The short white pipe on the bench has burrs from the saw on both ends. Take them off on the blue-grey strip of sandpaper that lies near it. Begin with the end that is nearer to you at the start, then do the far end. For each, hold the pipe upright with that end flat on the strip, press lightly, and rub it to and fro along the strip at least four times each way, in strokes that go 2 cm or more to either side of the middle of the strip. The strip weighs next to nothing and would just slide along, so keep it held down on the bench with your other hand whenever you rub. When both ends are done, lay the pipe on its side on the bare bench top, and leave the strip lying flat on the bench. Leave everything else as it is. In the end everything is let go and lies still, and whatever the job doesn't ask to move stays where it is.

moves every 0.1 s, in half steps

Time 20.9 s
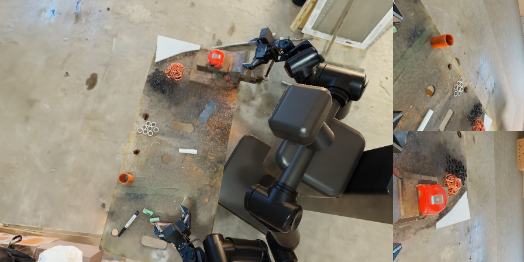C576 R552757400422559524530501596107e641751332 L469756230453557567582499557106e576744200

R496500491500500500460 L503510515500494500490
R490500484501498503460 L505518530500486500490
R481498463500496504468 L515538566499474497492
R475500449500496504488e515494476 L521554591499462497500e557492534
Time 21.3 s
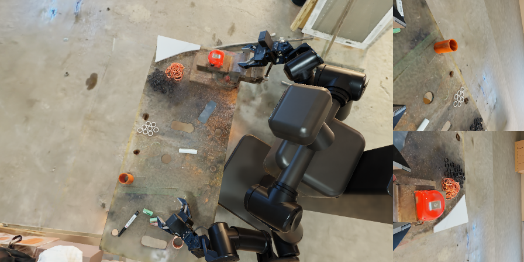C576 R549757396421557523528500596067e641751329 L469762237442558557571501570096e581745206

R464500430502494505500e520490470 L529562618503460495500e556478509
R461502417502492505500 L536574618499456493500
R457502408499490506500 L541576627499456493500
R457502408498490508500 L542580634498454490500
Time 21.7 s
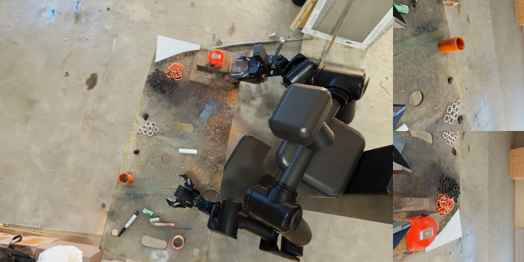C576 R540757380417553520524500597066e645749322 L473774256428559536545502589096e586744209

R460514416500490509500e535480475 L544576626492464476500
R463528423499492506500e542478488 L541574618488472462500
R476556436499494502500 L529552600483490449500e363570592
R478568442499494502500 L518540574477500439500e329560606
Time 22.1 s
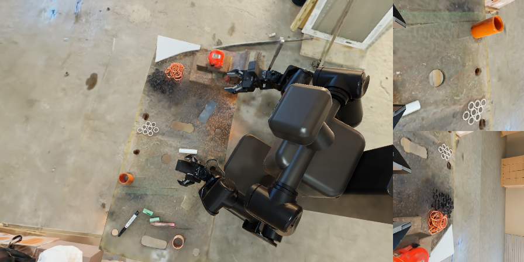C576 R533762367414547517519499598066e651745318 L482788275442579519530499595096e572751218

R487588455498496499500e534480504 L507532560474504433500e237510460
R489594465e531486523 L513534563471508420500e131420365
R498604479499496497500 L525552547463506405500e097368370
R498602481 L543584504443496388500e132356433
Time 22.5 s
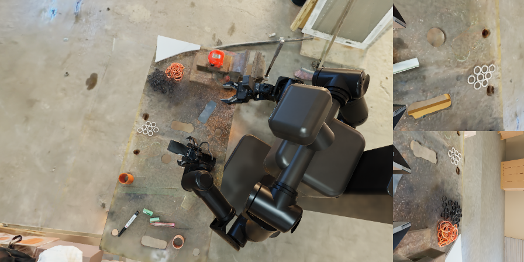C576 R530780361413546515517500598066e655743320 L485787298465588531540484590096e540751215

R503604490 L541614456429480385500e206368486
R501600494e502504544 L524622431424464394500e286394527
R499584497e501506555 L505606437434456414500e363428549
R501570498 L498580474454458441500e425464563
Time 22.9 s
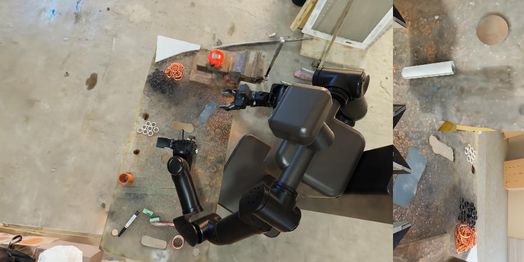C576 R530798360413547515518501598066e655744326 L493805295521598500517496598096e508739218

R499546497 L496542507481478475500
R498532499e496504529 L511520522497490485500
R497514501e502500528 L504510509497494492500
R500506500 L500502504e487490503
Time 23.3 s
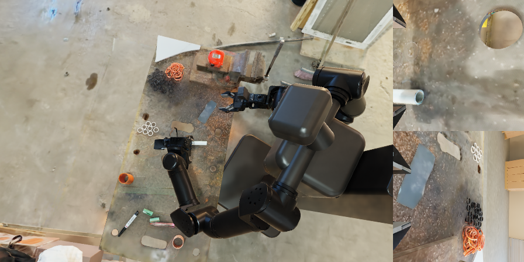C576 R530804360413547515517500598066e654744329 L494809298531595497509500600096e506738224

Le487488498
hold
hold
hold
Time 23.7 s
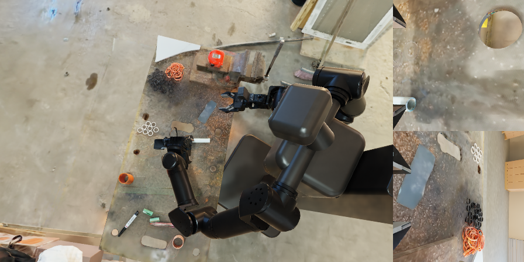C576 R530804360413547515517500599066e654744330 L494809298531595497509500600096e505737224

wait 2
L519500516502496501500
L537500533500494500500
L566504556500492500500
L581506571500488500500e512514529
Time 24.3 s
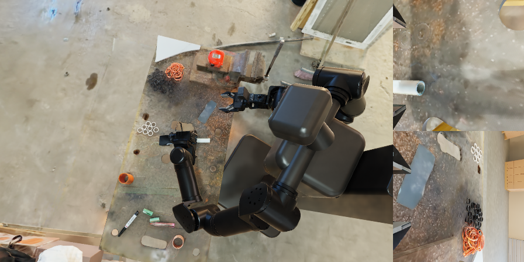C576 R530804360413547515517500599066e654744330 L502809306530595499502500600096e507740227

L571506554501492498500e500504522
L543506531
L515504514
L506502505
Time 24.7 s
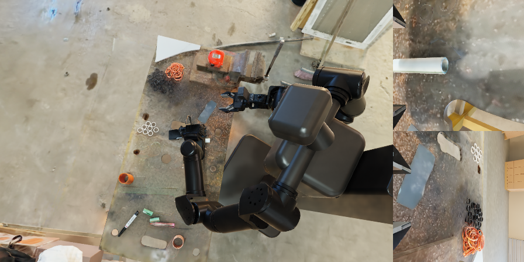C576 R530804360413547515517500599066e654744330 L511810312531595500500500600096e508741230

hold
hold
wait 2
R486508506502498501460 L496508498500498500460
R474518511502498501460 L495516497500498500460
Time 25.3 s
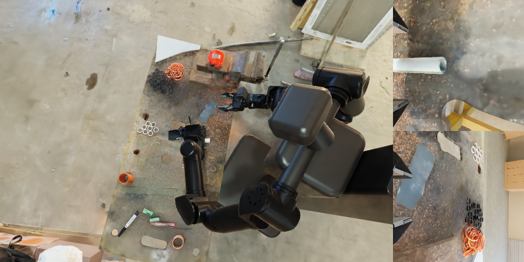C576 R529805360413547515517500599044e653745331 L510811312531595501499500600076e507740230

R468522515500498500460 L497514496500500500460
R463522515500500500465e467516535 L501508498500500500460e477482502
R469514511499500502477e476512535 L502504501500500500460e470476501
R480508508502498501493 L497500496497502501460
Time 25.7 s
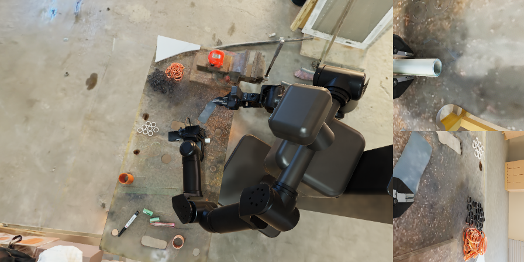C576 R523809363413547514517500599000e647748336 L510813312531595501498500600023e505738230

R491508504 L500498500500502500474
R497510501 L501500498500502500480
R501510498e499498515 L500500500500500500480e481484502
R501508498e503498517 L502500501500500500480e479480502
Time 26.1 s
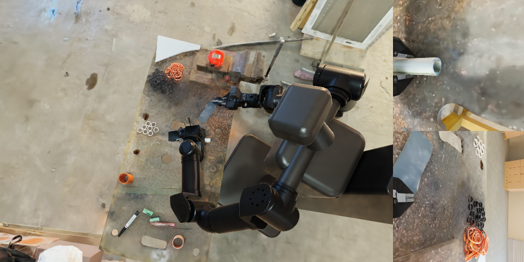C576 R523811363413547515517500599000e646748337 L510813312531595501499500600020e503737230

R501504498
hold
hold
hold
hold
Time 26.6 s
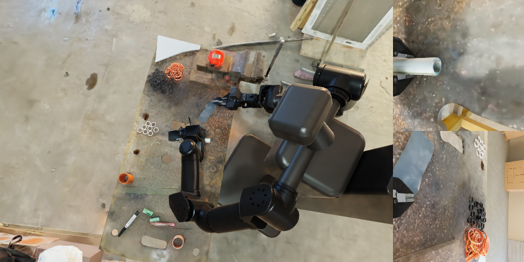C576 R523811363413547515516500599000e646748338 L510813312531595500499500600020e502736230

hold
hold
hold
hold
R502502501 L500490500
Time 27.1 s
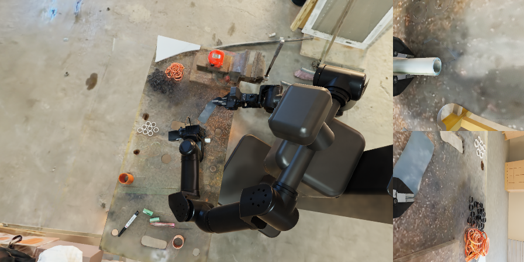C576 R523811363413547514516500599000e646748338 L510813312531595500499500600020e501735230

L499482502501502503490
R502504501 L497472510505512512490
R502504501 L495464518510522521490e474474502
R503506499 L499464529515536532490e469470511
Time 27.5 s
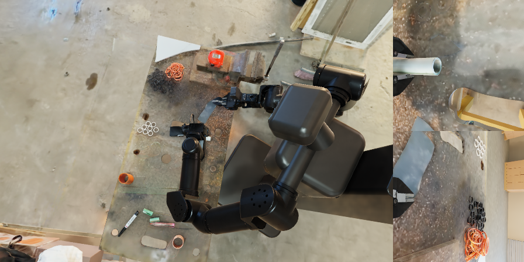C576 R523811363413547515516500599000e646748338 L510808314524597502507497600020e499733230

R503506499e502498514 L493470535518548543490
R503506499e501498516 L500472540519552546490
R503508499 L500474543519552546490
R503508499 L505472543520552544490
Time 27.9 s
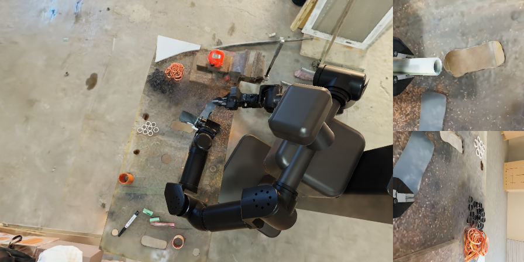C576 R522811363412546515516500599000e646748340 L508802323489598515548492587020e495729233

R503506499 L503472542520552544490
R503506499 L503478542526548542490
R503506499 L503484542531546541490
R503506499 L506498537537544533490
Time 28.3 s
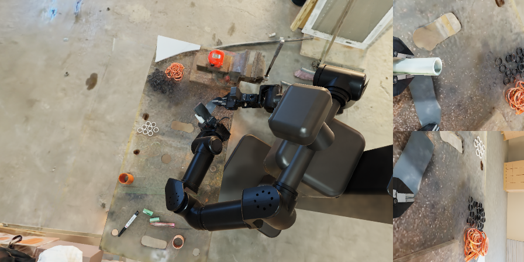C576 R522811363412546515516500599000e646748340 L508797333470584544577495563020e494727233

R503506499 L505508534544540527490
R503506499 L502514530548536525490
R503506499 L508522529550538521490
R503506499 L502526526548536520490e536536469
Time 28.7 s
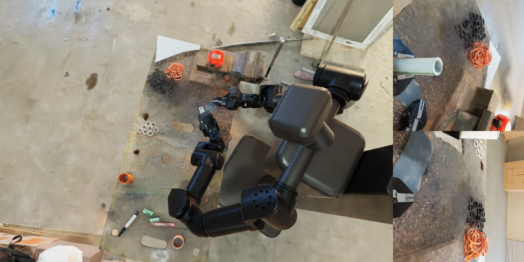C576 R522811363412546515516500599000e646748340 L508797343475553581594491534020e497730226

R503506499 L500530522546534519490e546546485
R503506499 L498536517536524514490
R503506499 L498540513526516511490
R503504499 L499532506512508506490
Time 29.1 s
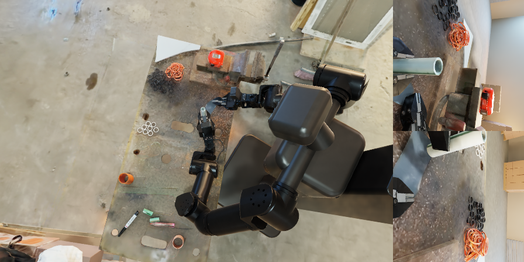C576 R522811363412546515516500599000e646748340 L508802347487529595599494515020e504737227

R504504500 L498528499
R504506500 L499510502
R503506499
R503504499
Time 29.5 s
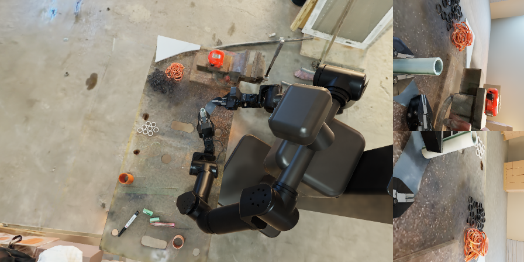C576 R522811363412546515516500599000e646748340 L508804347487529595599495515020e505738228

R503504499e502498510
R503504499e502498510
R503504499
R503504499
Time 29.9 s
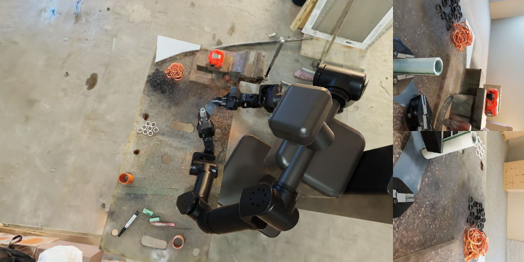C576 R522811363412546515516500599000e646748341 L508804347487529595599495515020e506739228

R503504499
R503504499
R503504499
R503504499
R503504499
R503504499
R503504499 L497508501
R503504499 L495516504
R503504499 L496516503
R503504499 L497512501
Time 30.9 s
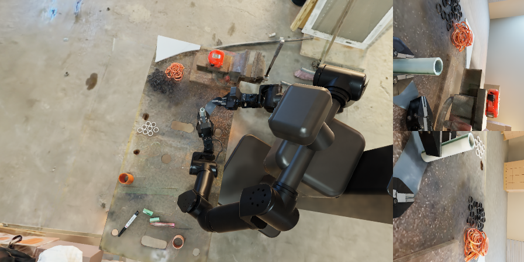C576 R522811363412546515516500599000e646748341 L508806348487528595599495515020e507740230

R503504499 L510512507
R503504499 L521512515
R503504499 L533512524
R503504499 L538512526
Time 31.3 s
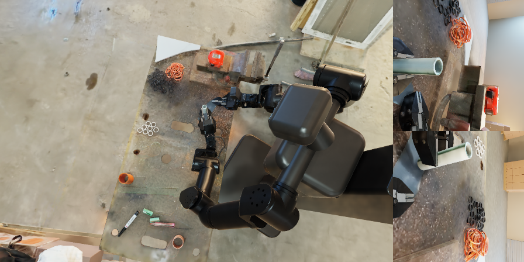C576 R522811363412546515516500599000e646748341 L511806353486527595599495516020e508741233

R503504499 L538512526
R503504499 L536510527
R503504499 L531510523
R503504499 L528510519e523514512
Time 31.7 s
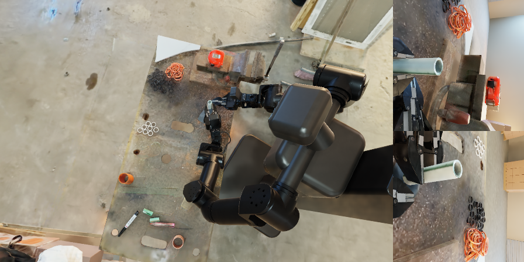C576 R522811363412546515516500599000e646748341 L518806358487528595599495515020e511743238

R503504499 L516508508e517510502
R503504499 L504508500
R502504501 L500508496
R502504501 L500508496
R503504499 L500506496
R503504499 L500506496
R503504499 L500506496
R503504499 L499506497
R503504499 L499506497
R502504501 L499506497
R502504501 L499504497
R503504499 L499504497
R503504499 L499504497
R502504501 L499504497
R503504499 L499504497
R503504499 L501504498
R502504501 L499504497
R503504499 L499504497
R503504499 L490504488
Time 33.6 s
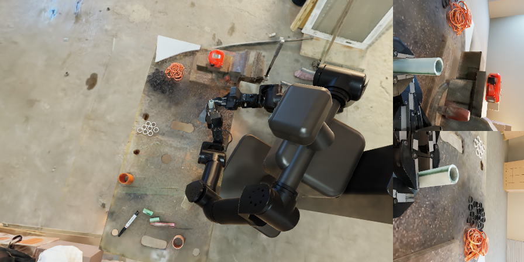C576 R522811363412546515516500599000e646748341 L519806359487528595599495515020e513744238

R502504501 L481502479502500501490
R503504499 L469504468
R503504499 L462504465
R503504499 L457504462
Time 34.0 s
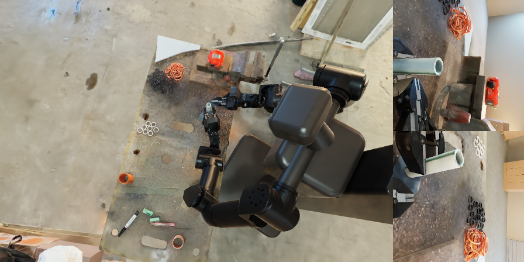C576 R522811363412546515516500599000e646748341 L515806354488526596599494514020e511743234

R503504499 L453506460
R503504499 L452506462
R502504501 L456506464
R502504501 L480506487
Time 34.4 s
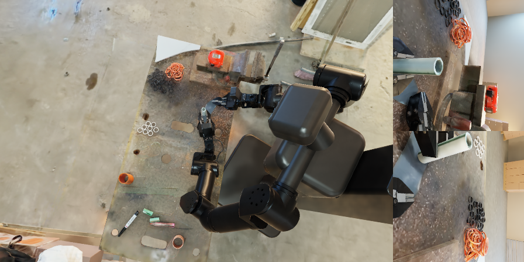C576 R522811363412546515516500599000e646748341 L509806348488526596599494514020e509742229

R503504499 L505506512e514510503
R503504499 L522506527e521516515
R503504499 L535506533
R503504499 L544506534
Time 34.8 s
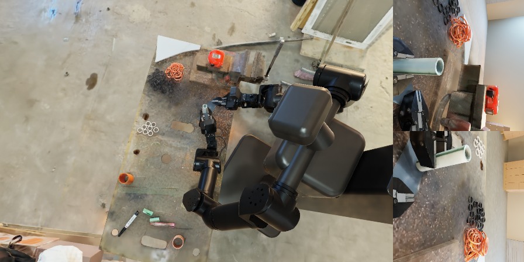C576 R522811363412546515516500599000e646748342 L511806352486527595599495516020e511743231

R503504499 L545504534
R503504499 L500500500
R503504499 L500500500500500500490
R503504499 L503496513
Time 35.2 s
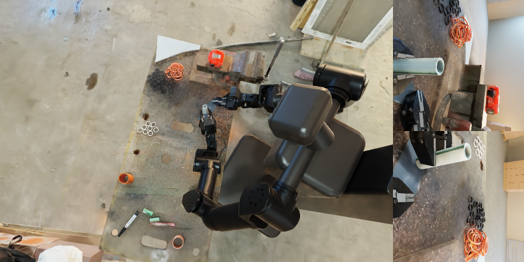C576 R522811363412546515516500599000e646748342 L511806352486527595599496516020e511743231

R503504499 L503496508
R502504501 L503496504
L503496504
R503504499 L503492504
R503504499 L503488504
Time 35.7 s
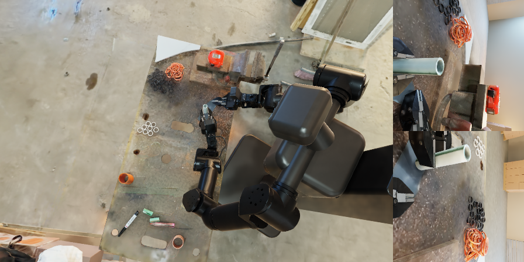C576 R522811363412546515516500599000e646748342 L511806352485528595599496516020e511743231

L492488494
L482486486507502499490
L477486484507502499490
L478488486507500499490
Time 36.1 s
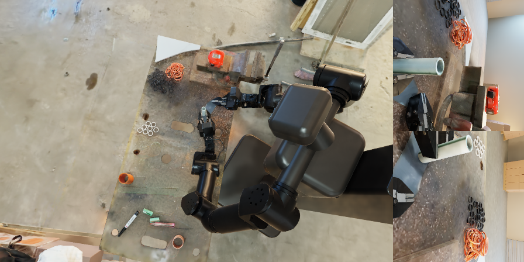C576 R522811363412546515516500599000e646748342 L509806348487526596599495515020e510742228

R503504499 L487488495507498499490
L494488504
L499488506
L498488508
L498488508
L499488506
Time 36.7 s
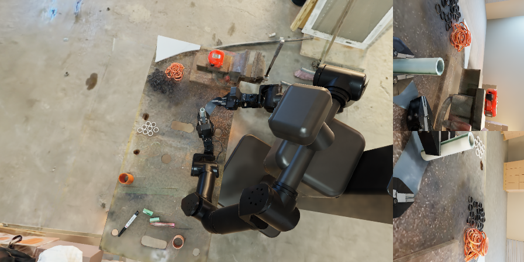C576 R522811363412546515516500599000e646748342 L508806348486525596599495515020e510742228

L497488505
L498492504
L501494503
L501496503
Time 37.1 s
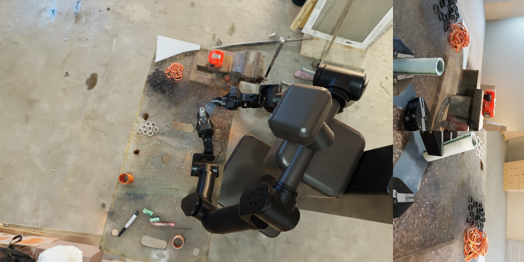C576 R522811363412546515516500599000e646748342 L507805348486524596599495516020e511743227

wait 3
Le521512486
Le545524474
L499504497e560532470
L498504495e567532474
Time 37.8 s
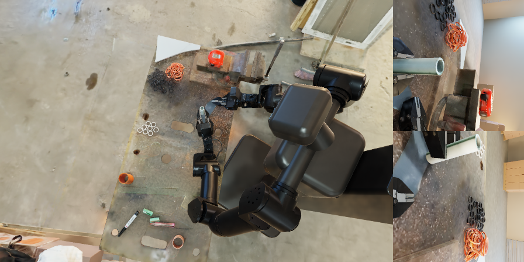C576 R522811363412546515516500599000e646748342 L507803349486523596599495515020e518746225

L501508494e575532476
L505516489e584532480
L501516485e591532484
L493516483494498499490e596528488
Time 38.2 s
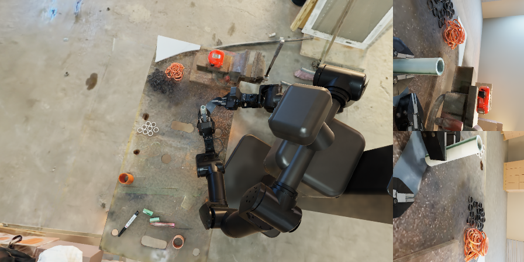C576 R522811363412546515516500599000e646748342 L509803350487522597599494514020e529751223

L489516483493498501490e600528497
L489514483e607526505
L487516482
L488518480496496498490
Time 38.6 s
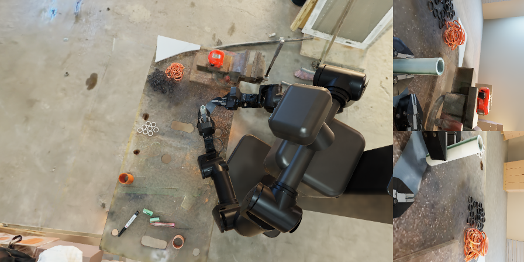C576 R522811363412546515516500599000e646748342 L508803350486522596599494515020e540754223

L494516486
L499510493
L498506495
L496502495
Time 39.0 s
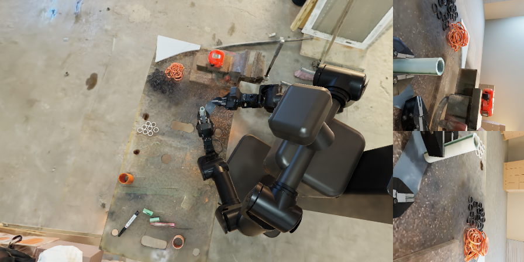C576 R522811363412546515516500599000e646748342 L508804349486524596599494515020e542754223

hold
hold
hold
hold
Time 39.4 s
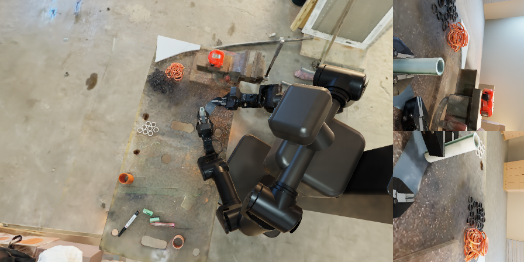C576 R522811363412546515516500599000e646748342 L507804348486524596599495515020e543755224

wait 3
L501506498497500501490
L499514497495502502490
L499514497
L498510499
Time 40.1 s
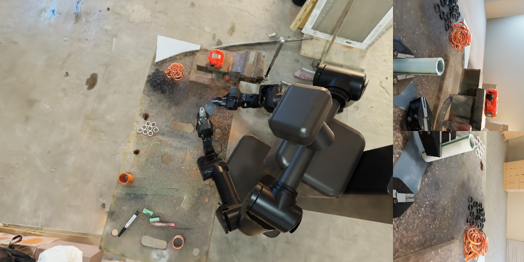C576 R522811363412546515516500599000e646748342 L507806348487525596599495515020e543755224

L510508507e487498503
L520508514e488498505
L534508522
L541508525
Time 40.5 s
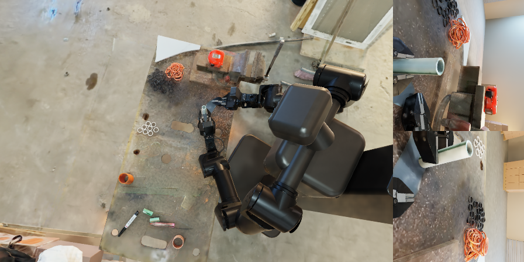C576 R522811363412546515516500599000e646748342 L511806352486525596599496515020e542755226

R503504499 L546508528
R503504499 L544508527
R503504499 L539506525e494500515
R503504499 L534506522e487500512
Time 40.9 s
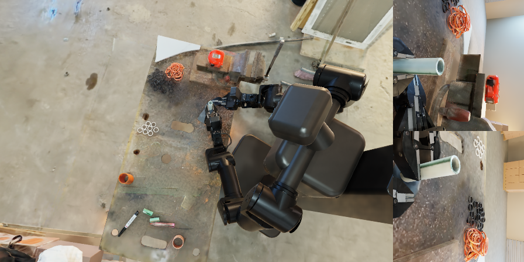C576 R522811363412546515516500599000e646748342 L519807357486525596599495515020e543755229

R503504499 L510504503
R503504499 L485504486
R503504499 L466504474
L456506466
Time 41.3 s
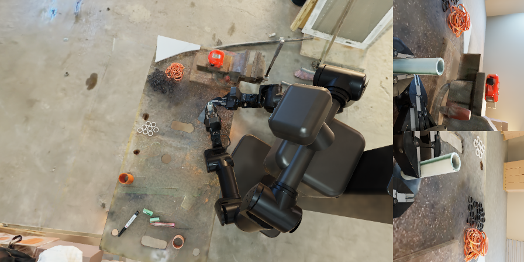C576 R522811363412546515516500599000e646748342 L517806355488525596599495514020e541755228

R502504501 L453506465e468490475
R502504501 L453506465e466490474
R503504499 L456506466
R503504499 L463508467
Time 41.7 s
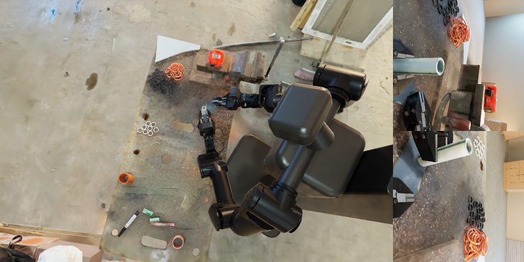C576 R522811363412546515516500599000e646748342 L509806350488524596599495514020e536753224

R503504499 L488508489
R503504499 L513508509
R503504499 L534508522
R503504499 L544508527
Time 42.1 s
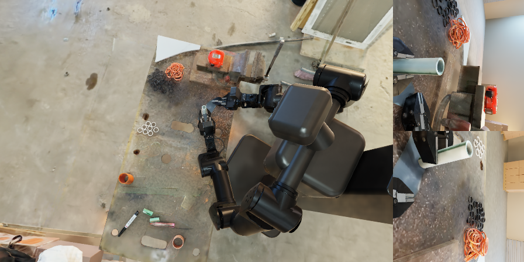C576 R522811363412546515516500599000e646748342 L511806352486525596599496515020e537754225

R503504499 L546508528
R503504499 L543508526
R503504499 L537506524
R503504499 L534504522e498500517
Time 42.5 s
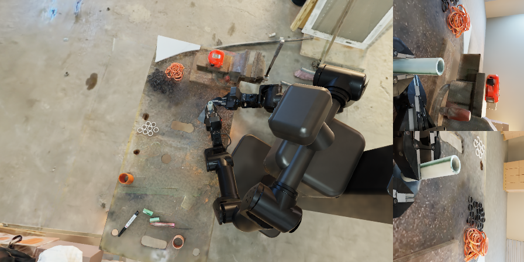C576 R522811363412546515516500599000e646748342 L518807357487525596599496515020e539755229

R503504499 L503504499e483496498
R503504499 L475506478
R503504499 L452506462
R503504499 L445506458
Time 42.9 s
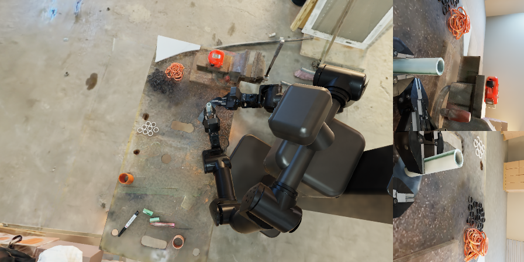C576 R522811363412546515516500599000e646748342 L515806354488525596599495513020e536754227

R503504499 L442504455
R502504501 L442506455
R503504499 L478508482
R503504499 L513508509
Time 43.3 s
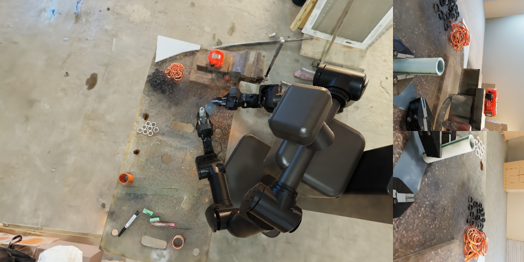C576 R522811363412546515516500599000e646748342 L507806349487525596599496515020e533752223

R502504501 L535508524
R503504499 L544508527
R503504499 L544508527
R503504499 L543508526
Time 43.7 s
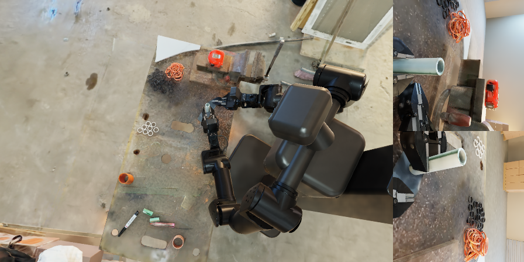C576 R522811363412546515516500599000e646748342 L515806355487525596599496515020e536754227

R503504499 L537506524
R503504499 L534506522
R503504499 L510504503e487498503
R503504499 L487504486e476494490
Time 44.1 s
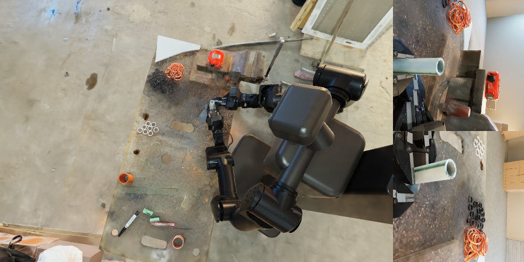C576 R522811363412546515516500599000e646748342 L520807358487525596599495514020e537754229

R503504499 L464504473
R503504499 L458506467
R503504499 L455506466
R503504499 L454506463
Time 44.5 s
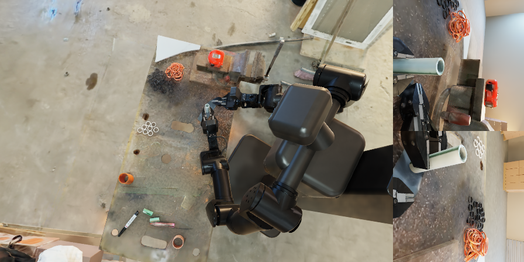C576 R522811363412546515516500599000e646748342 L513806352488525596599495513020e533753226

R503504499 L456506464
R502504501 L458508467
R502504501 L488508489
R503504499 L513508509
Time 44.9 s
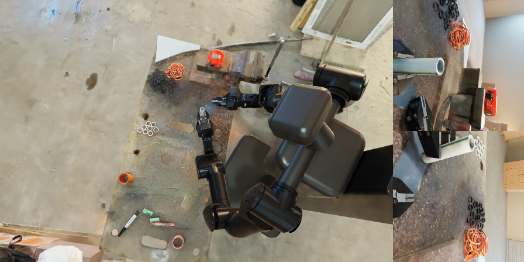C576 R522811363412546515516500599000e646748342 L508806349487525596599496515020e531752223

R503504499 L533508524
R503504499 L544508527
R503504499 L544508527
R503504499 L543508526
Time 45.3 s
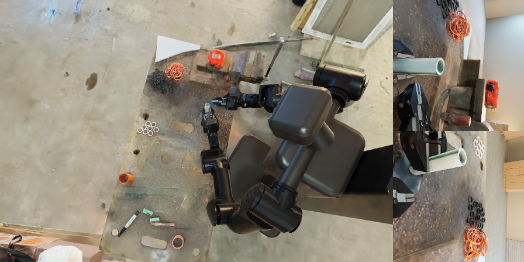C576 R522811363412546515516500599000e646748342 L515806355487525596599496515020e534753227

R503504499 L539506525
R503504499 L534506522
R503504499 L501506498
R503504499 L474506476
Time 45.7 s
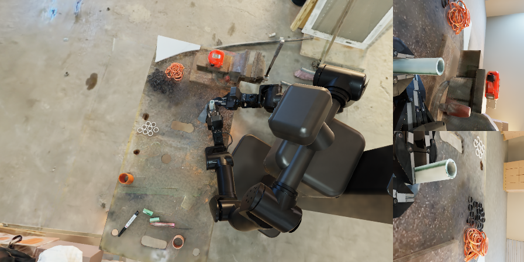C576 R522811363412546515516500599000e646748342 L519807357488525596599495514020e536754229

R503504499 L452504462
R503504499 L443506457
R503504499 L442506455
R503504499 L444506456
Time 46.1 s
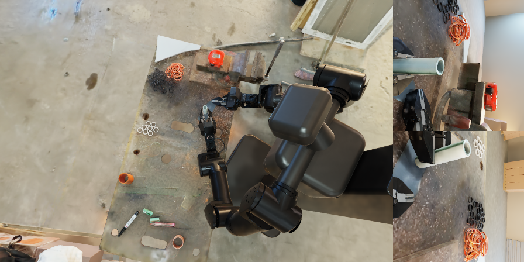C576 R522811363412546515516500599000e646748342 L510806350488524596599495513020e532752224

R503504499 L478508482
R503504499 L512508508
R502504501 L535508524
R502504501 L544508527
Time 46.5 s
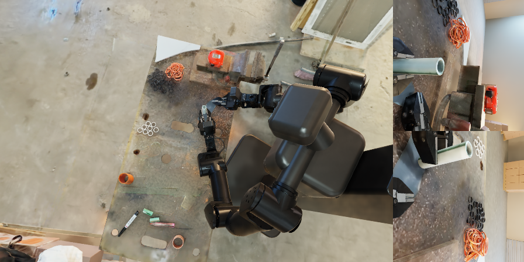C576 R522811363412546515516500599000e646748342 L511806352487525596599496515020e533753225

R503504499 L544508527
R503504499 L543508526
R503504499 L537506524
R503504499 L534506522e500502518
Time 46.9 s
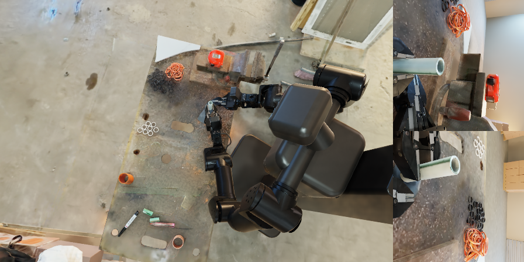C576 R522811363412546515516500599000e646748342 L519807357487525596599496515020e535754229

R503504499 L508506502e487498503
R503504499 L488506485
R503504499 L467506472
R503504499 L458504467
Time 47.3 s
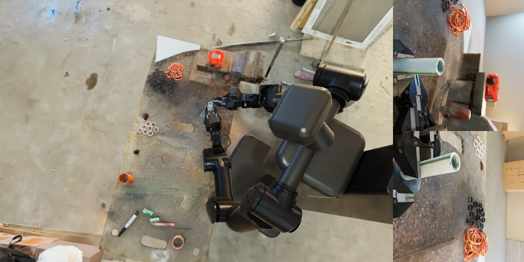C576 R522811363412546515516500599000e646748342 L517806355488525596599495514020e533753228

R503504499 L453506465
R503504499 L451508464
R503504499 L458508467
R502504501 L464510473
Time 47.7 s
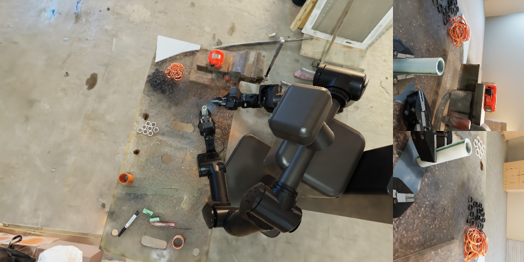C576 R522811363412546515516500599000e646748342 L510806350488524596599495513020e530752224

R502504501 L478512482
R503504499 L488512489
R503504499 L493512492
R503504499 L493512492
R503504499 L493512492
R503504499 L493510492
R503504499 L493510492
R503504499 L493510492
R503504499 L495510493
R502504501 L495510493
R503504499 L495510493
R503504499 L495510493
R503504499 L495510493
R503504499 L495510493
R502504501 L495510493
R503504499 L495510493
R503504499 L495510493
R502504501 L496510494
R503504499 L495504493
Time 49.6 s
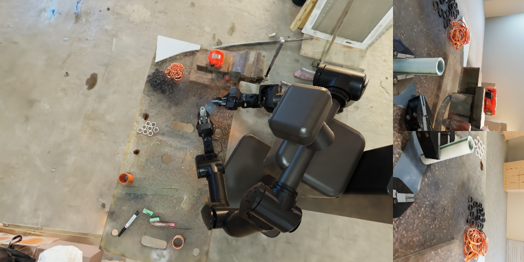C576 R522811363412546515516500599000e646748342 L508806349488524596599495514020e529751223

R503504499 L492498489
R503504499 L504500500
R503504499 L519502512
R503504499 L536504525
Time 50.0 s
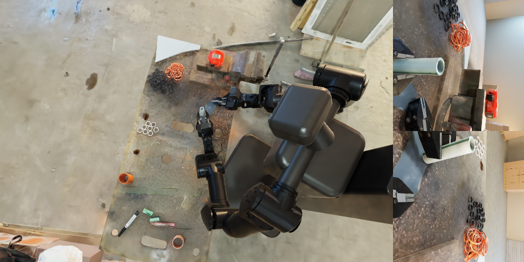C576 R522811363412546515516500599000e646748342 L508806349486525596599496516020e529751223

R503504499 L549504532
R503504499 L554504535
R503504499 L552506534
R503504499 L547504531
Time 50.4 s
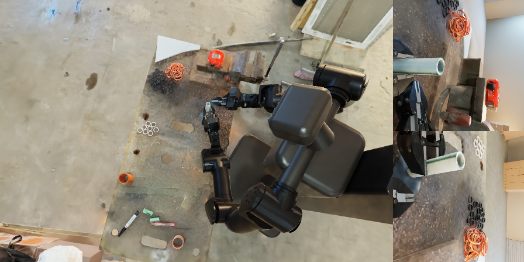C576 R522811363412546515516500599000e646748342 L516806356486526596599496515020e532753228

R503504499 L544504527
R503504499 L516502504
R503504499 L490502484
R503504499 L469500473
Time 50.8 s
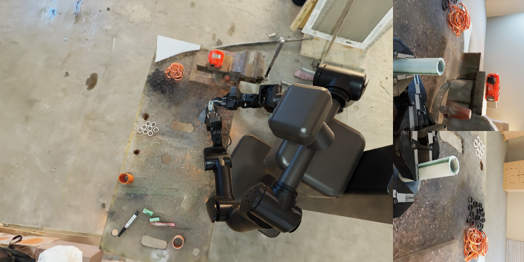C576 R522811363412546515516500599000e646748342 L518807356488525596599495514020e533753228

R503504499 L458500467
R503504499 L455500466
R502504501 L455500466
R503504499 L458500467
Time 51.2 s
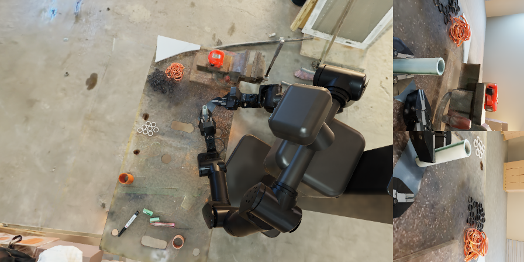C576 R522811363412546515516500599000e646748342 L510806350488525596599495514020e530752224

R503504499 L459502470
R502504501 L492502494
R503504499 L521502515
R503504499 L541502530
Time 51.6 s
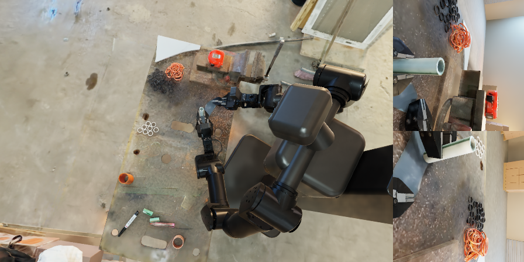C576 R522811363412546515516500599000e646748342 L507806349486525596599496516020e529751223

R503504499 L552504534
R503504499 L554504535
R503504499 L552504534
R503504499 L547504531
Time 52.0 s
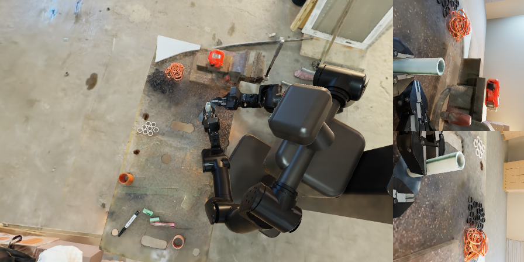C576 R522811363412546515516500599000e646748342 L516807356486526596599496515020e532753228

R503504499 L543504526
R503504499 L515502506
R503504499 L489502486
R503504499 L470500471
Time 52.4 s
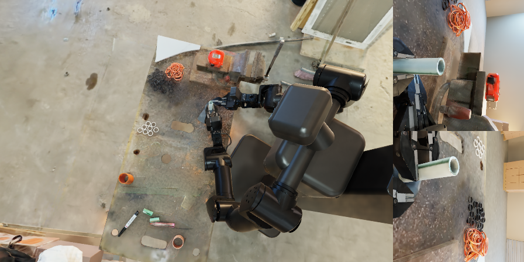C576 R522811363412546515516500599000e646748342 L518807356488525596599495514020e533753228

R503504499 L459500466
R503504499 L455500466
R503504499 L456500466
R504504502 L458500467
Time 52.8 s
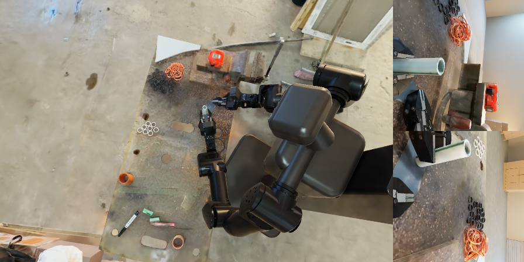C576 R522811363412546514516500599000e646748342 L511806351488525596599495514020e530752224

R504504502 L461500471
R503504499 L492502494
R503504499 L522502518
R502504501 L543502531
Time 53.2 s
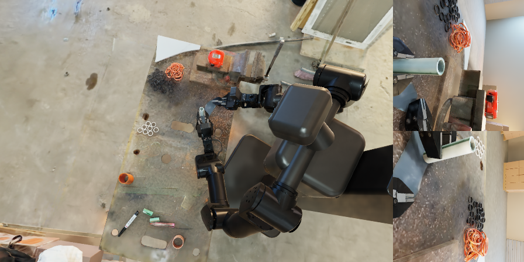C576 R522811363412546514516500599000e646748342 L508806349486525596599496516020e529751223

R502504501 L552504534
R504504500 L552504534
R504504500 L551504533
R503504499 L548504529
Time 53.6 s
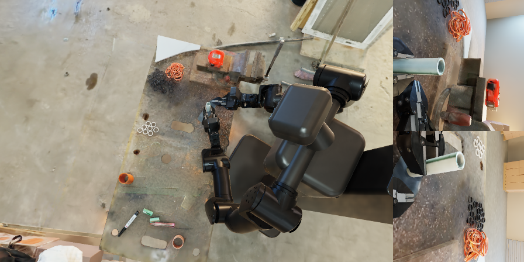C576 R522811363412546515516500599000e646748342 L516807356486526596599496515020e532753228

R503504499 L543504526
R503504499 L515502506
R503504499 L489500486
R503504499 L469500473e473490477
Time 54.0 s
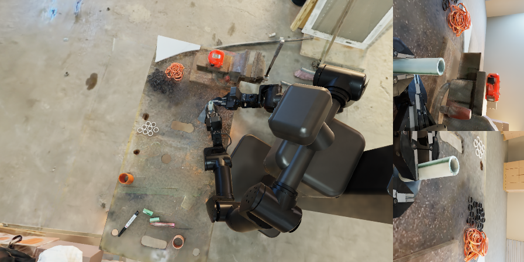C576 R522811363412546514516500599000e646748342 L518807356487525596599495514020e533753228

R503504499 L458498467e473488475
R503504499 L456498466
R504504500 L456500466
R504504500 L460500468
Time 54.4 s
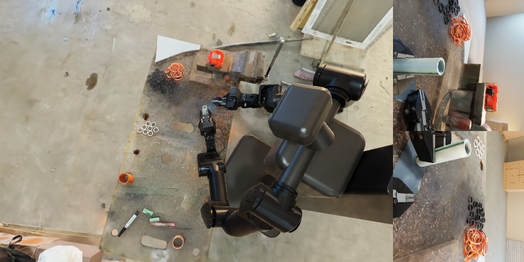C576 R522811363412546514516500599000e646748342 L511806351488525596599495514020e529751224

R502504501 L461500471
R502504501 L492502494
R504504500 L520502517
R504504500 L543502531
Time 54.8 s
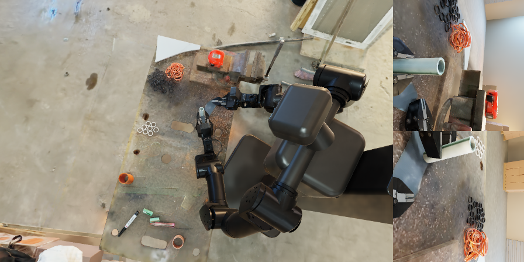C576 R522811363412546514516500599000e646748342 L508806349486525596599496516020e528751223

R502504501 L552504534
R503504499 L552504534
R504504500 L551504533
R503504499 L547504531
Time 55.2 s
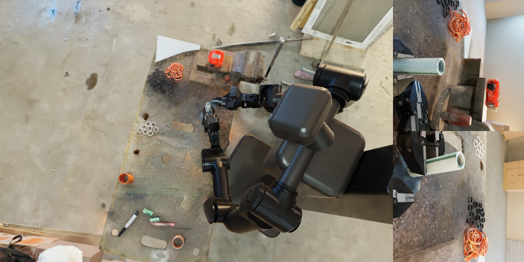C576 R522811363412546514516500599000e646748342 L516807356486526596599496515020e531752228

R503504499 L544504527
R503504499 L515502506
R503504499 L489500486
R503504499 L470500471
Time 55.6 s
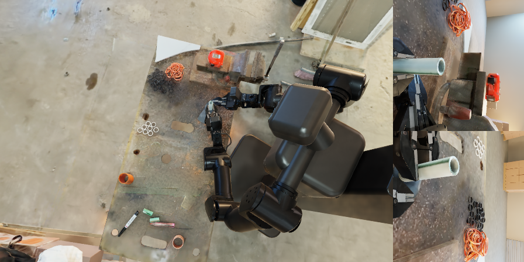C576 R522811363412546514516500599000e646748342 L518807356488526596599495514020e532753228

R503504499 L458498467
R504504500 L456498466
R504504500 L456500466
R502502501 L463500472
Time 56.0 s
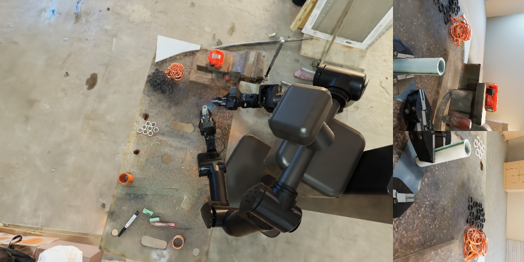C576 R522811363412546514516500599000e646748342 L510806350488525596599495514020e529751224

R502502501 L469502477
R502502501 L482502486
R502502501 L494502495
R503502499
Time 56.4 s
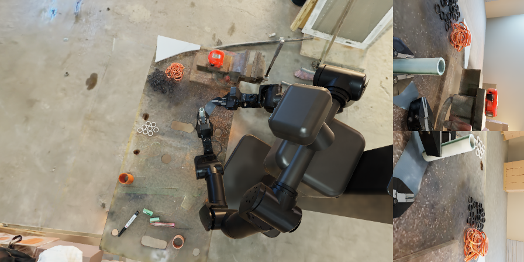C576 R522811363412546514516500599000e646748342 L507806348487525596599496514020e527750222

R502502501
R502502501
R502502501
R502502501
R502502501
R502502501
R502502501
R502502501
R502502501
R502502501
R502502501 L499494497498498499490
R502502501 L499486497
R502502501 L499472488488492496490
R502502501 L500460482480486492490
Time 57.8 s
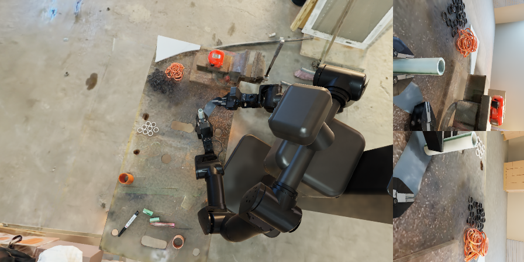C576 R522811363412546514516500599000e646748342 L505806344482535592598495521020e526749218

R502500501 L502456470469478486490
R500498500 L501454462460470482490
L502452461456468480490
L496454460456466480490
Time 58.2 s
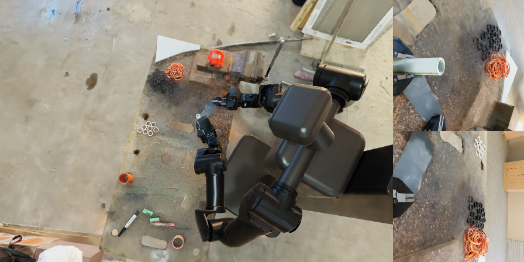C576 R522811363413546515516500599000e646748342 L505803332470569566589494546020e525747216

L493456465459464479490
L490462466459462479490
L490476468467460472490
L490492468474454464490
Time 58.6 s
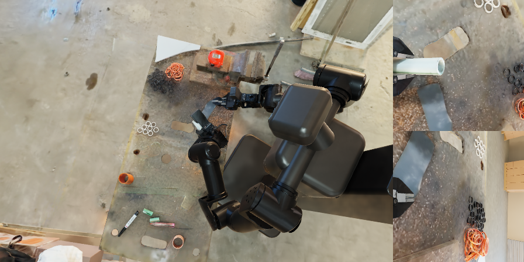C576 R522811363413546515516500599000e646748342 L504798321471590532572498570020e530752228

L489510461478450460490
L493518465483448455490
L493522461483446455490e390456451
L488522453478452460490
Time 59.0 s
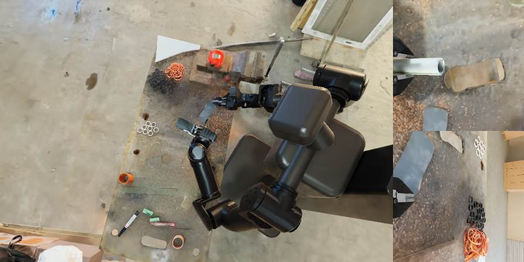C576 R522811363413546515516500599000e646748342 L504802312497599511539491592020e523749228

L486522452478454460490
L488520458478452460490
L488522467482460469490
L490524475488468476490
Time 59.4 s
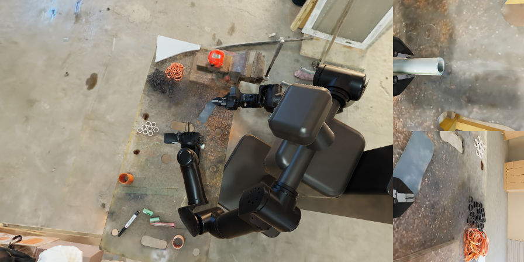C576 R522811363413546515516500599000e646748342 L503807303523597500508498600020e511742223

L498524490494480486490e480486499
L498524499496490494490e475482501
L498516504
L498510508
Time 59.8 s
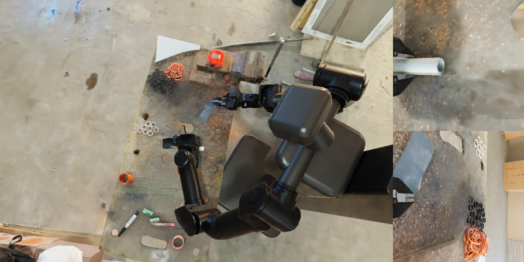C576 R522811363413546515516500599000e646748342 L503812301528596498502502600020e508740223

L500504509
L500500509e487490500
L501496512e487490500
L498496508
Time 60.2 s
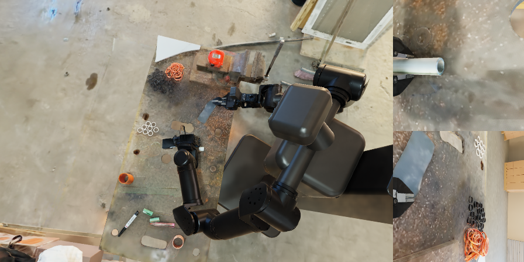C576 R522811363413546515516500599000e646748342 L502813301528596498502502600020e507739223

L502496510
L502496510
L500498509
L501498507
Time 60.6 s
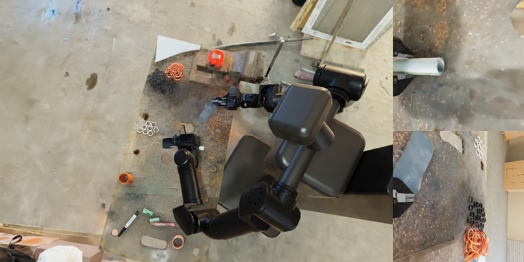C576 R522811363413546515516500599000e646748342 L503812302528596499501501600020e507739223

hold
hold
hold
L500500500502500501540
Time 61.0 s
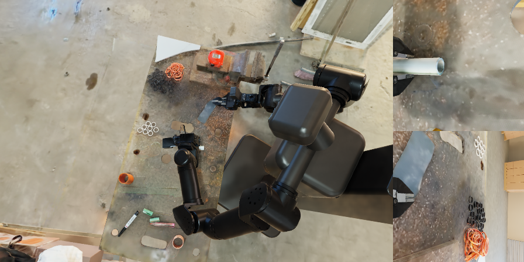C576 R522811363413546515516500599000e646748342 L503812302528596499501500600023e507739223

L500500500502500501540
L499494497500500500540
L499488497500500500540e474476493
L497478501505510512528e466466483
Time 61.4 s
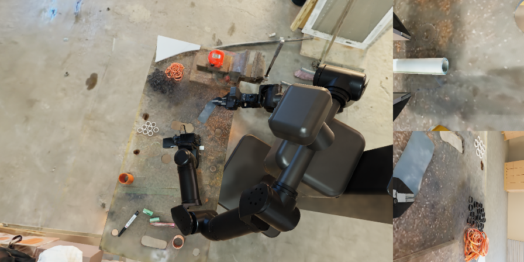C576 R522811363413546515516500599000e646748342 L503810302527596500502499600077e505737221

L490474497510522525516
L490476502522540540500
L489484499529552553500
L495486497531558558500
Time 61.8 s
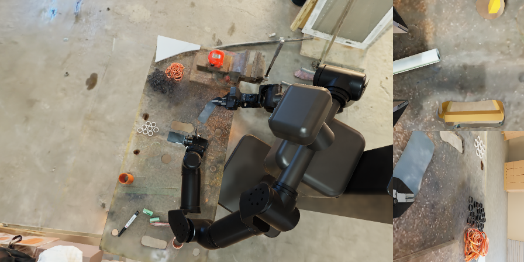C576 R522811363413546515516500599000e646748342 L498806304494599514534489594087e502731214

L499488497532562561500
L503490495531562558500
L504490493529562558500
L505494491523568543500
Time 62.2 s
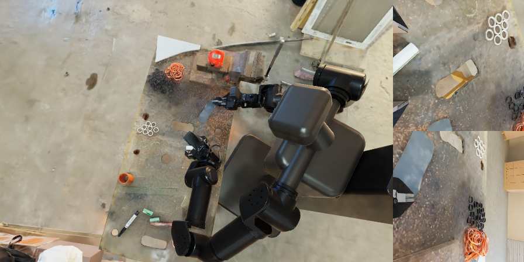C576 R522811363413546515516500599000e646748342 L497803305467582547577494564087e502725202

L509500491514574530500
L497500492504580518500
L502502492495588504500
L489496495491588504500
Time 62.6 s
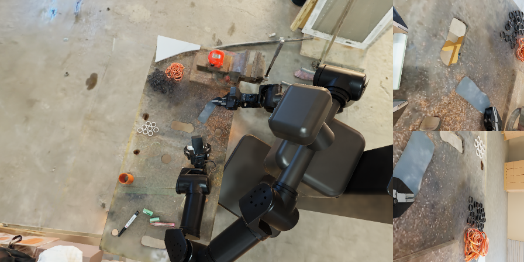C576 R522811363413546515516500599000e646748342 L500803304497577563600500505087e498716199

L483498494487586507500
L486502497477582518500
L485504499471576530500
L491502504467574542500
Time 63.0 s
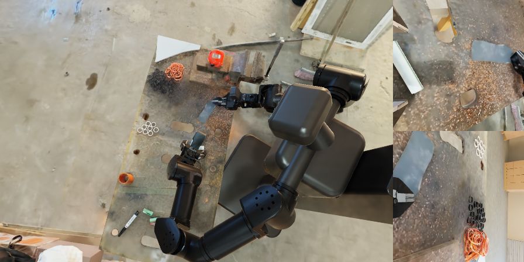C576 R522811363413546515516500599000e646748342 L497805303517589542584510446087e490712209

L488504501466570550500
L496504503466570550500e467486586
L493506501465572552500e471480595
L496508498464570549500
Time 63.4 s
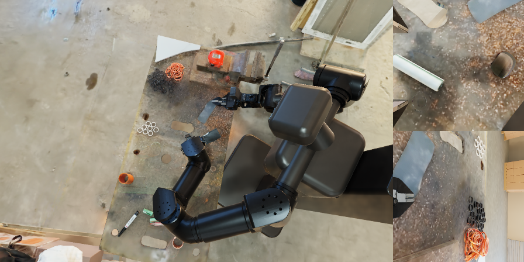C576 R522811363413546515516500599000e646748342 L495806303495599514540514409087e484708227

L493508496464570549500
L489514495470556541500
L488520494476544535500
L492520494486524520500
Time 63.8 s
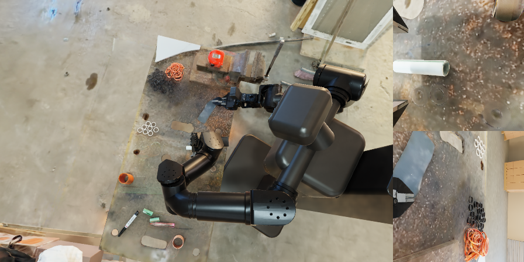C576 R522811363413546515516500599000e646748342 L494808303472596501503502400087e482704245

L497518496495508506500
L495510497
L498504499
hold
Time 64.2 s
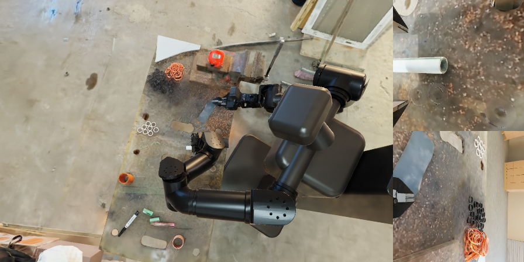C576 R522811363413546515516500599000e646748342 L494810302469595500499500400087e483704248

hold
hold
L502506501500500500460
L504514502500500500460
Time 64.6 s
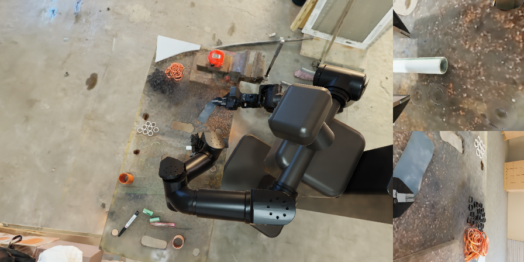C576 R522811363413546515516500599000e646748342 L494811303469595500499500400067e483704248

L504512502500500500460
L504508502500500500460
L502504501500500500460
L500502500500500500468
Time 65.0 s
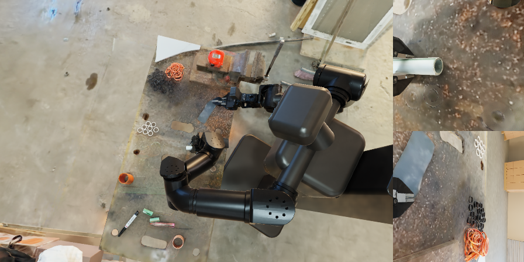C576 R522811363413546515516500599000e646748342 L494813303469595500499500400020e483705249

L500500500500500500480
L500500500500500500480
L500500500500500500480
hold
L499492502
L499484502500498500490
L503474508505486496490
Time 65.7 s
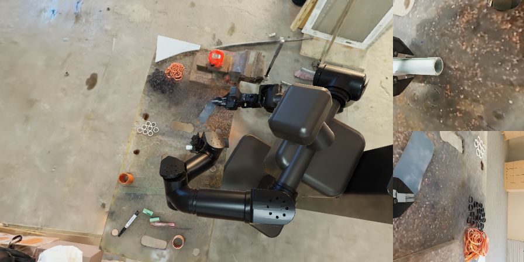C576 R522811363413546515516500599000e646748342 L494811303469595500499500400020e483705249

L505466516509474491490
L510470528514458482490
L516478535518446478490
L515482541521440477490
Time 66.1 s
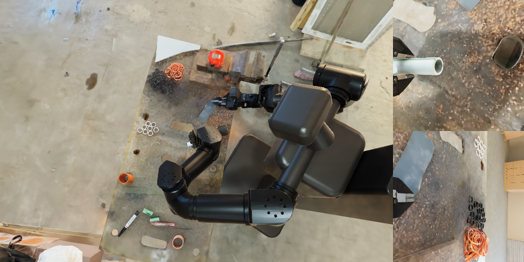C576 R522811363413546515516500599000e646748342 L496805309481598502533508406020e484709244

L516484540522438475490
L515484541522438475490
L515486541521438472490
L515486541521438472490
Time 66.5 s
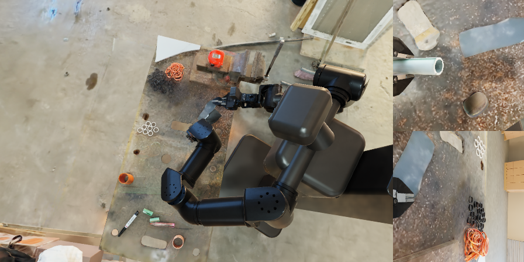C576 R522811363413546515516500599000e646748342 L498802317496599512572511432020e490721240

L514484539520438474490
L520486540523438473490
L519486541523440473490
L520494540532448473490
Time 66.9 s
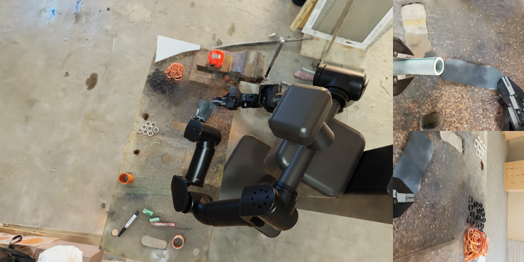C576 R522811363413546515516500599000e646748342 L500798326504595530595506469020e503736237

L520498544542456479490
L523508539551466483490
L526510542560472488490
L523516534562474489490
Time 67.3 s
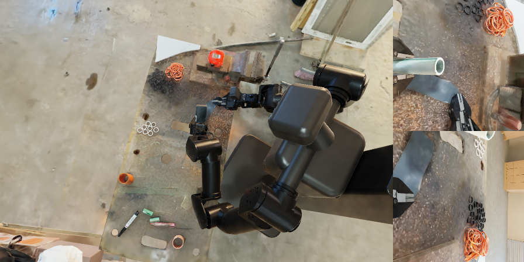C576 R522811363413546515516500599000e646748342 L503798337500574567600505494020e524749226

L524518532562476489490
L519524530559476490490
L519528530556478491490
L516532522542482492490
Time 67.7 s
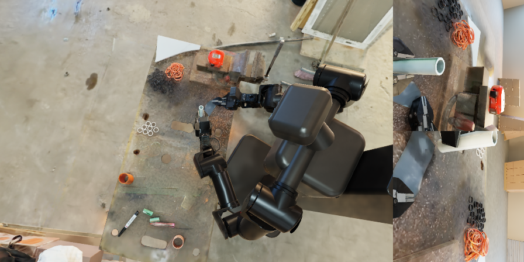C576 R522811363413546515516500599000e646748342 L506798345492541591600501509020e542754219

L512536515530486493490
L504526509518492496490
L502524501e487500507
L499508502e482498500
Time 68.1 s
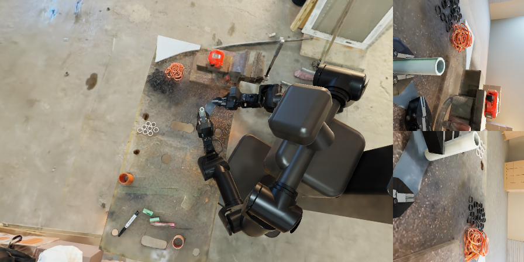C576 R522811363413546515516500599000e646748342 L507804347486529595599495516020e546755223

hold
hold
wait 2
R502500501 L499504497
R503504499 L500510496
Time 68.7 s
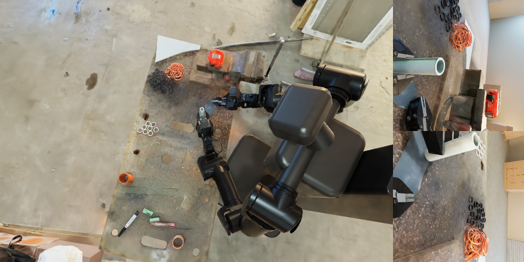C576 R522811363413546515516500599000e646748342 L507805347487529595599496515020e545755223

L499512497
L500508500
L512504508e486498502
L521506515e485498503
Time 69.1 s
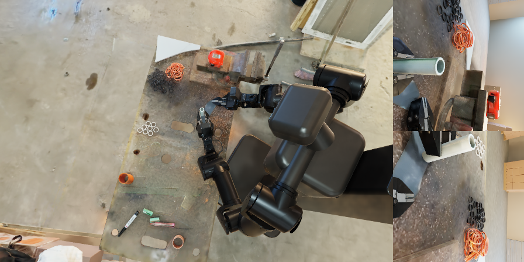C576 R522811363412546515516500599000e646748342 L508806348486528595599496516020e544755223

L536506523
L542506528
L547506531
L545508530
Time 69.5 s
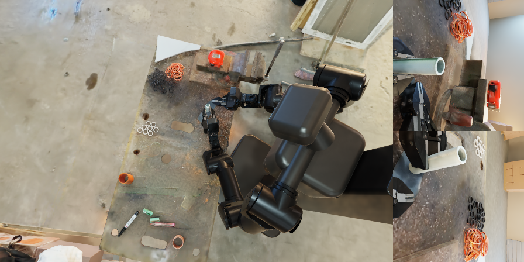C576 R522811363412546515516500599000e646748342 L515806354486528595599496515020e545755227

L540506527e493502519
L536506525e487500516
L507506504
L481504484
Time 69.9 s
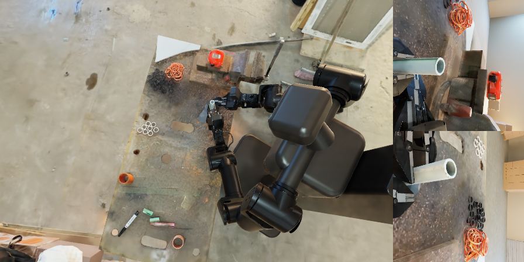C576 R522811363412546515516500599000e646748342 L520807357487528595599495515020e543755228

L462502469
L456502464
L454502463e467490472
L456502464e466490474
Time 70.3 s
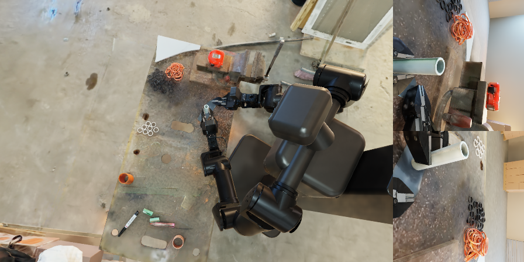C576 R522811363412546515516500599000e646748342 L512806351487528595599495515020e539754224

L458504467
L464504470
L490504493
L518504514
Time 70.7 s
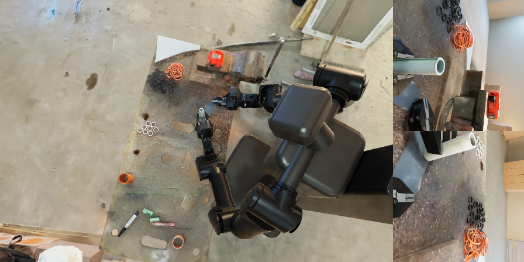C576 R522811363412546515516500599000e646748342 L507806348486528595599496516020e536753222

L539506529
L547506531
L545508530
L544508529
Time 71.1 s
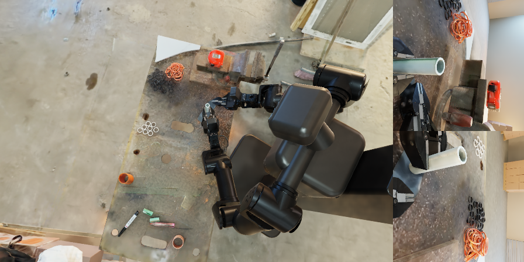C576 R522811363412546515516500599000e646748342 L515806354486528595599496515020e539754226

L540508527
L536508525e499502520
L501506498e481496497
L472502472
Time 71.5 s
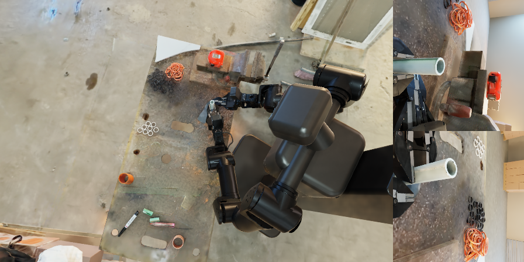C576 R522811363412546515516500599000e646748342 L519806356487528595599495515020e539754228

L448502457
L442502455
L444502456
L443504457
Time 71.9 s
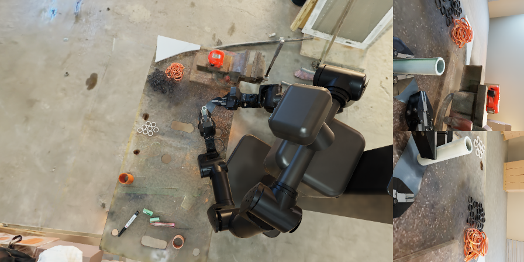C576 R522811363412546515516500599000e646748342 L509806348487528595599495514020e535753222

L480504486
L516504513
L542506528
L549506532
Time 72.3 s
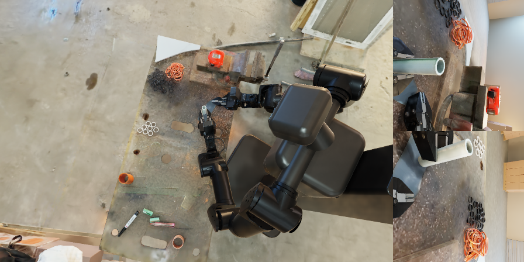C576 R522811363412546515516500599000e646748342 L511806351486528595599496516020e535753223

L547508531
L545508530
L540508527
L536508523
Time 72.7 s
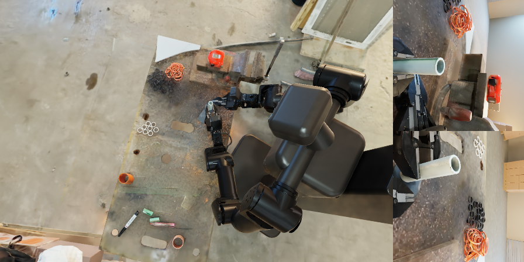C576 R522811363412546515516500599000e646748342 L519806357486528595599496515020e538754227

L508506502
L482504482e476494485
L462502469e467490476
L455502466
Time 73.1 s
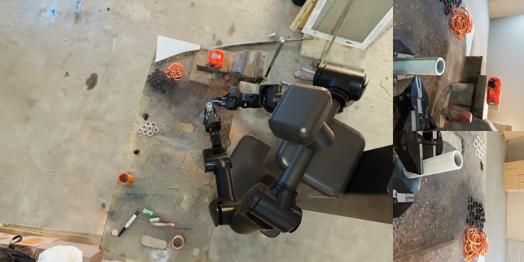C576 R522811363412546515516500599000e646748342 L517806355487528595599495515020e536754226

L457502465
L456504464
L456504466
L460504468
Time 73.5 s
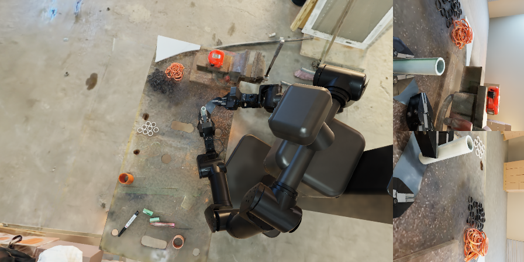C576 R522811363412546515516500599000e646748342 L508806348487528595599495515020e532752222

L489506490
L520506514
L539506529
L547506531
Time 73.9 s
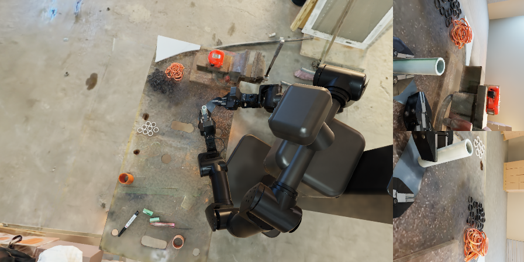C576 R522811363412546515516500599000e646748342 L511806351486528595599496516020e533752223

L545508530
L544508529
L540508527
L537508524
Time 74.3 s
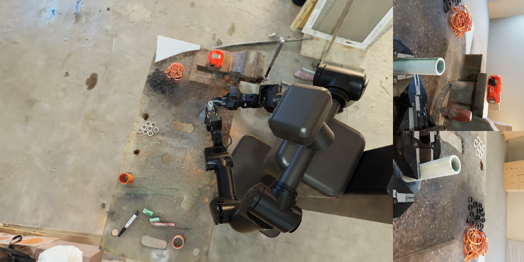C576 R522811363412546515516500599000e646748342 L519806357486528595599496515020e536754227

L504506497
L472504472
L446502457
L442502455
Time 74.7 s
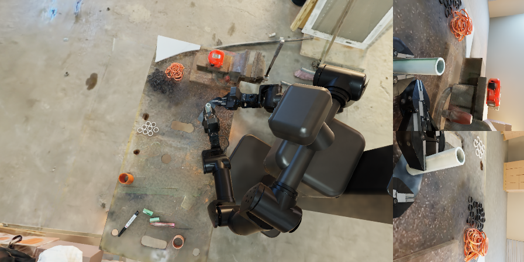C576 R522811363412546515516500599000e646748342 L514806352487528595599495515020e534753225

L444502456
L444504456
L480506486
L518506514
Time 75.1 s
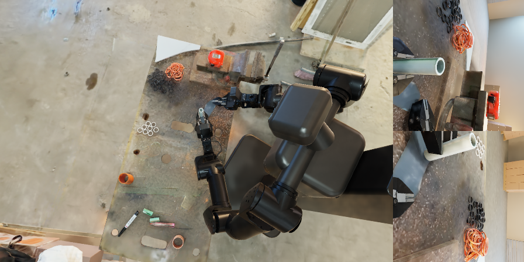C576 R522811363412546515516500599000e646748342 L507806348486528595599496516020e532752221

L542506528
L547506531
L545508530
L545508530
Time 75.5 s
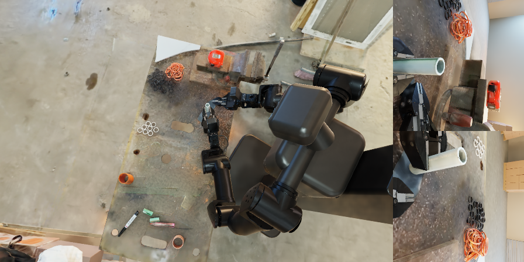C576 R522811363412546515516500599000e646748342 L514806353486528595599496515020e535753225

L540508527
L537508524e502502521
L508506502e489498503
L482504482
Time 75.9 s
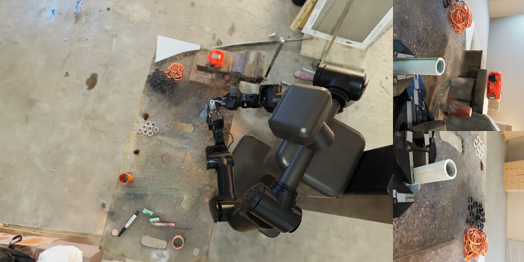C576 R522811363412546515516500599000e646748342 L520807357487528595599495515020e535754228

L463504467
L456504464
L453504465
L453504465
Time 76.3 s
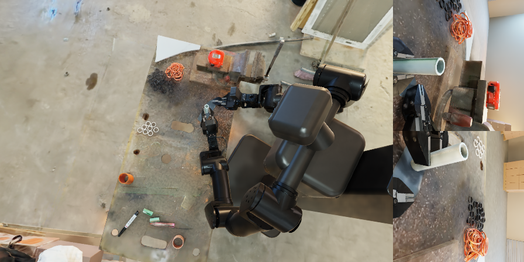C576 R522811363412546515516500599000e646748342 L513806352488528595599495514020e532752224

L460506468
L467506472
L481508484
L491508491
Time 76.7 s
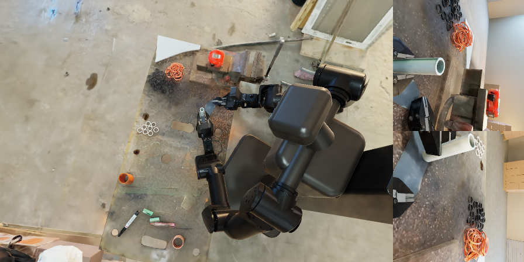C576 R522811363412546515516500599000e646748342 L507806348487528595599496515020e530751221

L497506496
L497506496
L497506496
L497508496
L497506496
L497506496
L497506496
L499506497
L499504497
L499504497
L499504497
L499504497
L499504497
L499504497
L499504497
L499496497
L498488495
L498474479488490496490
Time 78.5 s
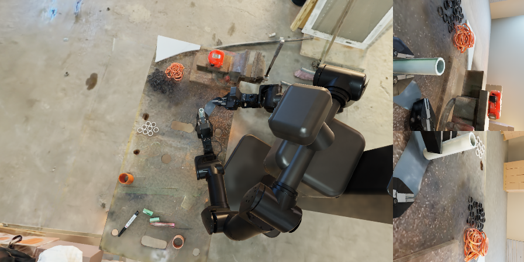C576 R522811363412546515516500599000e646748342 L506806346485532594598495517020e529750219

L499460468480482494490
R503498499 L503452450472474493490
R503492499 L502452436463464488490
R510468494 L503454432460462486490
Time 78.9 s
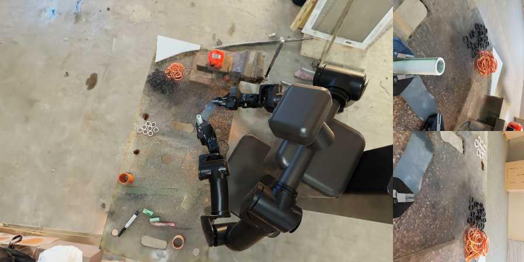C576 R523811363413548514516500599000e648747342 L504802331468558575591497542020e529748211

R514446489 L500458435459464484490
R520412479 L497472445459472475490
R524386474501498507500 L493482456459476470490
R520404474501498507500 L485496463457478465490
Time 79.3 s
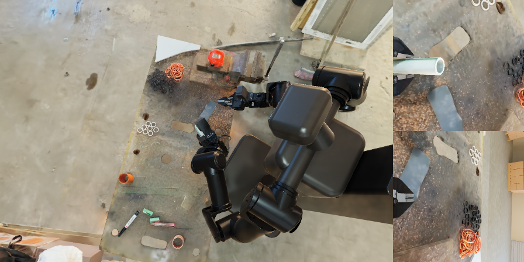C576 R530798358414549514516500599000e656742341 L506801316471587541581499559020e532751219

R513430484501500507500e531480487 L485504468458480458490
R502456492e514492487 L482510466457478458490
R493470501501500507500 L489514465456478455490e338436505
R490478502 L485522450445482454490e277386483
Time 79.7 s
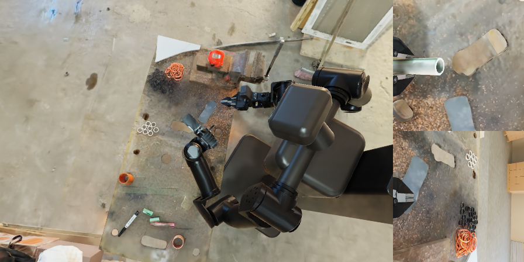C576 R532794356414549513516500599000e660740340 L507802311499599514572491569020e523749232

R487478503 L477530427434484457490e309380513
R487478503 L468532432442484468490e380410537
R487476503 L465528455460488482490
R492482503 L488524485480494490490
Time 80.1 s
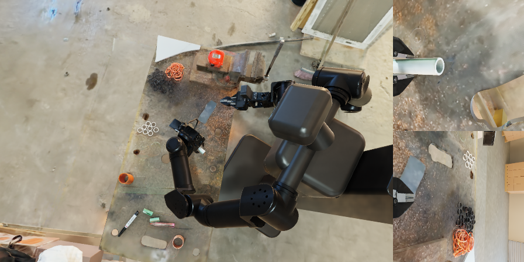C576 R531792356413548514516500599000e660740340 L503808300522596482564500577020e500734237

R494490504 L498524499493498496490
R497496501 L504518505e481478515
R497496501 L502512505e475472510
L496504500
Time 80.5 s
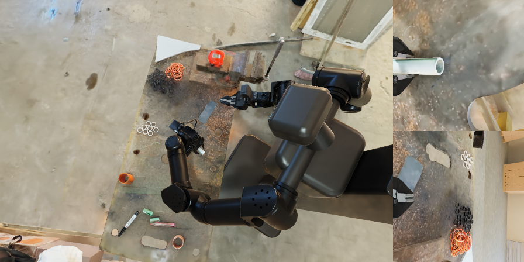C576 R531791357413547514516500599000e660740340 L504812299524595480564500577020e497731240

L500500504
L502498505
L502498505
L502500505
L504500506
L504498506
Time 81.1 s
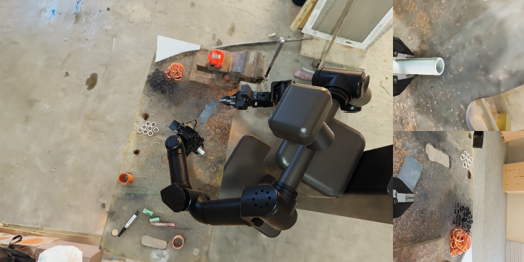C576 R531791357413547514516500599000e660740340 L503812299524595480563501577020e497731240

L503498504
hold
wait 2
R500500500500500500540 L500500500500500500540
R500500500500500500540 L500500500500500500540
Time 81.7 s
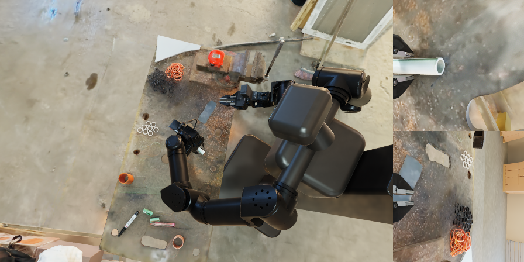C576 R531791357413547514516500599019e660740340 L504812300523595480563500577036e497730240

R500500500500500500540 L500494500500500500540
R500500500500500500540 L500488500500500500540e478472500
R500500500500500500540 L502466496504500505528e467460476
R500500500500500500533 L497446487505502512516
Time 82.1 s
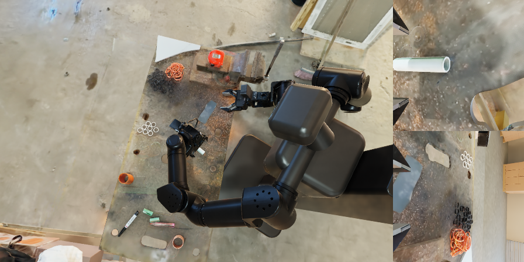C576 R531791357413547514516500599076e660740340 L504807300521596482563501578085e493726236

R500500500500500500517 L513424484513502518500
R500500500500500500506 L523414482520502522500
L522430484518502518500e479454435
L515452488512502513500e477452461
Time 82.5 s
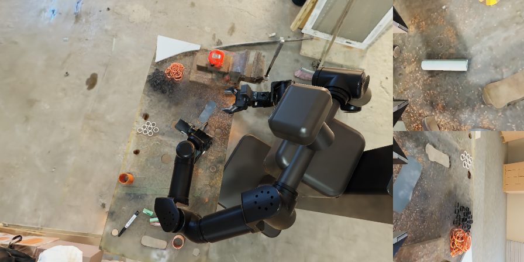C576 R531791357413547514516500599087e660740340 L508793297509599493563500577087e490720223

L505474491505502507500
L499492497
hold
hold
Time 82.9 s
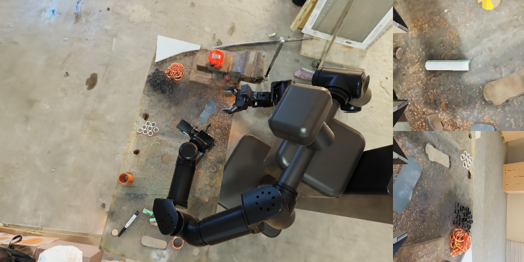C576 R531791357413547514516500599087e660740340 L509791296507600494564500577087e489717221

hold
hold
hold
hold
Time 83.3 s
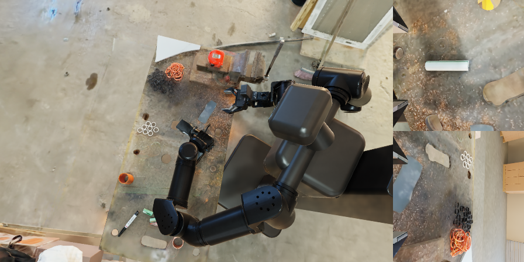C576 R531791357413547514516500599087e660740340 L508791296507600494564500577087e489717221

hold
hold
hold
hold
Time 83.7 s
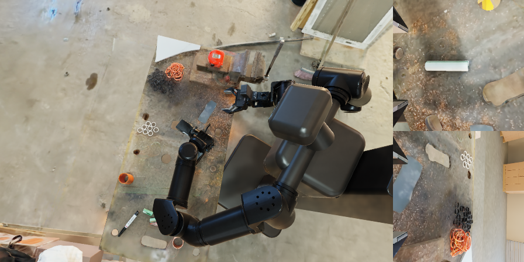C576 R531791357413547514516500599087e660740340 L508791296507600494563500577087e489717221

hold
hold
hold
hold
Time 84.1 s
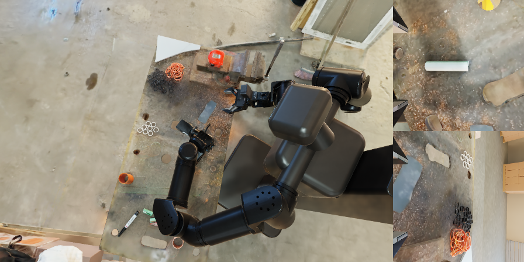C576 R531791357413547514516500599087e660740340 L508791296507600494563500577087e489717221

done
